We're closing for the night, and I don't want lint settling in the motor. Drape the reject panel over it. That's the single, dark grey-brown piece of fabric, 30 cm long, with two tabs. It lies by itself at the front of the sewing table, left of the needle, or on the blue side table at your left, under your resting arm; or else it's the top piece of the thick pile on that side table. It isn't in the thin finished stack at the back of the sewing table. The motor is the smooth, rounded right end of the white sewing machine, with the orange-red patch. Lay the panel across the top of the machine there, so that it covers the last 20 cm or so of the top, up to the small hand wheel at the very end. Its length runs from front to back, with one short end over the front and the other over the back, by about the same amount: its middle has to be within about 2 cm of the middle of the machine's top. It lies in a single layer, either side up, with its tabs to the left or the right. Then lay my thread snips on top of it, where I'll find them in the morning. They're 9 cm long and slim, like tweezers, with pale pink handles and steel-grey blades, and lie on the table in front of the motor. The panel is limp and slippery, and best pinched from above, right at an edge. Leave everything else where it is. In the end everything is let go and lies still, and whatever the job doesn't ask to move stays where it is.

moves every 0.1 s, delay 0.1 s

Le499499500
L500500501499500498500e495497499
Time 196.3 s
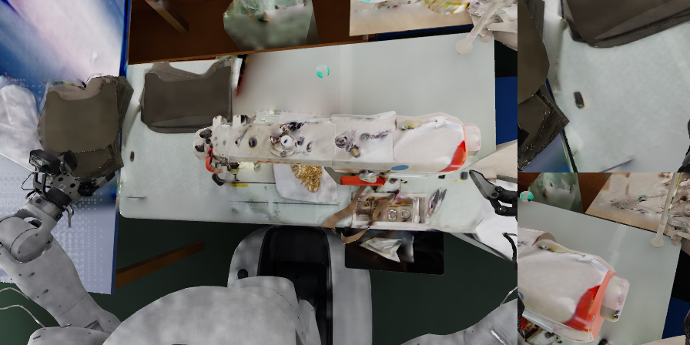C575 R564655263466525591594501535121e536678158 L340683266531560574592501461121e356668153

L501499501498500495500e490494498
L501500501497499493500e485490497
L500501501496499492500e481487496
L500501502494499491500e477483497
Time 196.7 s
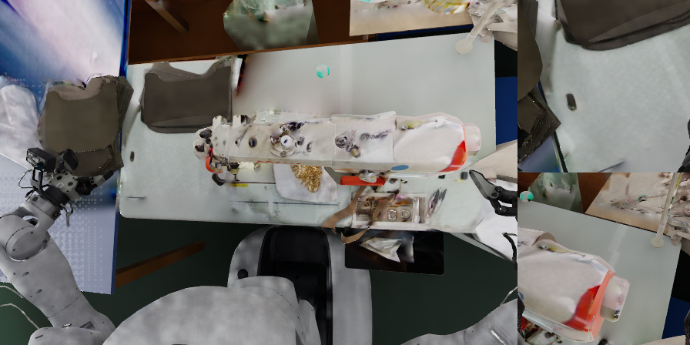C575 R564655263466525591594501535121e536678158 L340682267536559573592490462121e351664153

L498502502492497489500e474479498
L497502502491496487500e472475499
L495504501489495487500e470471500
L493506501487494487500e469467503
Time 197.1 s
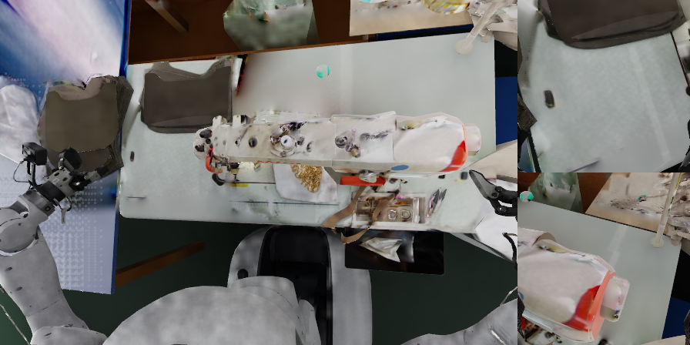C575 R564655263466525591594501535121e536678158 L339682268543560568590468471121e340655153

L490507502485492487500e469464506
L487509502483490487500e470462510
L485510502481488487500e472459513
L482513501480486489500e474457517
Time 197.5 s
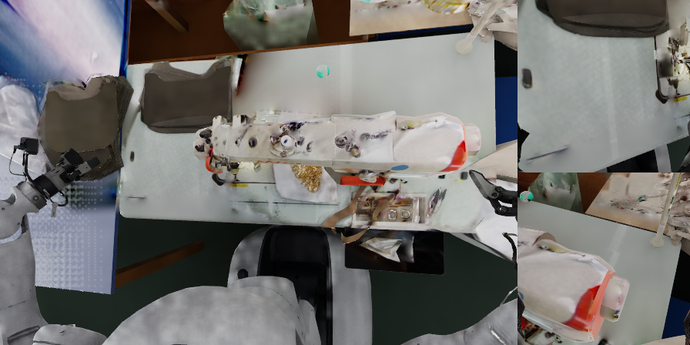C575 R564655263466525591594501535121e536678158 L335684270547565560583445494121e328639156

L479513502479485491500e477456521
L478515501477484492500e481456526
L476514501477482494500e485457530
L475514501477481496500e489458532
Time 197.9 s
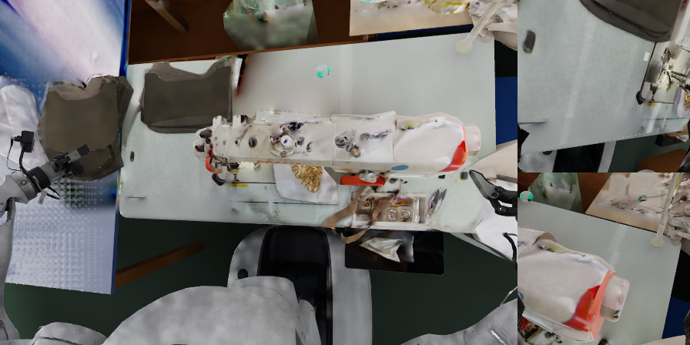C575 R564655263466525591594501535121e536678158 L326689271543576549571438533121e320622166

L475514501478481498500e493460536
L475512501478481500500e498462538
L478510500478482501500e502466540
L481508502480483502500e506471541
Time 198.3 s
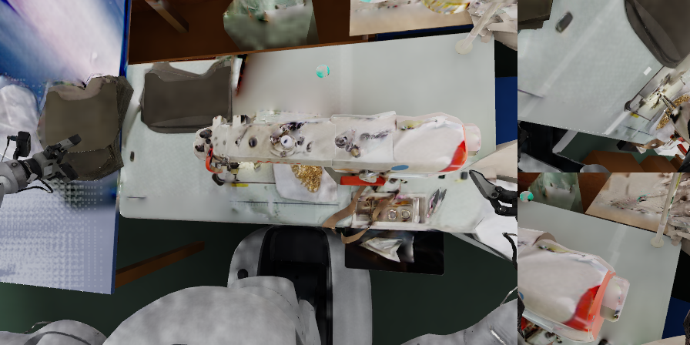C575 R564655263466525591594501535121e536678158 L317693272533588534554453570121e318607181

L483505503482482503500e509473540
L486502504483483504500e512477539
L490501504484486505500e514481538
L493500506486487505500e515485536
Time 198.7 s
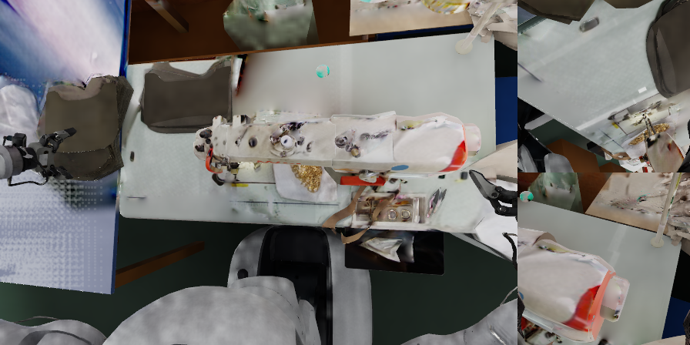C575 R564655263466525591594501535121e536678158 L312694274523596518535475590121e322597196

L497500506488488504500e516489532
L500499506490490504500e515492529
L502499505491492504500e515494525
L503499506493493503500e513496522
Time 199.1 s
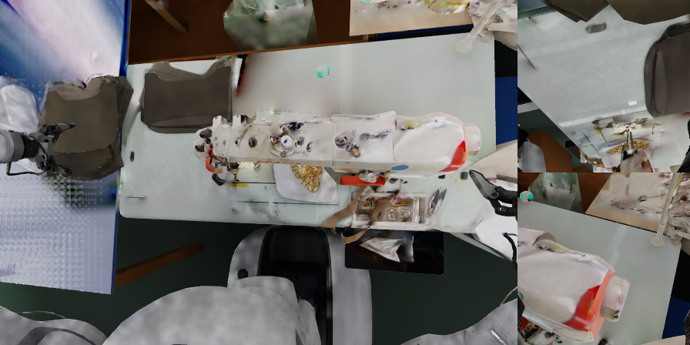C575 R564655263466525591594501535121e536678158 L312693277517598506520491597121e328593208

L502499505494495502500e511498517
L501499503496497502500e508499512
L501500502498498501500e505499507
Le502500503
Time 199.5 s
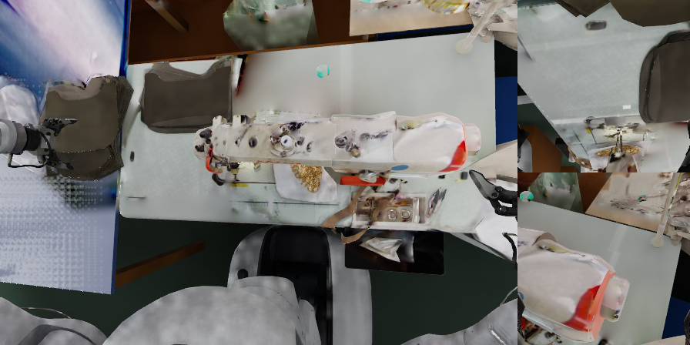C575 R564655263466525591594501535121e536678158 L313693278515599501515497599121e332592213

hold
hold
hold
hold
R503507487496501499500 L499503502499498503481
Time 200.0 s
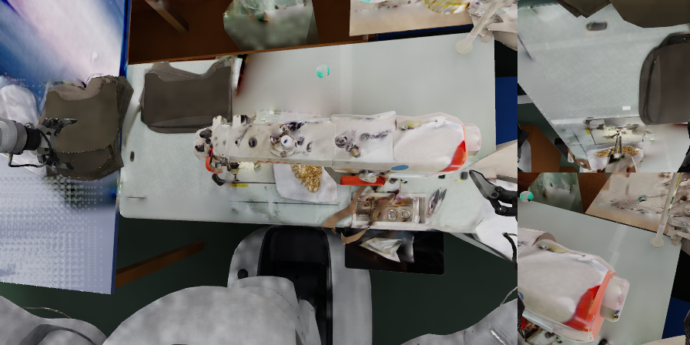C575 R564655263466525591594501535121e536677156 L313693278514599501515497599121e332592214

R506514474493501497500 L498507503498495505481
R507517469491502496500e506483458 L500508504499495505488
R507518468491502497500e507479454 L499508503499496505479
R507521466490501496500 L500508503498496505481e513496515
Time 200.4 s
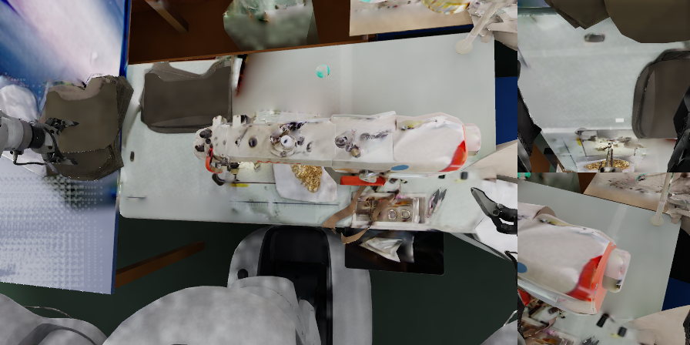C575 R567661252469535588595501533121e537673145 L312696279507600500507500600095e334592217

R507519468491501496500 L500508504498495505489e516495518
R505520470491502497500e498479466 L495507503497495508479
R503523470490502497500e497477464 L495509502497495507480
R502524472490501497500 L498508503498496505488
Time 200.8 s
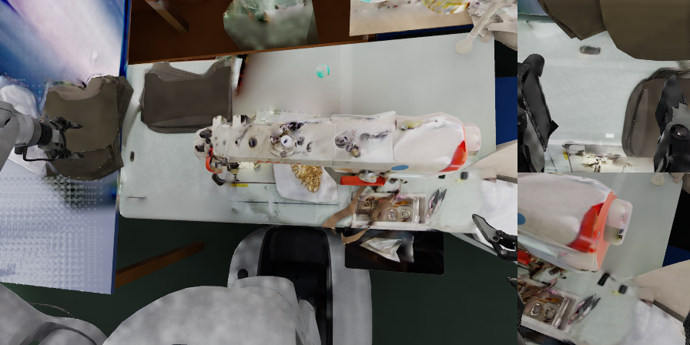C575 R569669240473548584595500531121e536667133 L311699281498600497499503600067e338592222

R499524477493501498484 L498508503499496506479e514501514
R497528478495501498484 L498509504499495506480e517501517
R496526481496501499490e483493484 L496507501497496506488
R493528485497501500480e483493486 L495507501497496506479
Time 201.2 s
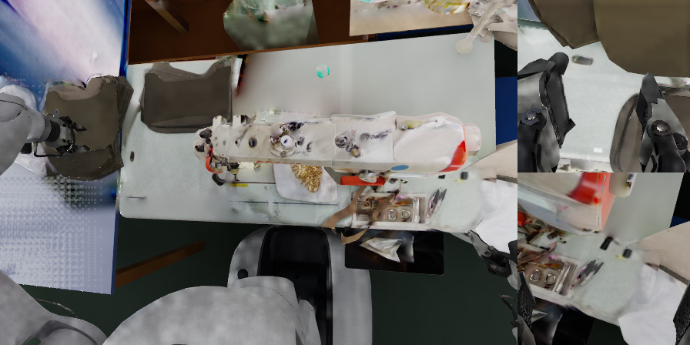C575 R569679232476555580596499529106e530664126 L310702282491599494492505600046e343593227

R490532485496500500481 L496508503498495506481
R489532486496501501488 L499508504499495506489e517506515
R490531488497501500479 L500505502499498503500e515502512
R489532488497501500481e493481480 L497501499
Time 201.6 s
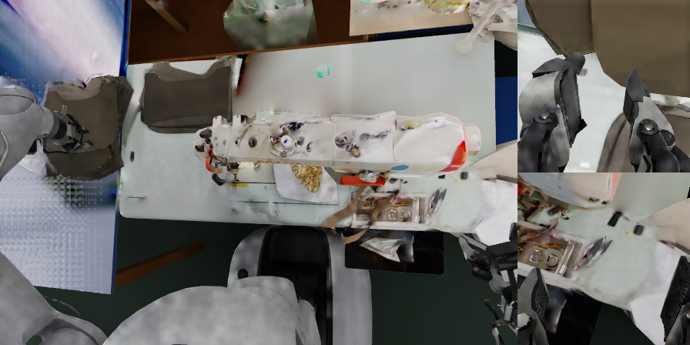C575 R565691227478558578596499529080e524662122 L310705284485599492486506599028e347596231

R488532486496500500489 L496500499
R492521490
R494515494498500501481e499491492 Le508498505
R495516494498500500481e501490492 Le510498507
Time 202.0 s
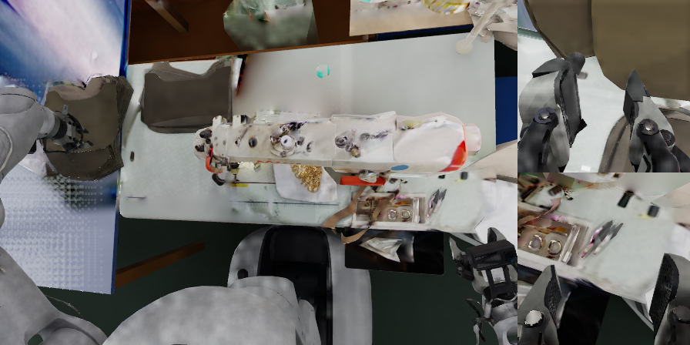C575 R562700223478561576596500528062e521658118 L310705284485599491486506599028e349596232

R494516493498500500489 L498499499
R495513494
R496510496e504490493
R497508498499500501500e510485490
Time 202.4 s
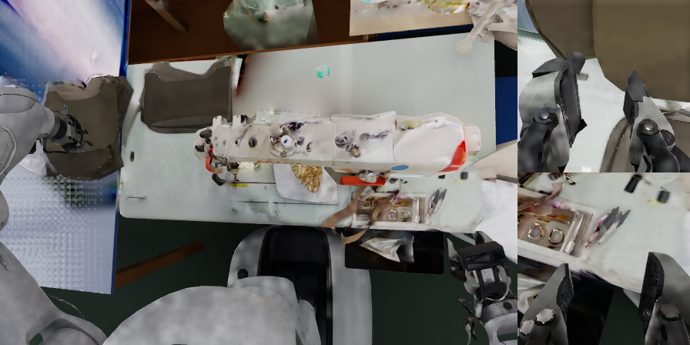C575 R561705222479562576596500527051e521656116 L309705283484598491486507599028e351596233

R497509495 Le511499507
R498506497 Le512499507
R498506498e509486492 L498499499
R497506498500501500500e513481490
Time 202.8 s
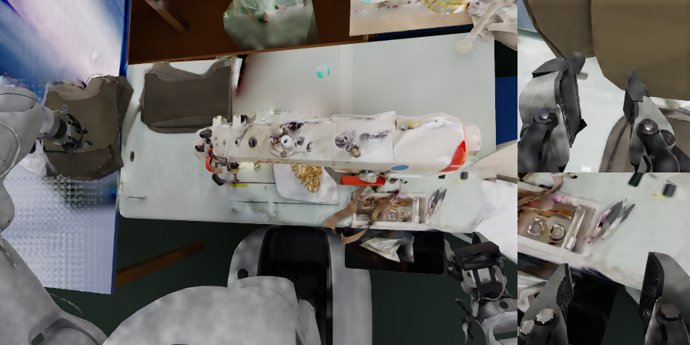C575 R560708221478562575596500528051e523653114 L309705284484598491486507599028e353595235

R497507495
R498503497
Re506495498 Le507500504
Re506495498 Le506500503
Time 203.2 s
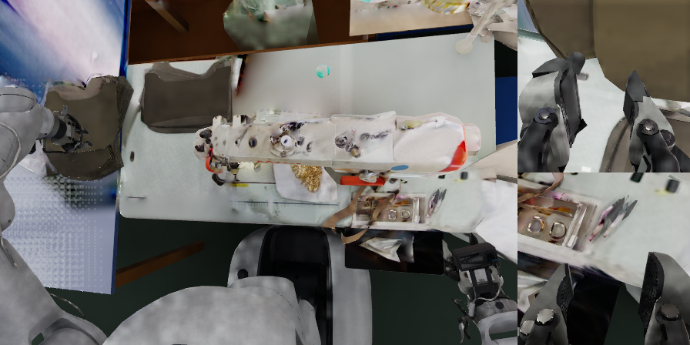C575 R560709220479563574596500527051e526649112 L309705284485599491486506599028e353595235

hold
hold
hold
hold
hold
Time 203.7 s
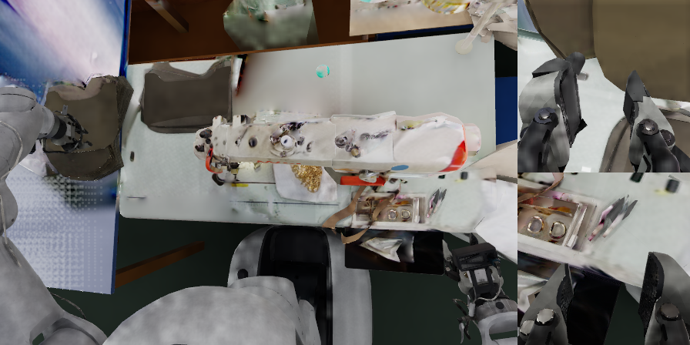C575 R559709219478564574596500528051e527648112 L309705283485598491486507599028e354596235

hold
L499512497
L497523494
L498517494
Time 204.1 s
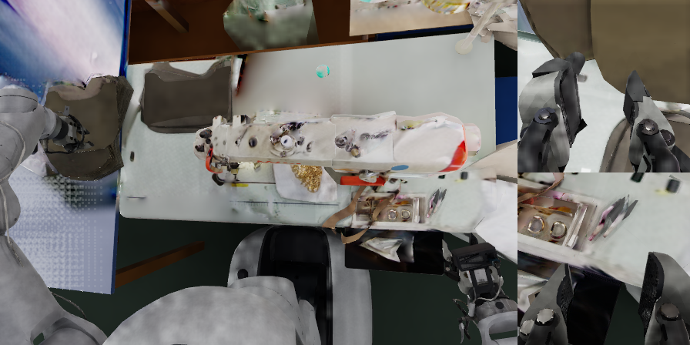C575 R559710219478564574596500528051e527648112 L309709282485598491486507599028e354598236

L497514496
L497515498501499500500
L497517494
L498509497
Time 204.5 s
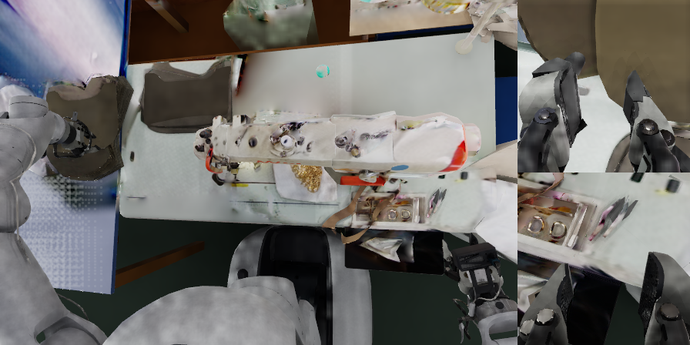C575 R559710219478564574596500528051e527648112 L308715281485598491485507599028e354602236

L499507499e504507503
L498508500e505508503
L498508498
L498506499
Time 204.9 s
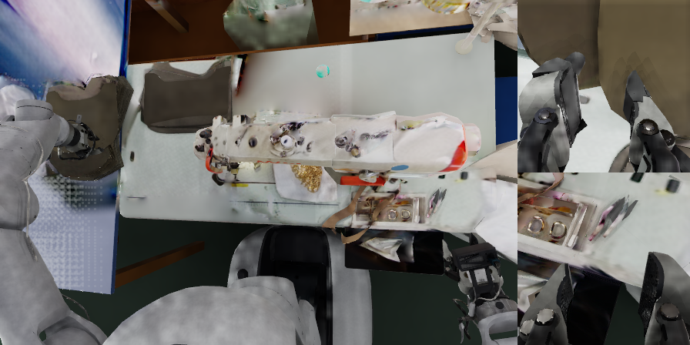C575 R559710220478564574596500528051e527648112 L308719280485598491485507599028e354605237

L499506500
L500506501
L500506501
L500505501
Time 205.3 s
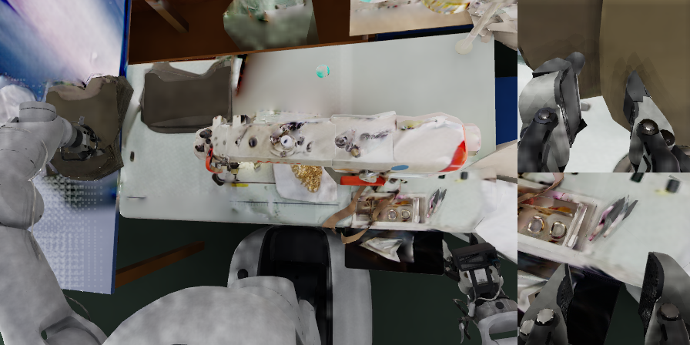C575 R559710220478564574596500528051e527648112 L307721280485598491485507599028e354608237

L501503501500500500473
L501501501500500500473
L500499502500500500486
L500499501500500500493
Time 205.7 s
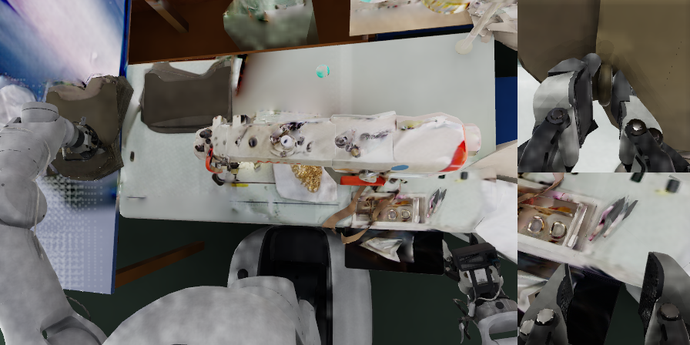C575 R559710220478564574596500528051e527648112 L308722280485598491485507599009e355609237

L500500501500500500493
L500500501500500500493
hold
hold
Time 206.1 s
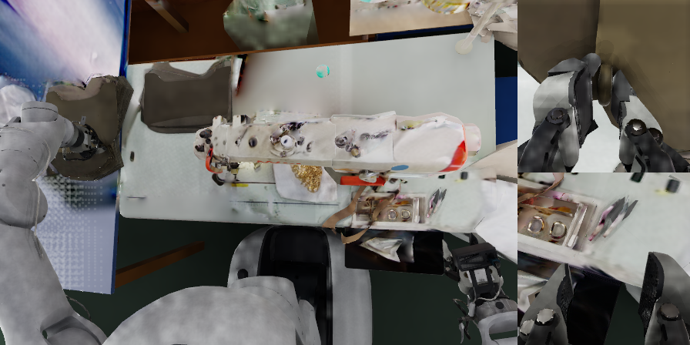C575 R559710220478564574596500528051e527648112 L308722280485598491485507599009e354608237

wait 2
L500489503503500501493
L500478506506500501493
L500471509507499501493
L499471509507499501493
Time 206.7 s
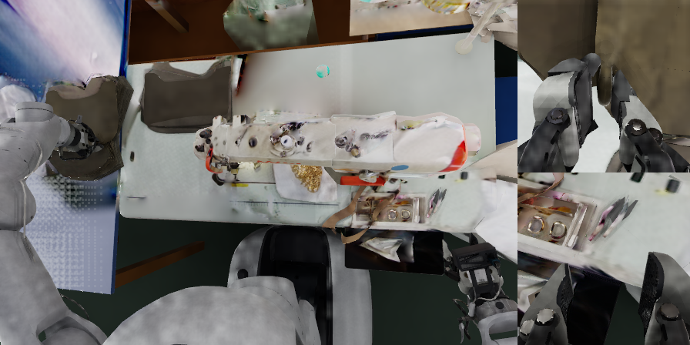C575 R559710220478564574596500528051e527648112 L308715282483599497485500599009e354601236

L499468516506500500493
L498464522505499499493
L498462527506500500493
L498462529506500500493
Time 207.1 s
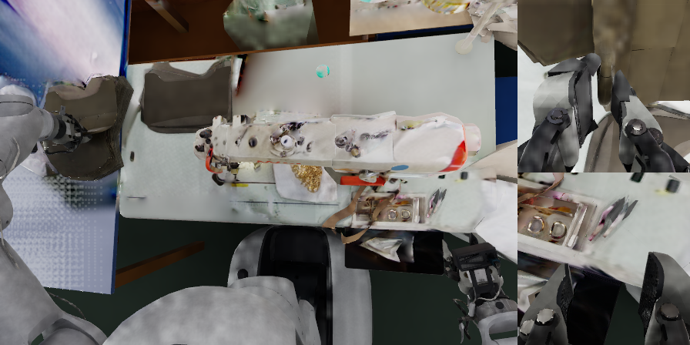C575 R559710220478564574596500528051e527648112 L308701290484599505485492599009e354592235

L501461529506500500493
L502459531508500500493
L505457530510501500493
L507455530512501500493
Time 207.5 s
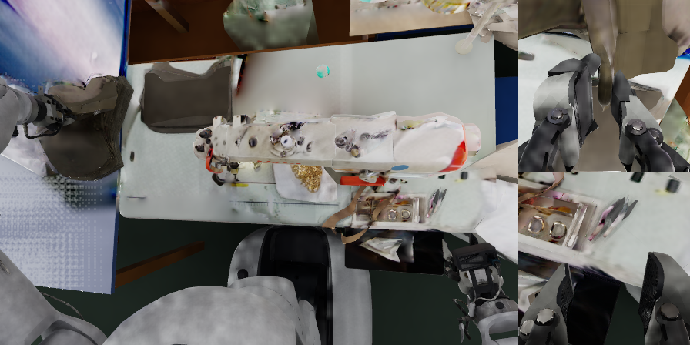C575 R559710220478564574596500528051e527648112 L309685302484597516485482597009e356585233

L510453524511501500493
L511452519510501500493
L513450511508503500493
L515449504505504499493
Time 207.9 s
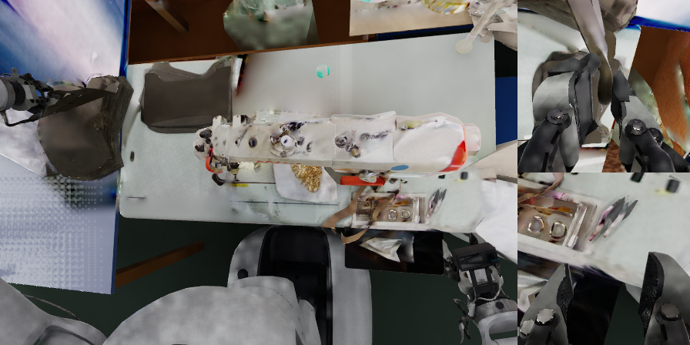C575 R559710219478564574596500528051e527648112 L314666310485594530488469594009e357573228

L515448501504505499493
L515447500504505500493
L515447498504505500493e514471482
L516447498504505499493e515474482
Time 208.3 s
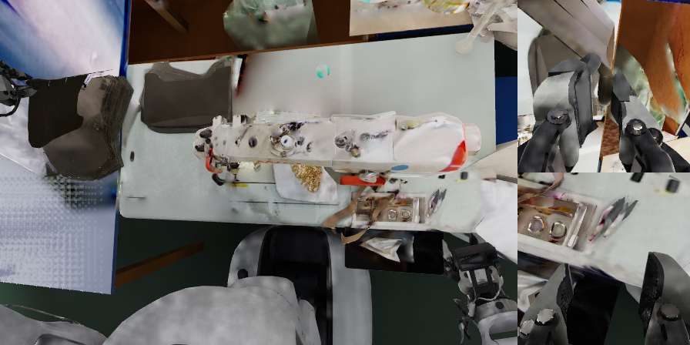C575 R559710219478564574596500528051e527648112 L321646310489593535494464593008e360562221

L507468498502503500493
L501489500
hold
hold
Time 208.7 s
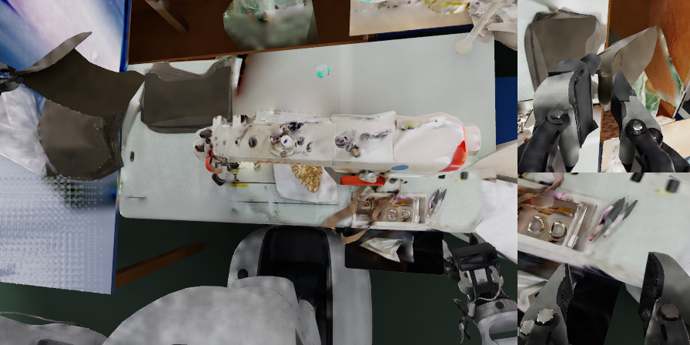C575 R559710219478564574596500528051e527648112 L323637310490592537497462593008e363557218

hold
hold
hold
hold
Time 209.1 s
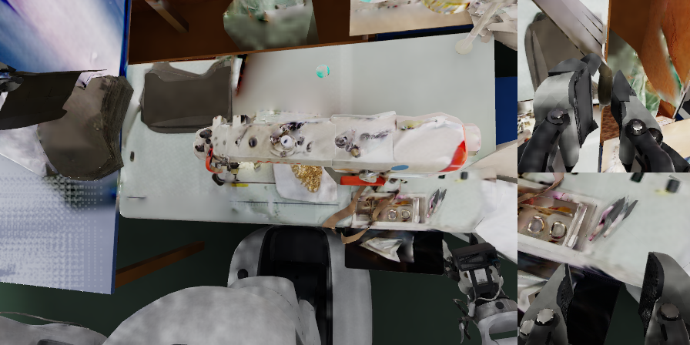C575 R559710219478564574596500528051e527648112 L323637310490592537497462593008e363557218

hold
hold
hold
hold
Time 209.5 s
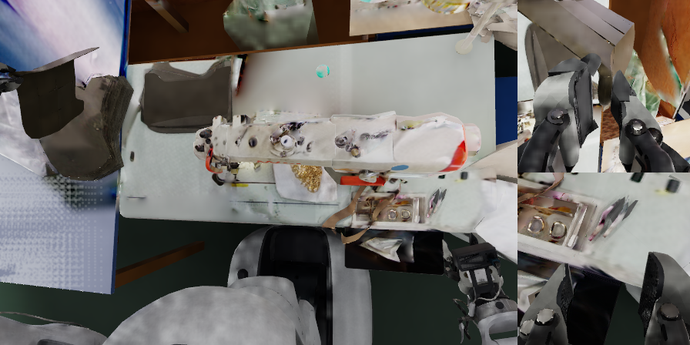C575 R559710219478564574596500528051e527648112 L323637310490592537497462593008e363557218

hold
hold
hold
hold
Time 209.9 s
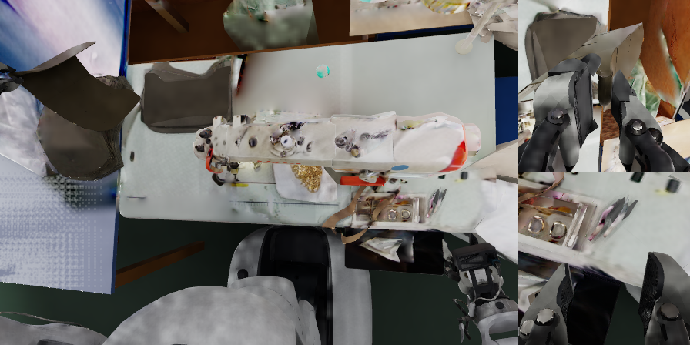C575 R559710219478564574596500528051e527648112 L323637310490592537497462593008e363557218

hold
hold
hold
hold
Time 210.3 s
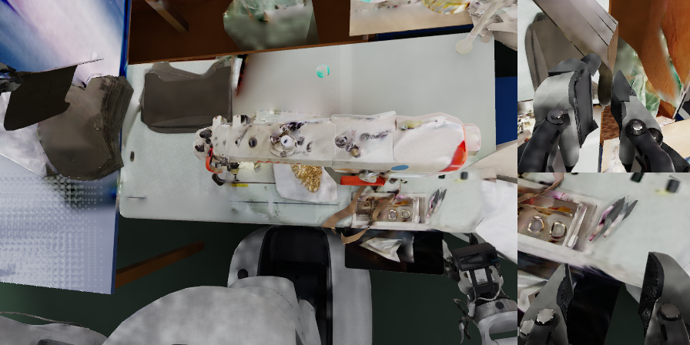C575 R559710219478564574596500528051e527648112 L323637310490592537497462593008e363557218

hold
hold
hold
hold
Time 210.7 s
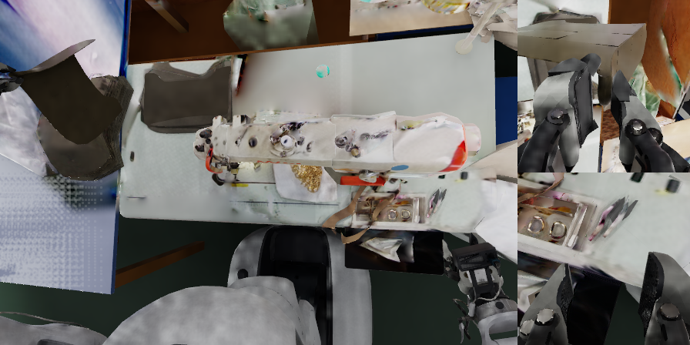C575 R559710219478564574596500528051e527648112 L323637310490592537497462593008e363557218

hold
hold
hold
hold
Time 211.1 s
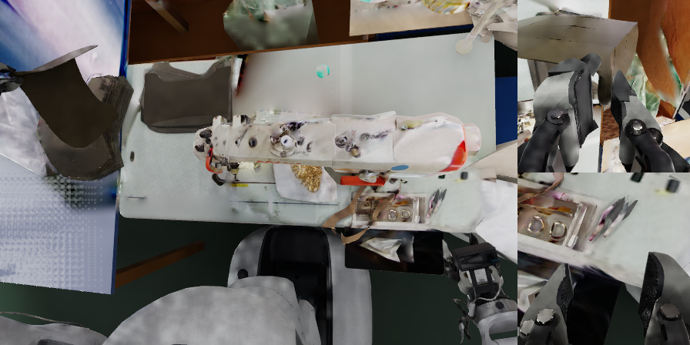C575 R559710219478564574596500528051e527648112 L323637310490592537497462593008e363557218

hold
hold
hold
hold
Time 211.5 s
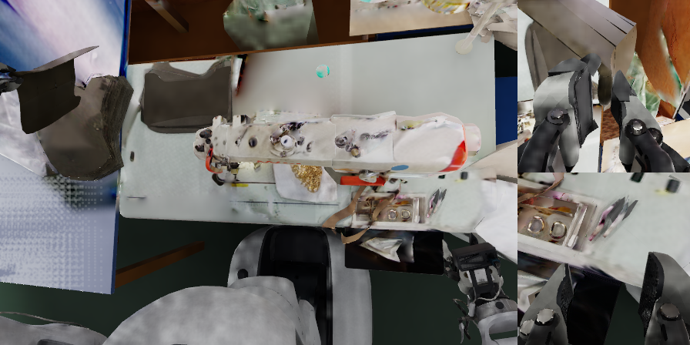C575 R559710219478564574596500528051e527648112 L323637310490592537497462593008e363556217

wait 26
L513490496502507502493
L526481493503515504493
L534474492504518504493
L534474491504518503493
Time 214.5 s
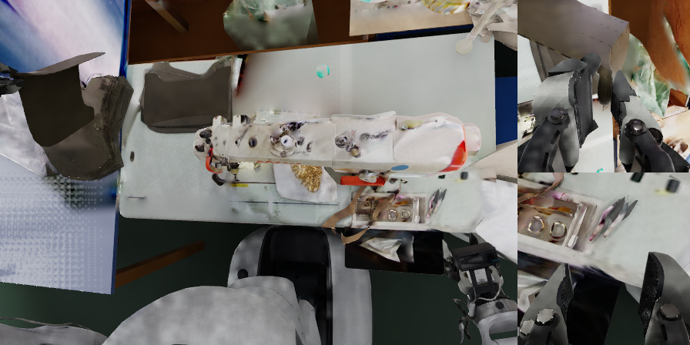C575 R559710219478564574596500528051e527648112 L331632307493591542514459590008e365552211

L534478491504517503493
L534481493504515503493
L526487495503511502493
L526490495503512501493
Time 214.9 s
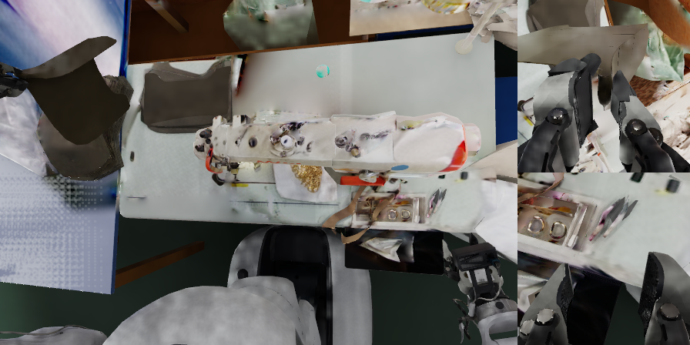C575 R559710219478564574596500528051e527648112 L343625305499588547535456583008e368546203

L532491494503515499493
L524493496502511499493
L523494496502511498493
L532495495503515497493
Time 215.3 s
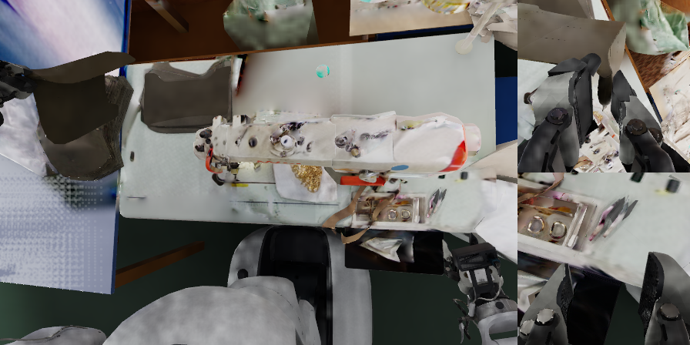C575 R559710219478564574596500528051e527648112 L354622303509587549548453574008e369544198

L524496497502510497493
L524498497502510497493
L531499496503514497493
L527499496502511497493
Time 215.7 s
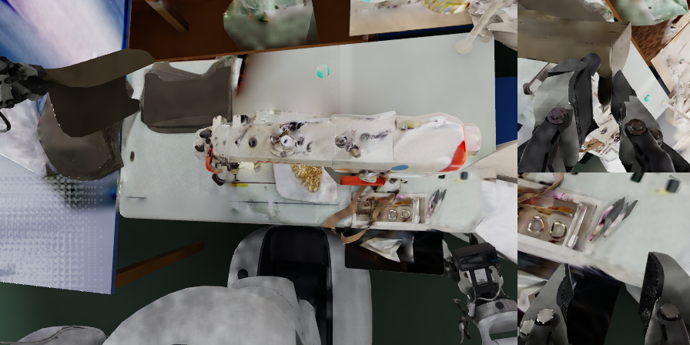C575 R559710219478564574596500528051e527648112 L366621301522584550559448562008e367543196

L526499496502511497493
L533498496503514497493
L526499496502511498493
L526498497502511497493e492503499
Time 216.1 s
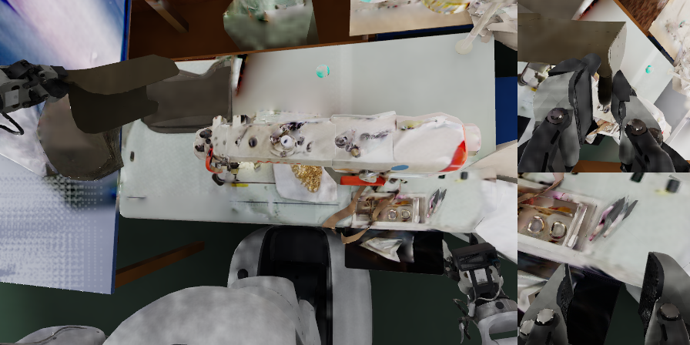C575 R559710219478564574596500528051e527648112 L376621299533582548566444550008e366544195

L532498496502513496493e491504501
L529498497502511497493
L529499497502511497493
L534498496502513496493
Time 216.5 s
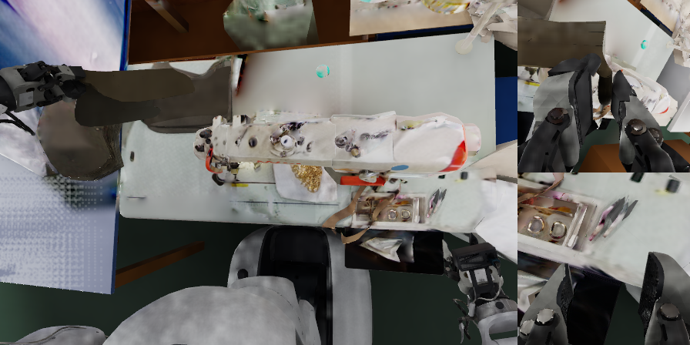C575 R559710219478564574596500528051e527648112 L388620298544578544571439536008e364545196

L531499496501511497493
L531499497501511497493
L535498497502513496493
L532498498502512497493
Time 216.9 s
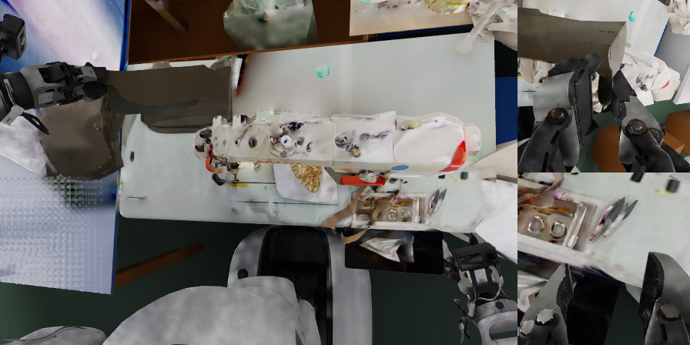C575 R559710219478564574596500528051e527648112 L402619297556575536573435522008e364546199

L531498498502510497493
L535498498502510497493
L537499498502511497493
L538500498501507496493e501505511
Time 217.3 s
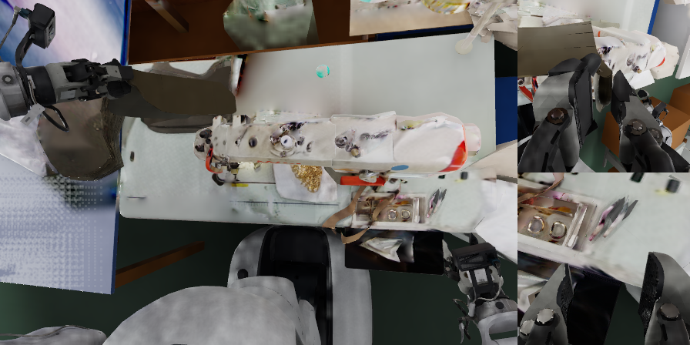C575 R559710220478564574596500528051e527648112 L415619296564571529572431509008e365547203

L537500499500502495493e501503508
L534499498500501495493
L533501498500501496493
L536502498500501496493
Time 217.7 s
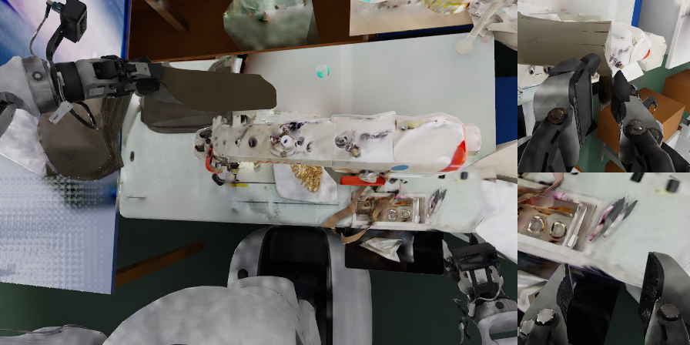C575 R559710220478564574596500528051e527648112 L429618296569566529568427508008e367548206

L537502497500501496493
L538502497500501496493
L538502498500501496493
L538502498500502496493
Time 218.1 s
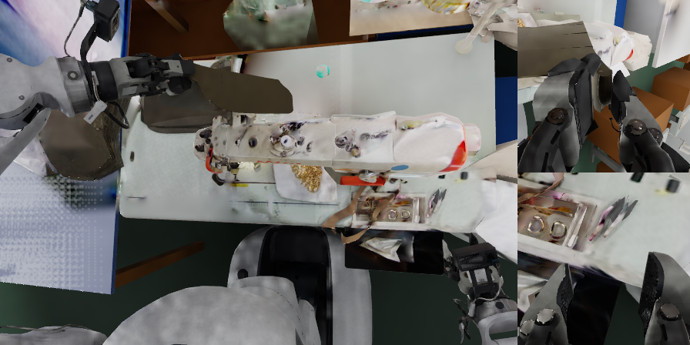C575 R559710220478564574596500528051e527648112 L444619295573562528563423507008e371548209

L524502498500501497493
L524501499500501497493
L532501500500500496493
L539501498500501496493
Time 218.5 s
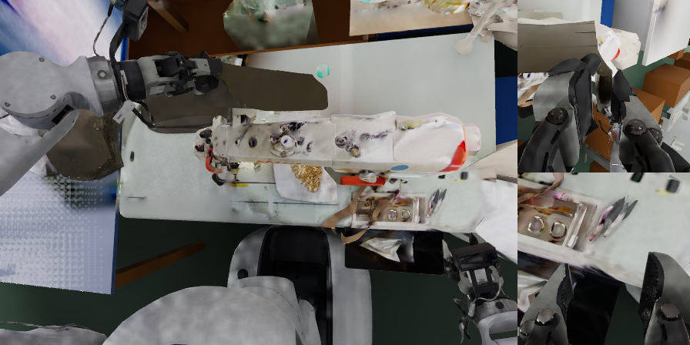C575 R559710220478564574596500528051e527648112 L456620295576558528559419507008e374549213

L524501498e505505509
L524501499501501497493e504506509
L532500500501500495493
L539501498500501496493
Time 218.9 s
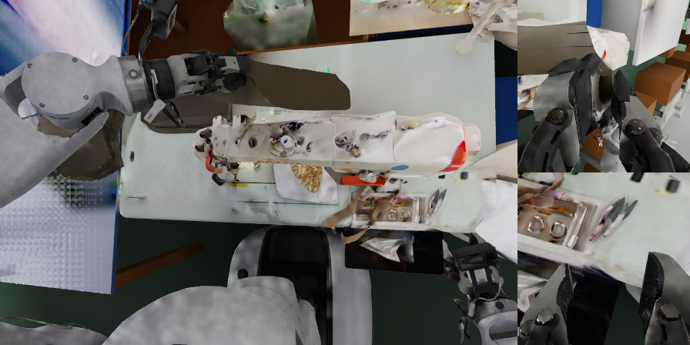C575 R559710220478564574596500528051e527648112 L467620295579554528555417506008e378551217

L525501498
L524501499500501497493
L531501500500500496493
L538503498500501496493
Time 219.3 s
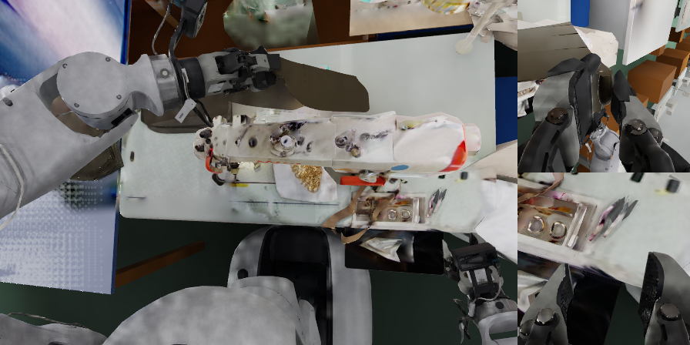C575 R559710220478564574596500528051e527648112 L479620295582551527551414506008e384553220

L525502498500501497493
L524503499500501498493
L531503500501500498493
L539504497500501497493
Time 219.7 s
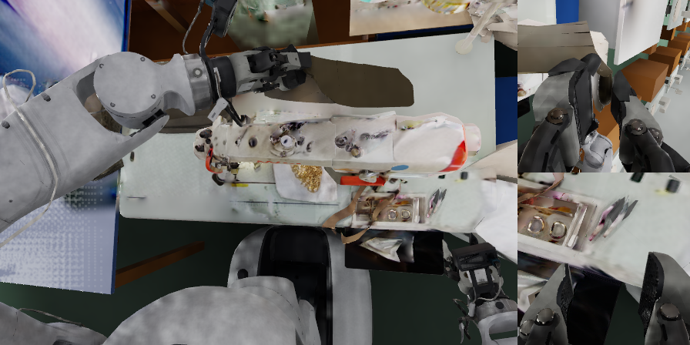C575 R559710220478564574596500528051e527648112 L491621294584548527548412505008e390556224

L525503498
L524503499
L531504500
L538506496
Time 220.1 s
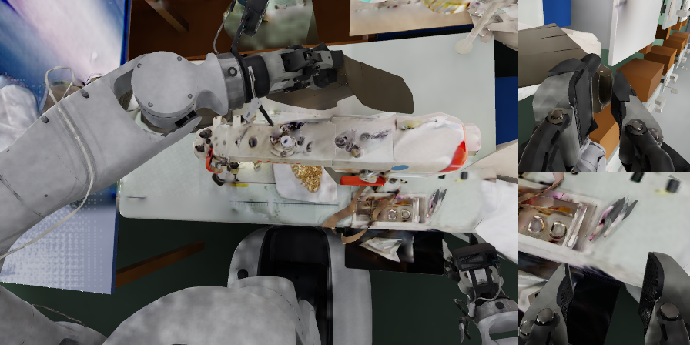C575 R559710220478564574596500528051e527648112 L502623294585546526546412505008e397560227

L524504498
L524504499
L531506500
L538508497e521520509
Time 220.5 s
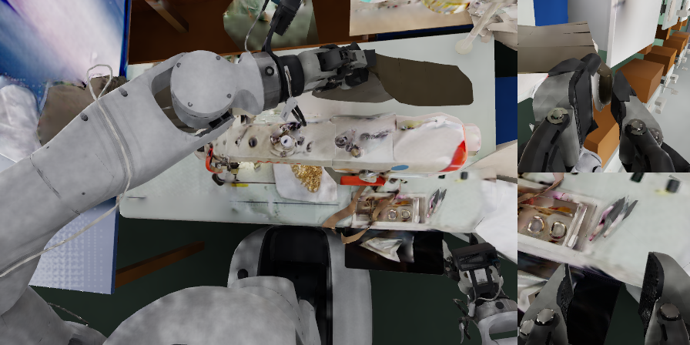C575 R559710220478564574596500528051e527648112 L514625294585546526547412505008e405564229

L524505498e510515508
L524504498
L531507499
L537510495
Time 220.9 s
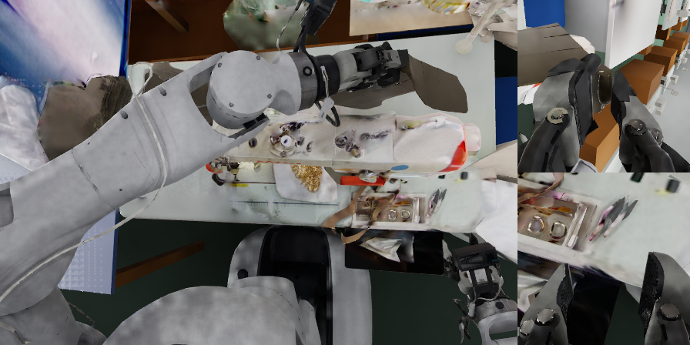C575 R559710220478564574596500528051e527648112 L525628294585546526547412505008e412571231

L526518492500500501493e514521506
L516525489500499503493e506518507
L504530484499499503493
L497531482499500503493
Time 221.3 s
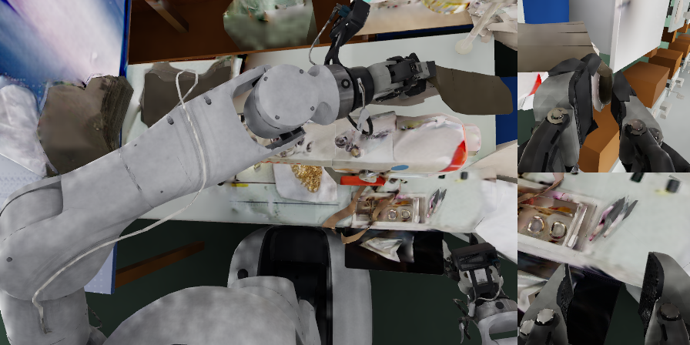C575 R559710220478564574596500528051e527648112 L532637290583549528549413505008e416577233

L494525486499500503493
L492523488499500503493e491506507
L490526484499500504493e489506508
L493521485498499503493
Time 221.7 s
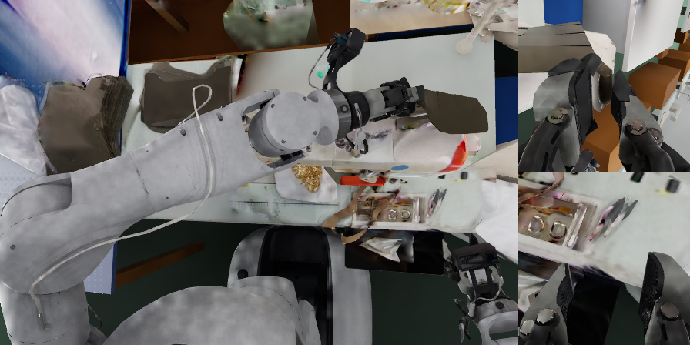C575 R559710220478564574596500528051e527648112 L528648284580553527554416507008e415578234

L492519482499500504493
L488522480499500506493
L492516485499500505493e492503504
L491514485500500505493e491504506
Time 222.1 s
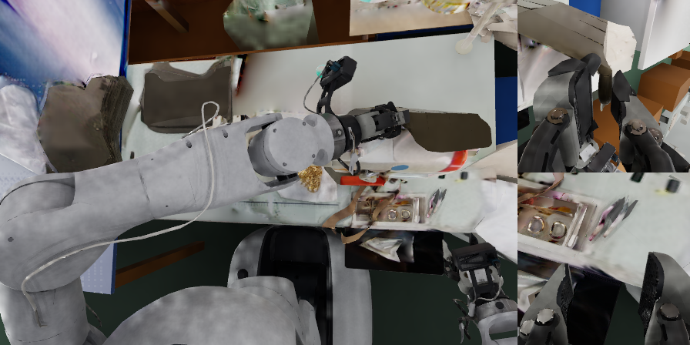C575 R559710220478564574596500528051e527648112 L524656277575560527560421507008e413578235

L489516479499500505493
L492514481499501504493
L492512482499501504493
L489516479499500507493e496501502
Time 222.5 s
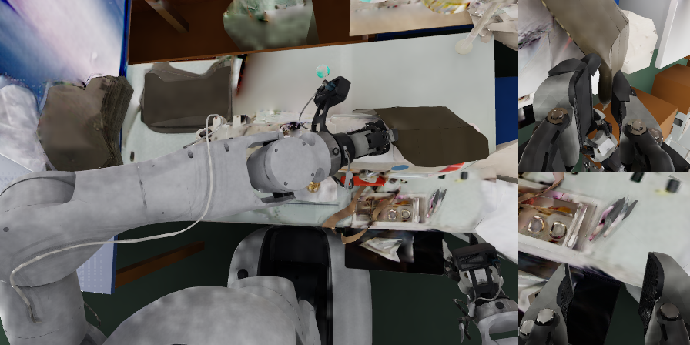C575 R559710220478564574596500528051e527648112 L521662271572564526565424508008e411578236

L489519473499501509493e497502502
L492516472498502508493
L492515474498503509493
L494513477499502508493
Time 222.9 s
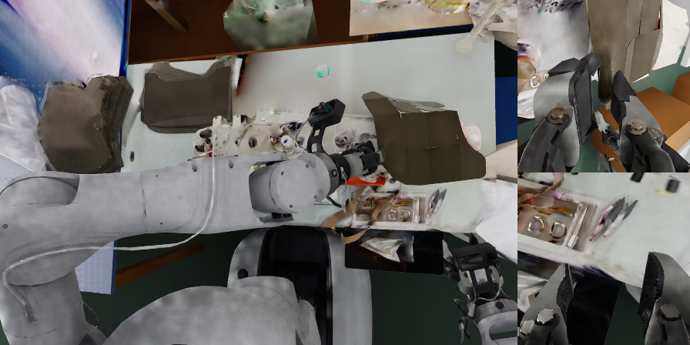C575 R559710220478564574596500528051e527648112 L516669261562574523575434508008e411578236

L496509484500501505493e501504502
L497509487500501506493e500508504
L498509490499501506493
L500508491499501505493
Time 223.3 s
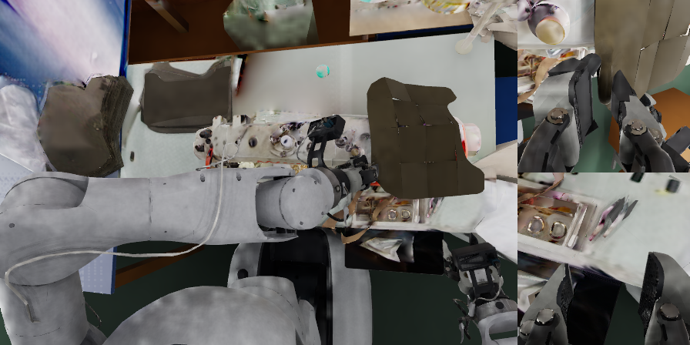C575 R559710220478564574596500528051e527648112 L514673255556580523581442507008e412579236

L499506494499500504493
L500505495499500503493e500509504
L500505497500500503493e500511505
L501505497499500503493
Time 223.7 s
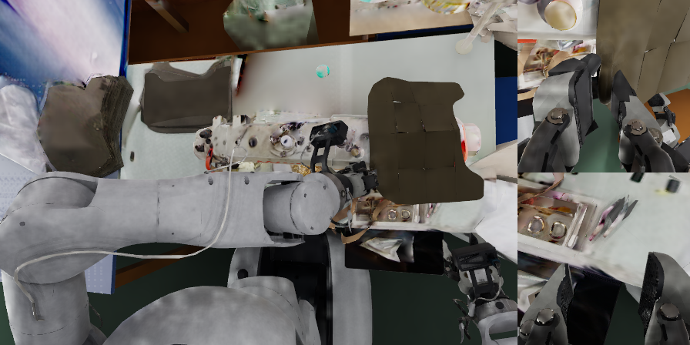C575 R559710220478564574596500528051e527648112 L513676253551583522584447508008e414581236

L501505498499500504493
L501505497499500504493
L501504497e500511504
L501502498e497510505
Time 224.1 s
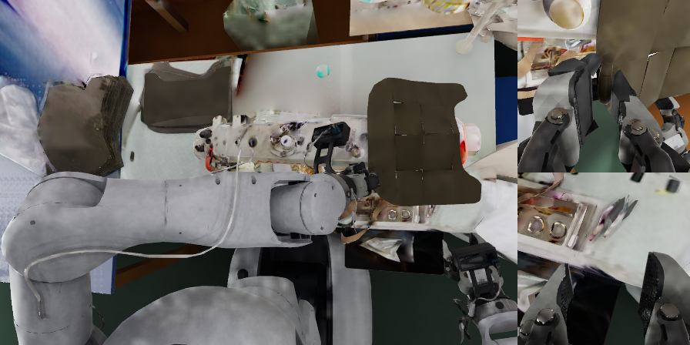C575 R559710220478564574596500528051e527648112 L513678253546586521587452508008e415583236

hold
hold
hold
hold
L500500500500500500519
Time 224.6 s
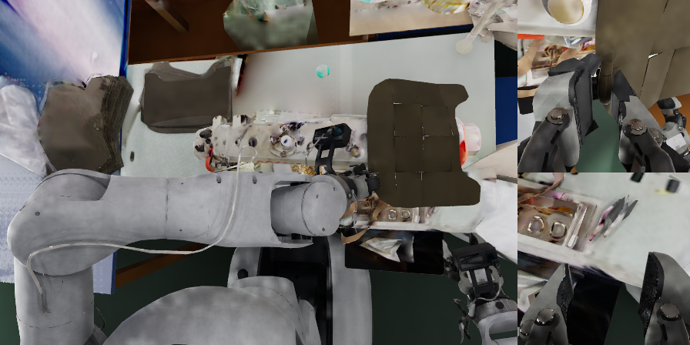C575 R559710220478564574596500528051e527648112 L513678252547586521587451508008e415585237

L500500500500500500519
L500500500500500500514
hold
hold
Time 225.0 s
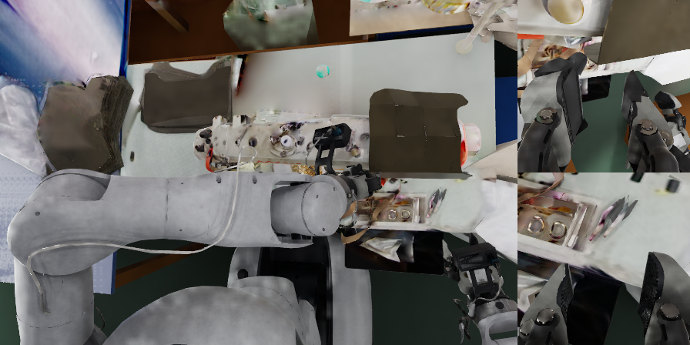C575 R559710220478564574596500528051e527648112 L513678252546586521587451508025e415585237

hold
hold
L496488500501500499500
L492476500501499497500
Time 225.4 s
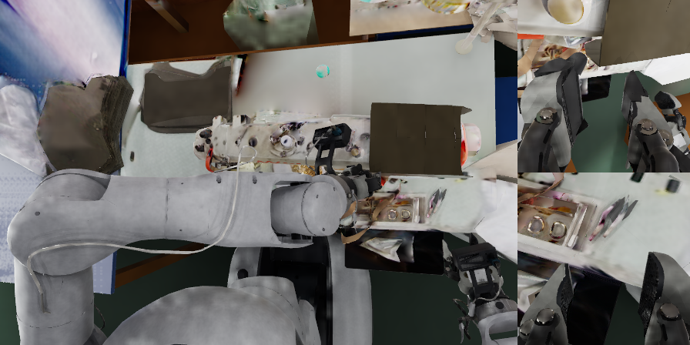C575 R559710220478564574596500528051e528647111 L512677252547586521587451508025e413583237

Re516484496 L489471503501499496500
Re520479495 L487473504501499496500
R495505499497503499500 L480478510503497496500
R494506504498510498500 L474482515505497496500
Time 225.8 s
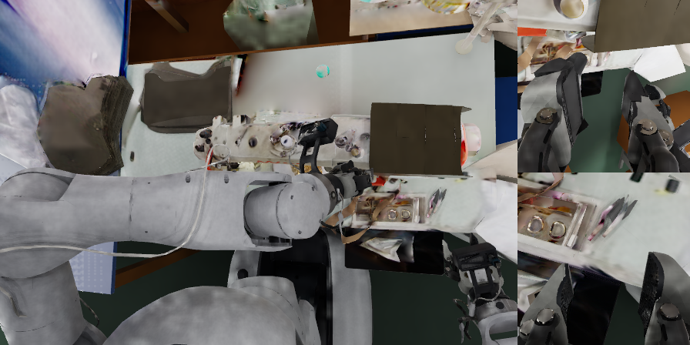C575 R560710219481565573597500525051e529644110 L507666255551582525583445510025e404578237

R492505506500512498500 L472486516505497497500
R493504505501512499500 L472488517505496497500
R493504505500512499500 L471488518506497497500e475486495
R493505505500512498500 L470489519506497498500e474487494
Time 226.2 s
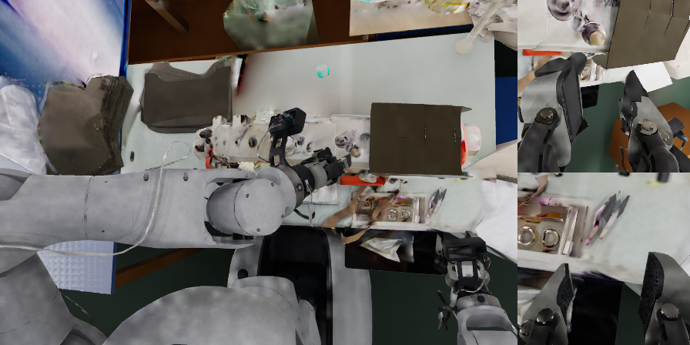C575 R557713221496567574600497509051e521646110 L496660262554577534579440509025e393573237

R495502504501508499500 L480493512503498499500
R495503503500508499500 L481495512503498498500
R496504504500512498500 L475493516504497498500
R492504505501512498500 L470493519504496499500
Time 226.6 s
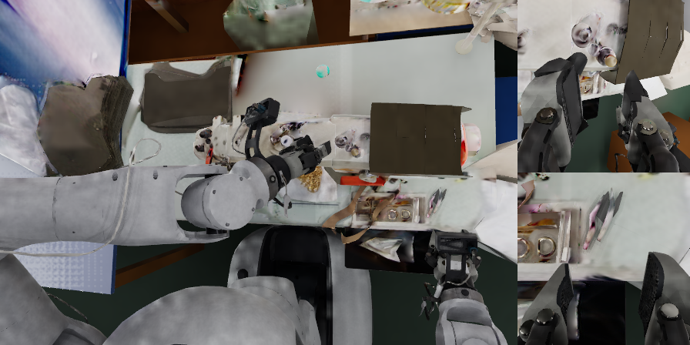C575 R556715223508567573600494495051e513649110 L486657269555574540578438509025e384571235

R493504505500512498500 L471493519504497498500
R494504504500513498500 L470494519504497498500
R493503505501512498500 L472495518503497499500
R495502503501507499500 L483497510502498499500
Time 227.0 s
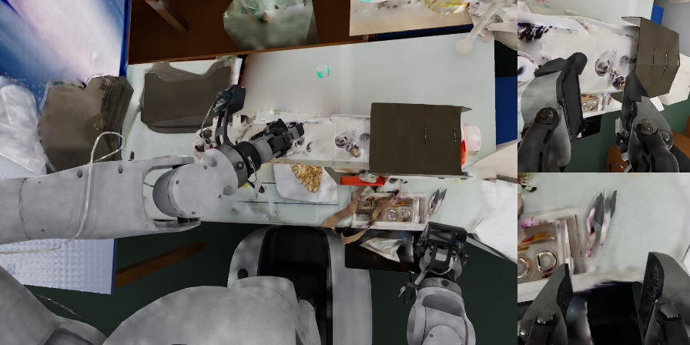C575 R553717224522568570597491478051e505652112 L475654277554570547576435508025e374570233

R497501502501506499500 L486498509502498499500
R500502500500507498500 L486498509
R497502501500506499500e501499499 L486497509502499500500
R498500501500505499500e505498497 L488498507502499499500
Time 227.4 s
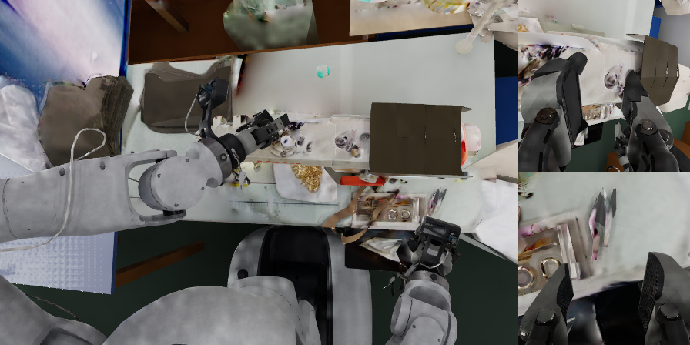C575 R552719225529568567595490470051e501654114 L469653281554568550575434508025e369569231

R499500501500503498500 L491499505
R500500500501502498500 L492500504501499500500
R500500499501503499500 L494499504
R501500499501503498500 L495499503
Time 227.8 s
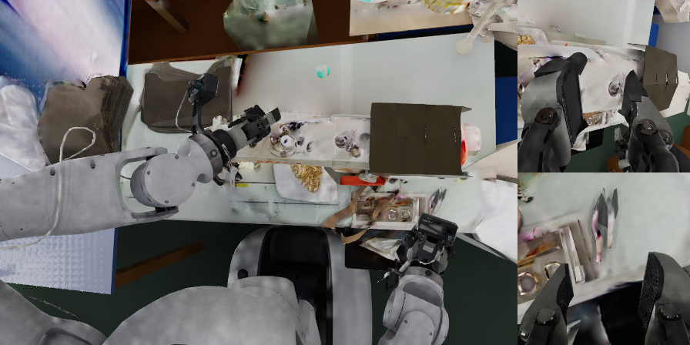C575 R551719226531568566594490467051e501654115 L466653283554567551574434508025e367569230

R501500499500503498500e508497496 L495499503501499500500
R501500499e510496496 L494499503
R500500499500501499500 L495499502
R501499498 L498500501
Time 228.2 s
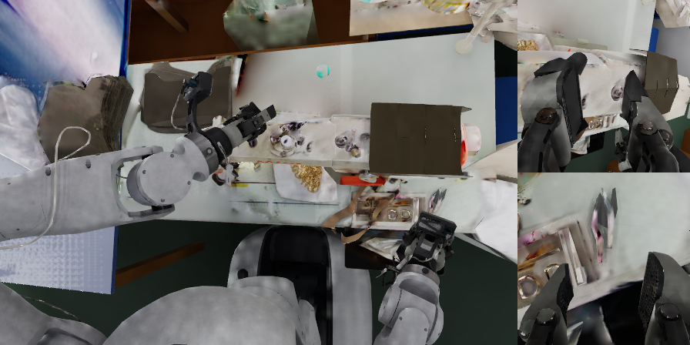C575 R551719226533569565593489464051e501655115 L464652284554566553574433508025e366569230

R502498498
R502498498
R502499498
R501499499
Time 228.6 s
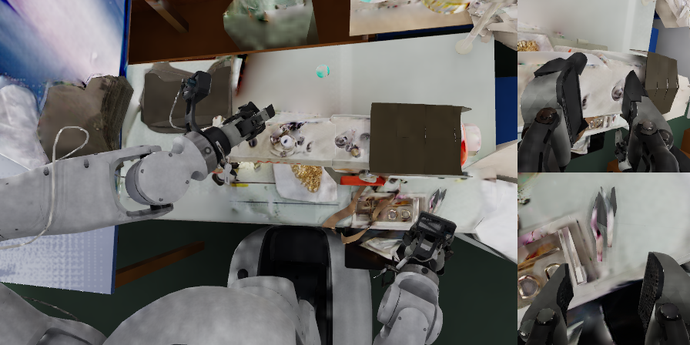C575 R551719226534568565592489463051e501654115 L464652284553566553574433508025e365569230

hold
hold
hold
hold
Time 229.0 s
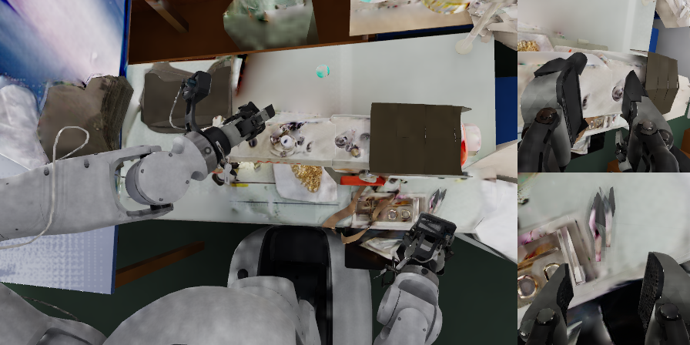C575 R551719226534568565592488463051e503656116 L464652284554566552574433508025e365569230

R504509508497500501500
R507518517493500502500
R509519522493499502500
R508514520495499502500
R507512515496500502500
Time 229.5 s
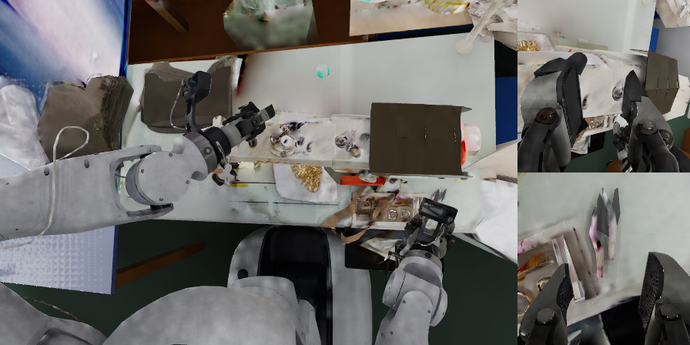C575 R553727232531575558593488465051e507663121 L464652284554566552574433508025e365569230

R504506510
R503506507
R503508505498500501500
R503508505
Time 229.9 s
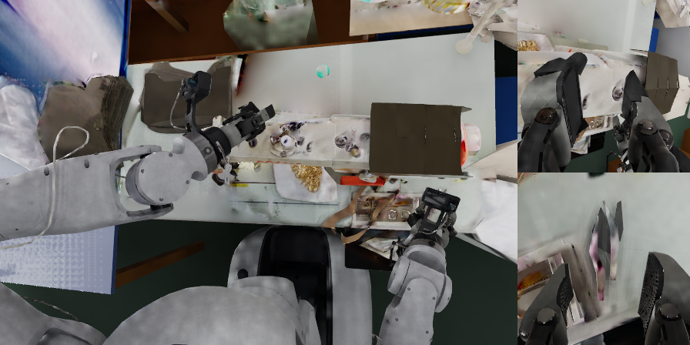C575 R554730235530578555593488466051e510668126 L464652284554566552574433508025e365569230

R503506506
R502504503
R501504502
R501505502
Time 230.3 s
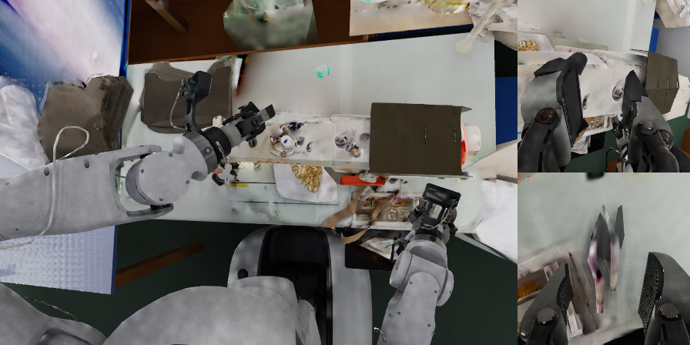C575 R555732236530578555593488465051e511669128 L464652284554566552574433508025e365569230

R501507503
R500506503
R500503502499500500460
R500501501499500500460
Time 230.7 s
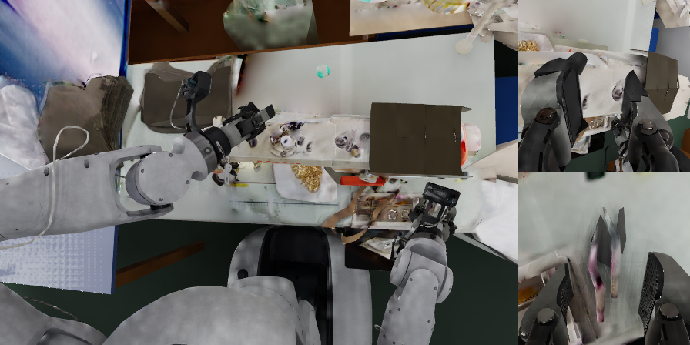C575 R555734237530578555593488466038e511670129 L464652284554566552574433508025e365569230

R500500501500500500463
R500501500500500500478
R500501500500500500478
R500500500500500500478
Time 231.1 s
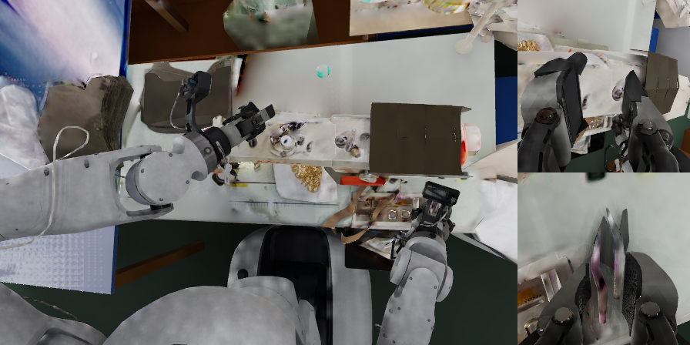C575 R555734237530578555593488466023e513669128 L464652284554566552574433508025e365569230

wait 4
R502485497499496501490
R505469493497492501490
R510459492497491499490
R510459493498491499490
R511456495497489499490
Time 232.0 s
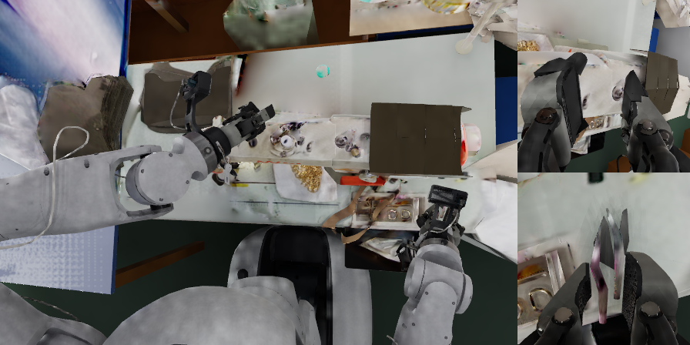C575 R557721234521581555597489478023e519667126 L464652284554566552574433508025e365569230

R514453496496486499490
R516449500496484498490
R518448501496484497490
R517447504497483497490
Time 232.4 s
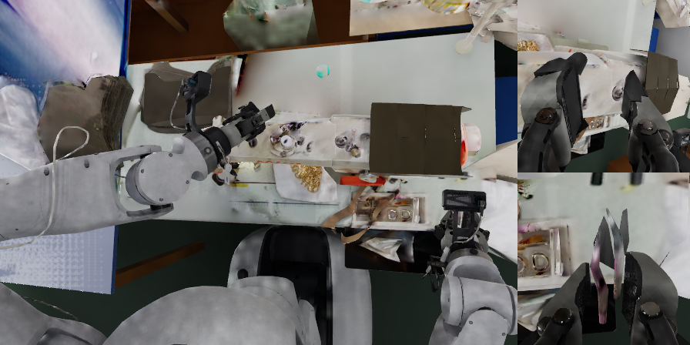C575 R560702233508585552600490501023e534662127 L464652284554566552574433508025e365569230

R517447504496483497490e558473510
R512451508496484497490e561466512
R506457510495483496490
R494463518499490497490
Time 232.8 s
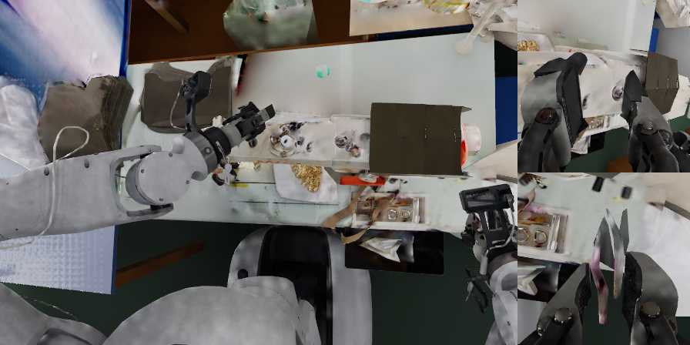C575 R563683235496588547596490525023e553653132 L464652284554566552574433508025e365569230

R487465526504497498490e533477519
R479473527505499500490e530473516
R478482524503499499490
R478487522502498500490
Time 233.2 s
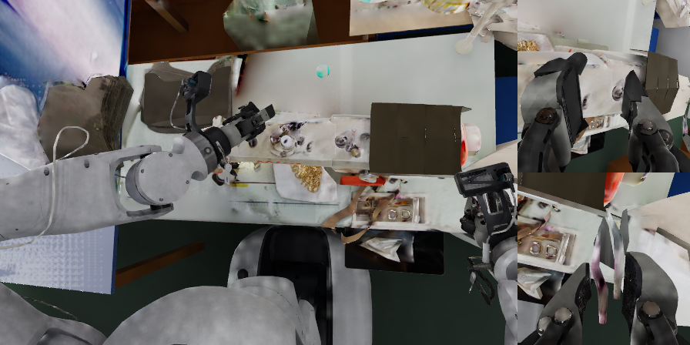C575 R557672245497586551596489525023e566645140 L464652284554566552574433508025e365569230

R476489524503499501490e523475521
R475491527504500501490e524471523
R478496521502499500490
R477500521502501502490
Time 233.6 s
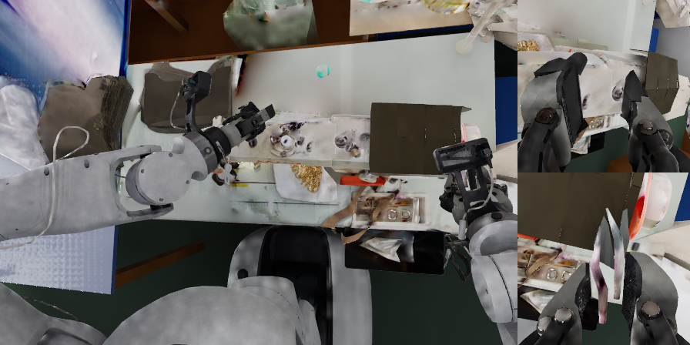C575 R548669255496583555597489524023e574637149 L464652284554566552574433508025e365569230

R477501523503502504490
R480502520502501503490
R489502511
R491502509501500501490
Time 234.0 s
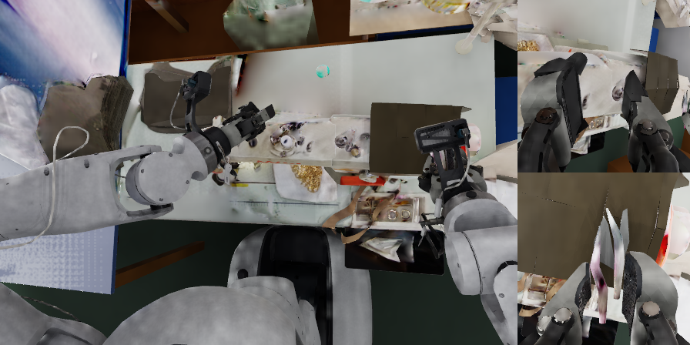C575 R541669263494581558598493520023e578632157 L464652284554566552574433508025e365569230

R490502510502502502490
R490502510
R491502508501500501490
R493501507
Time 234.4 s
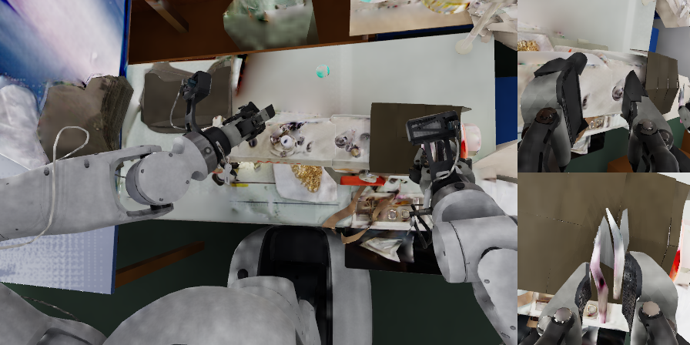C575 R537670267493580560598495518023e580629161 L464652284554566552574433508025e365569230

R494501505501501501490
R495501505
R495501505501500501490
R495501505
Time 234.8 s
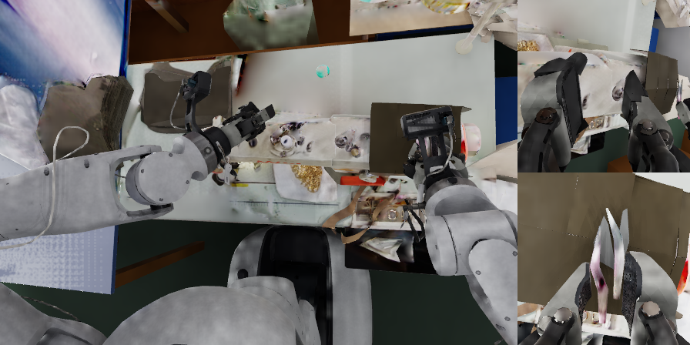C575 R535671269493579561598496517023e581626164 L464652284554566552574433508025e365569230

R496501504500501501490
R497500502
hold
hold
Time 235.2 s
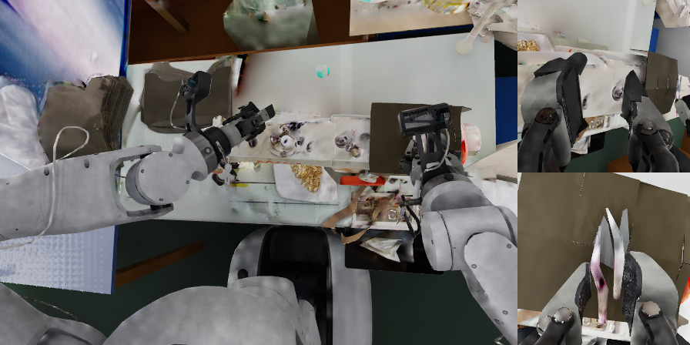C575 R535671270493579561599497516023e581625165 L464652284554566552574433508025e365569230

hold
R498506502
R497511504
R497513503
R497511503
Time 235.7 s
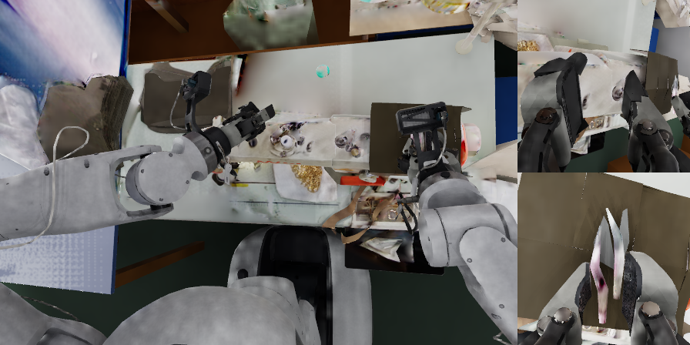C575 R534674271493578562599497516023e581624167 L464652284554566552574433508025e365569230

R498509502
R499508500
R499508500
R500508500
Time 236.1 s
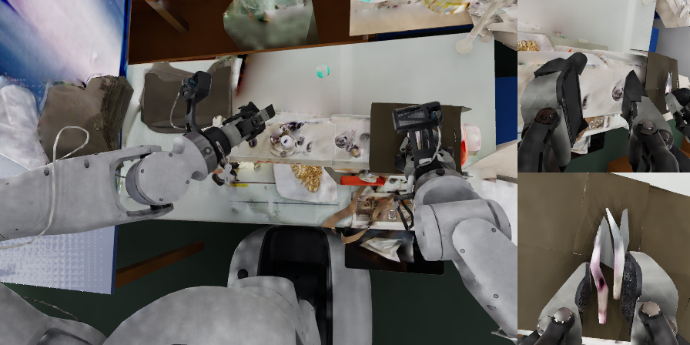C575 R533677272493578562599497516023e582622168 L464652284554566552574433508025e365569230

R500508499
R500506499
R500503499
hold
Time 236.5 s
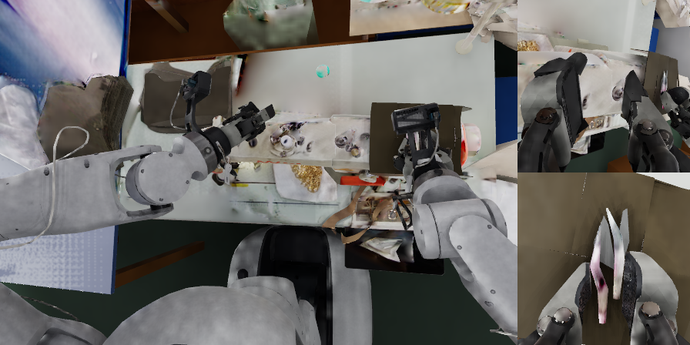C575 R533679272493579561599497516023e582622169 L464652284554566552574433508025e365569230

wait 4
R500500500500500500523
R500500500500500500523
R500500500500500500519
hold
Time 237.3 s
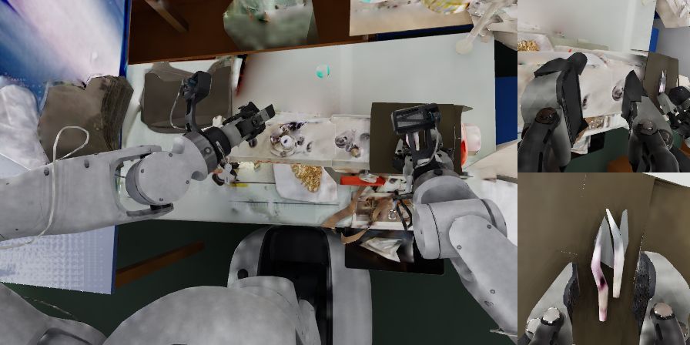C575 R533679272493579561599497516044e582622169 L464652284554566552574433508025e365569230

hold
hold
hold
R502488496
R504477491
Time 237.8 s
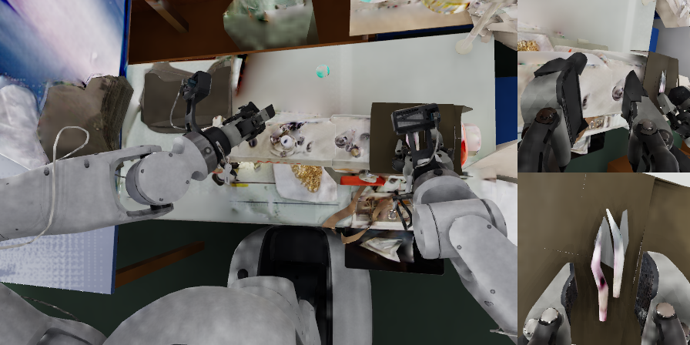C575 R533678271493580560599496516044e581623167 L464652284554566552574433508025e365569230

R506470490
R508470489503500501500
R515468484510499503500
R522467480516498506500
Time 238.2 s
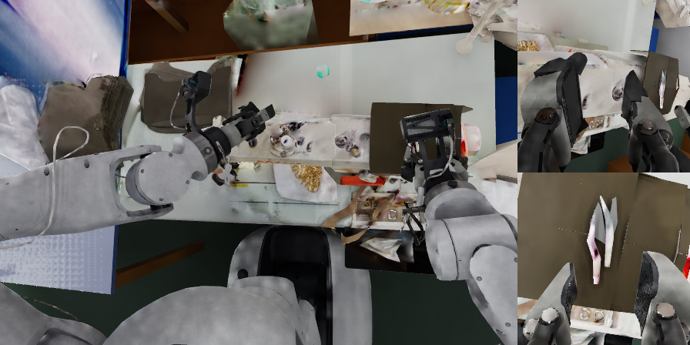C575 R536666266491575565598496519044e576633156 L464652284554566552574433508025e365569230

R528470475518500508500
R531471474518501507500
R520483484510503505500
R510496494503504502500
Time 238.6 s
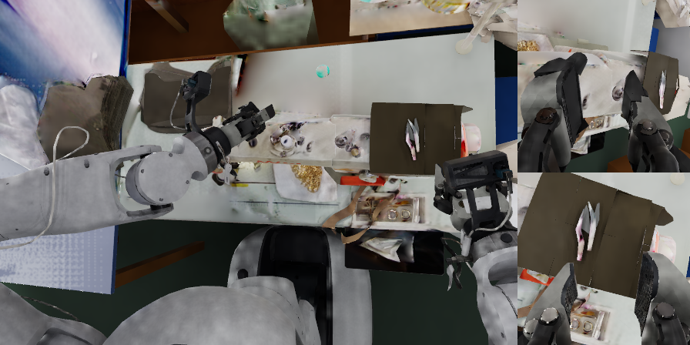C575 R546655257484559579598500520044e562648137 L464652284554566552574433508025e365569230

hold
hold
hold
hold
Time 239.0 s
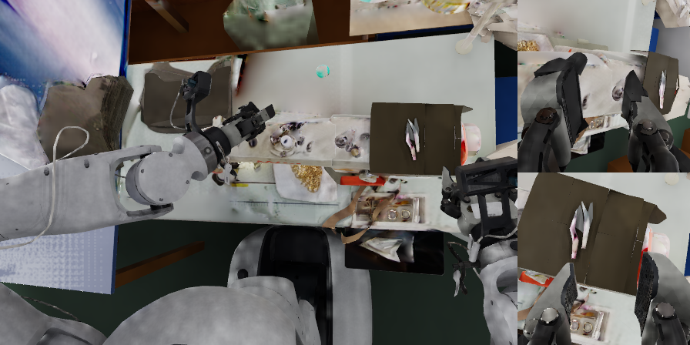C575 R546655257484559579598500520044e560649135 L464652284554566552574433508025e365569230

hold
hold
hold
hold
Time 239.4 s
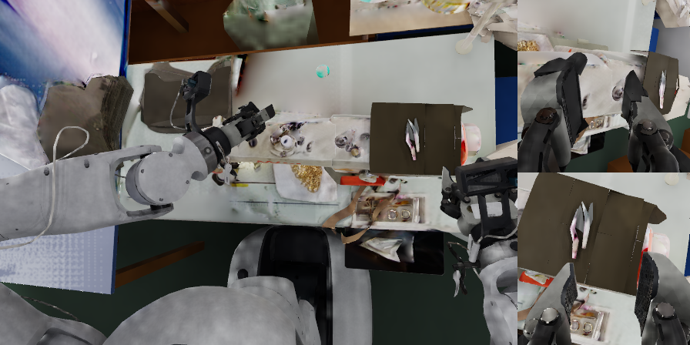C575 R546655257484559579598500520044e560649135 L464652284554566552574433508025e365569230

hold
hold
hold
hold
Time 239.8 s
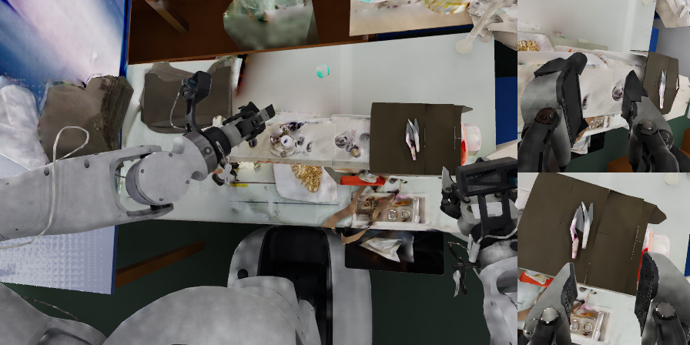C575 R546655257484559579598500520044e560649135 L464652284554566552574433508025e365569230

hold
hold
hold
hold
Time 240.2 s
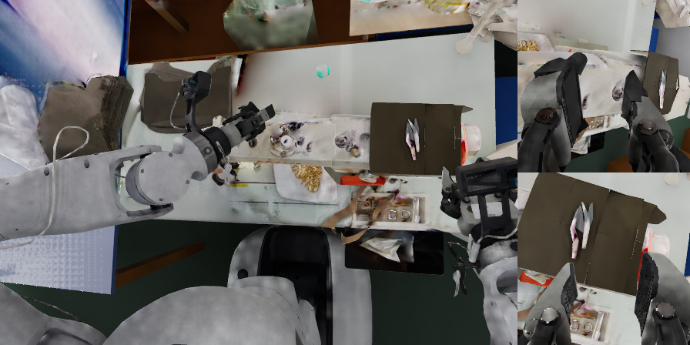C575 R546655257484559579598500520044e560649135 L464652284554566552574433508025e365569230

done
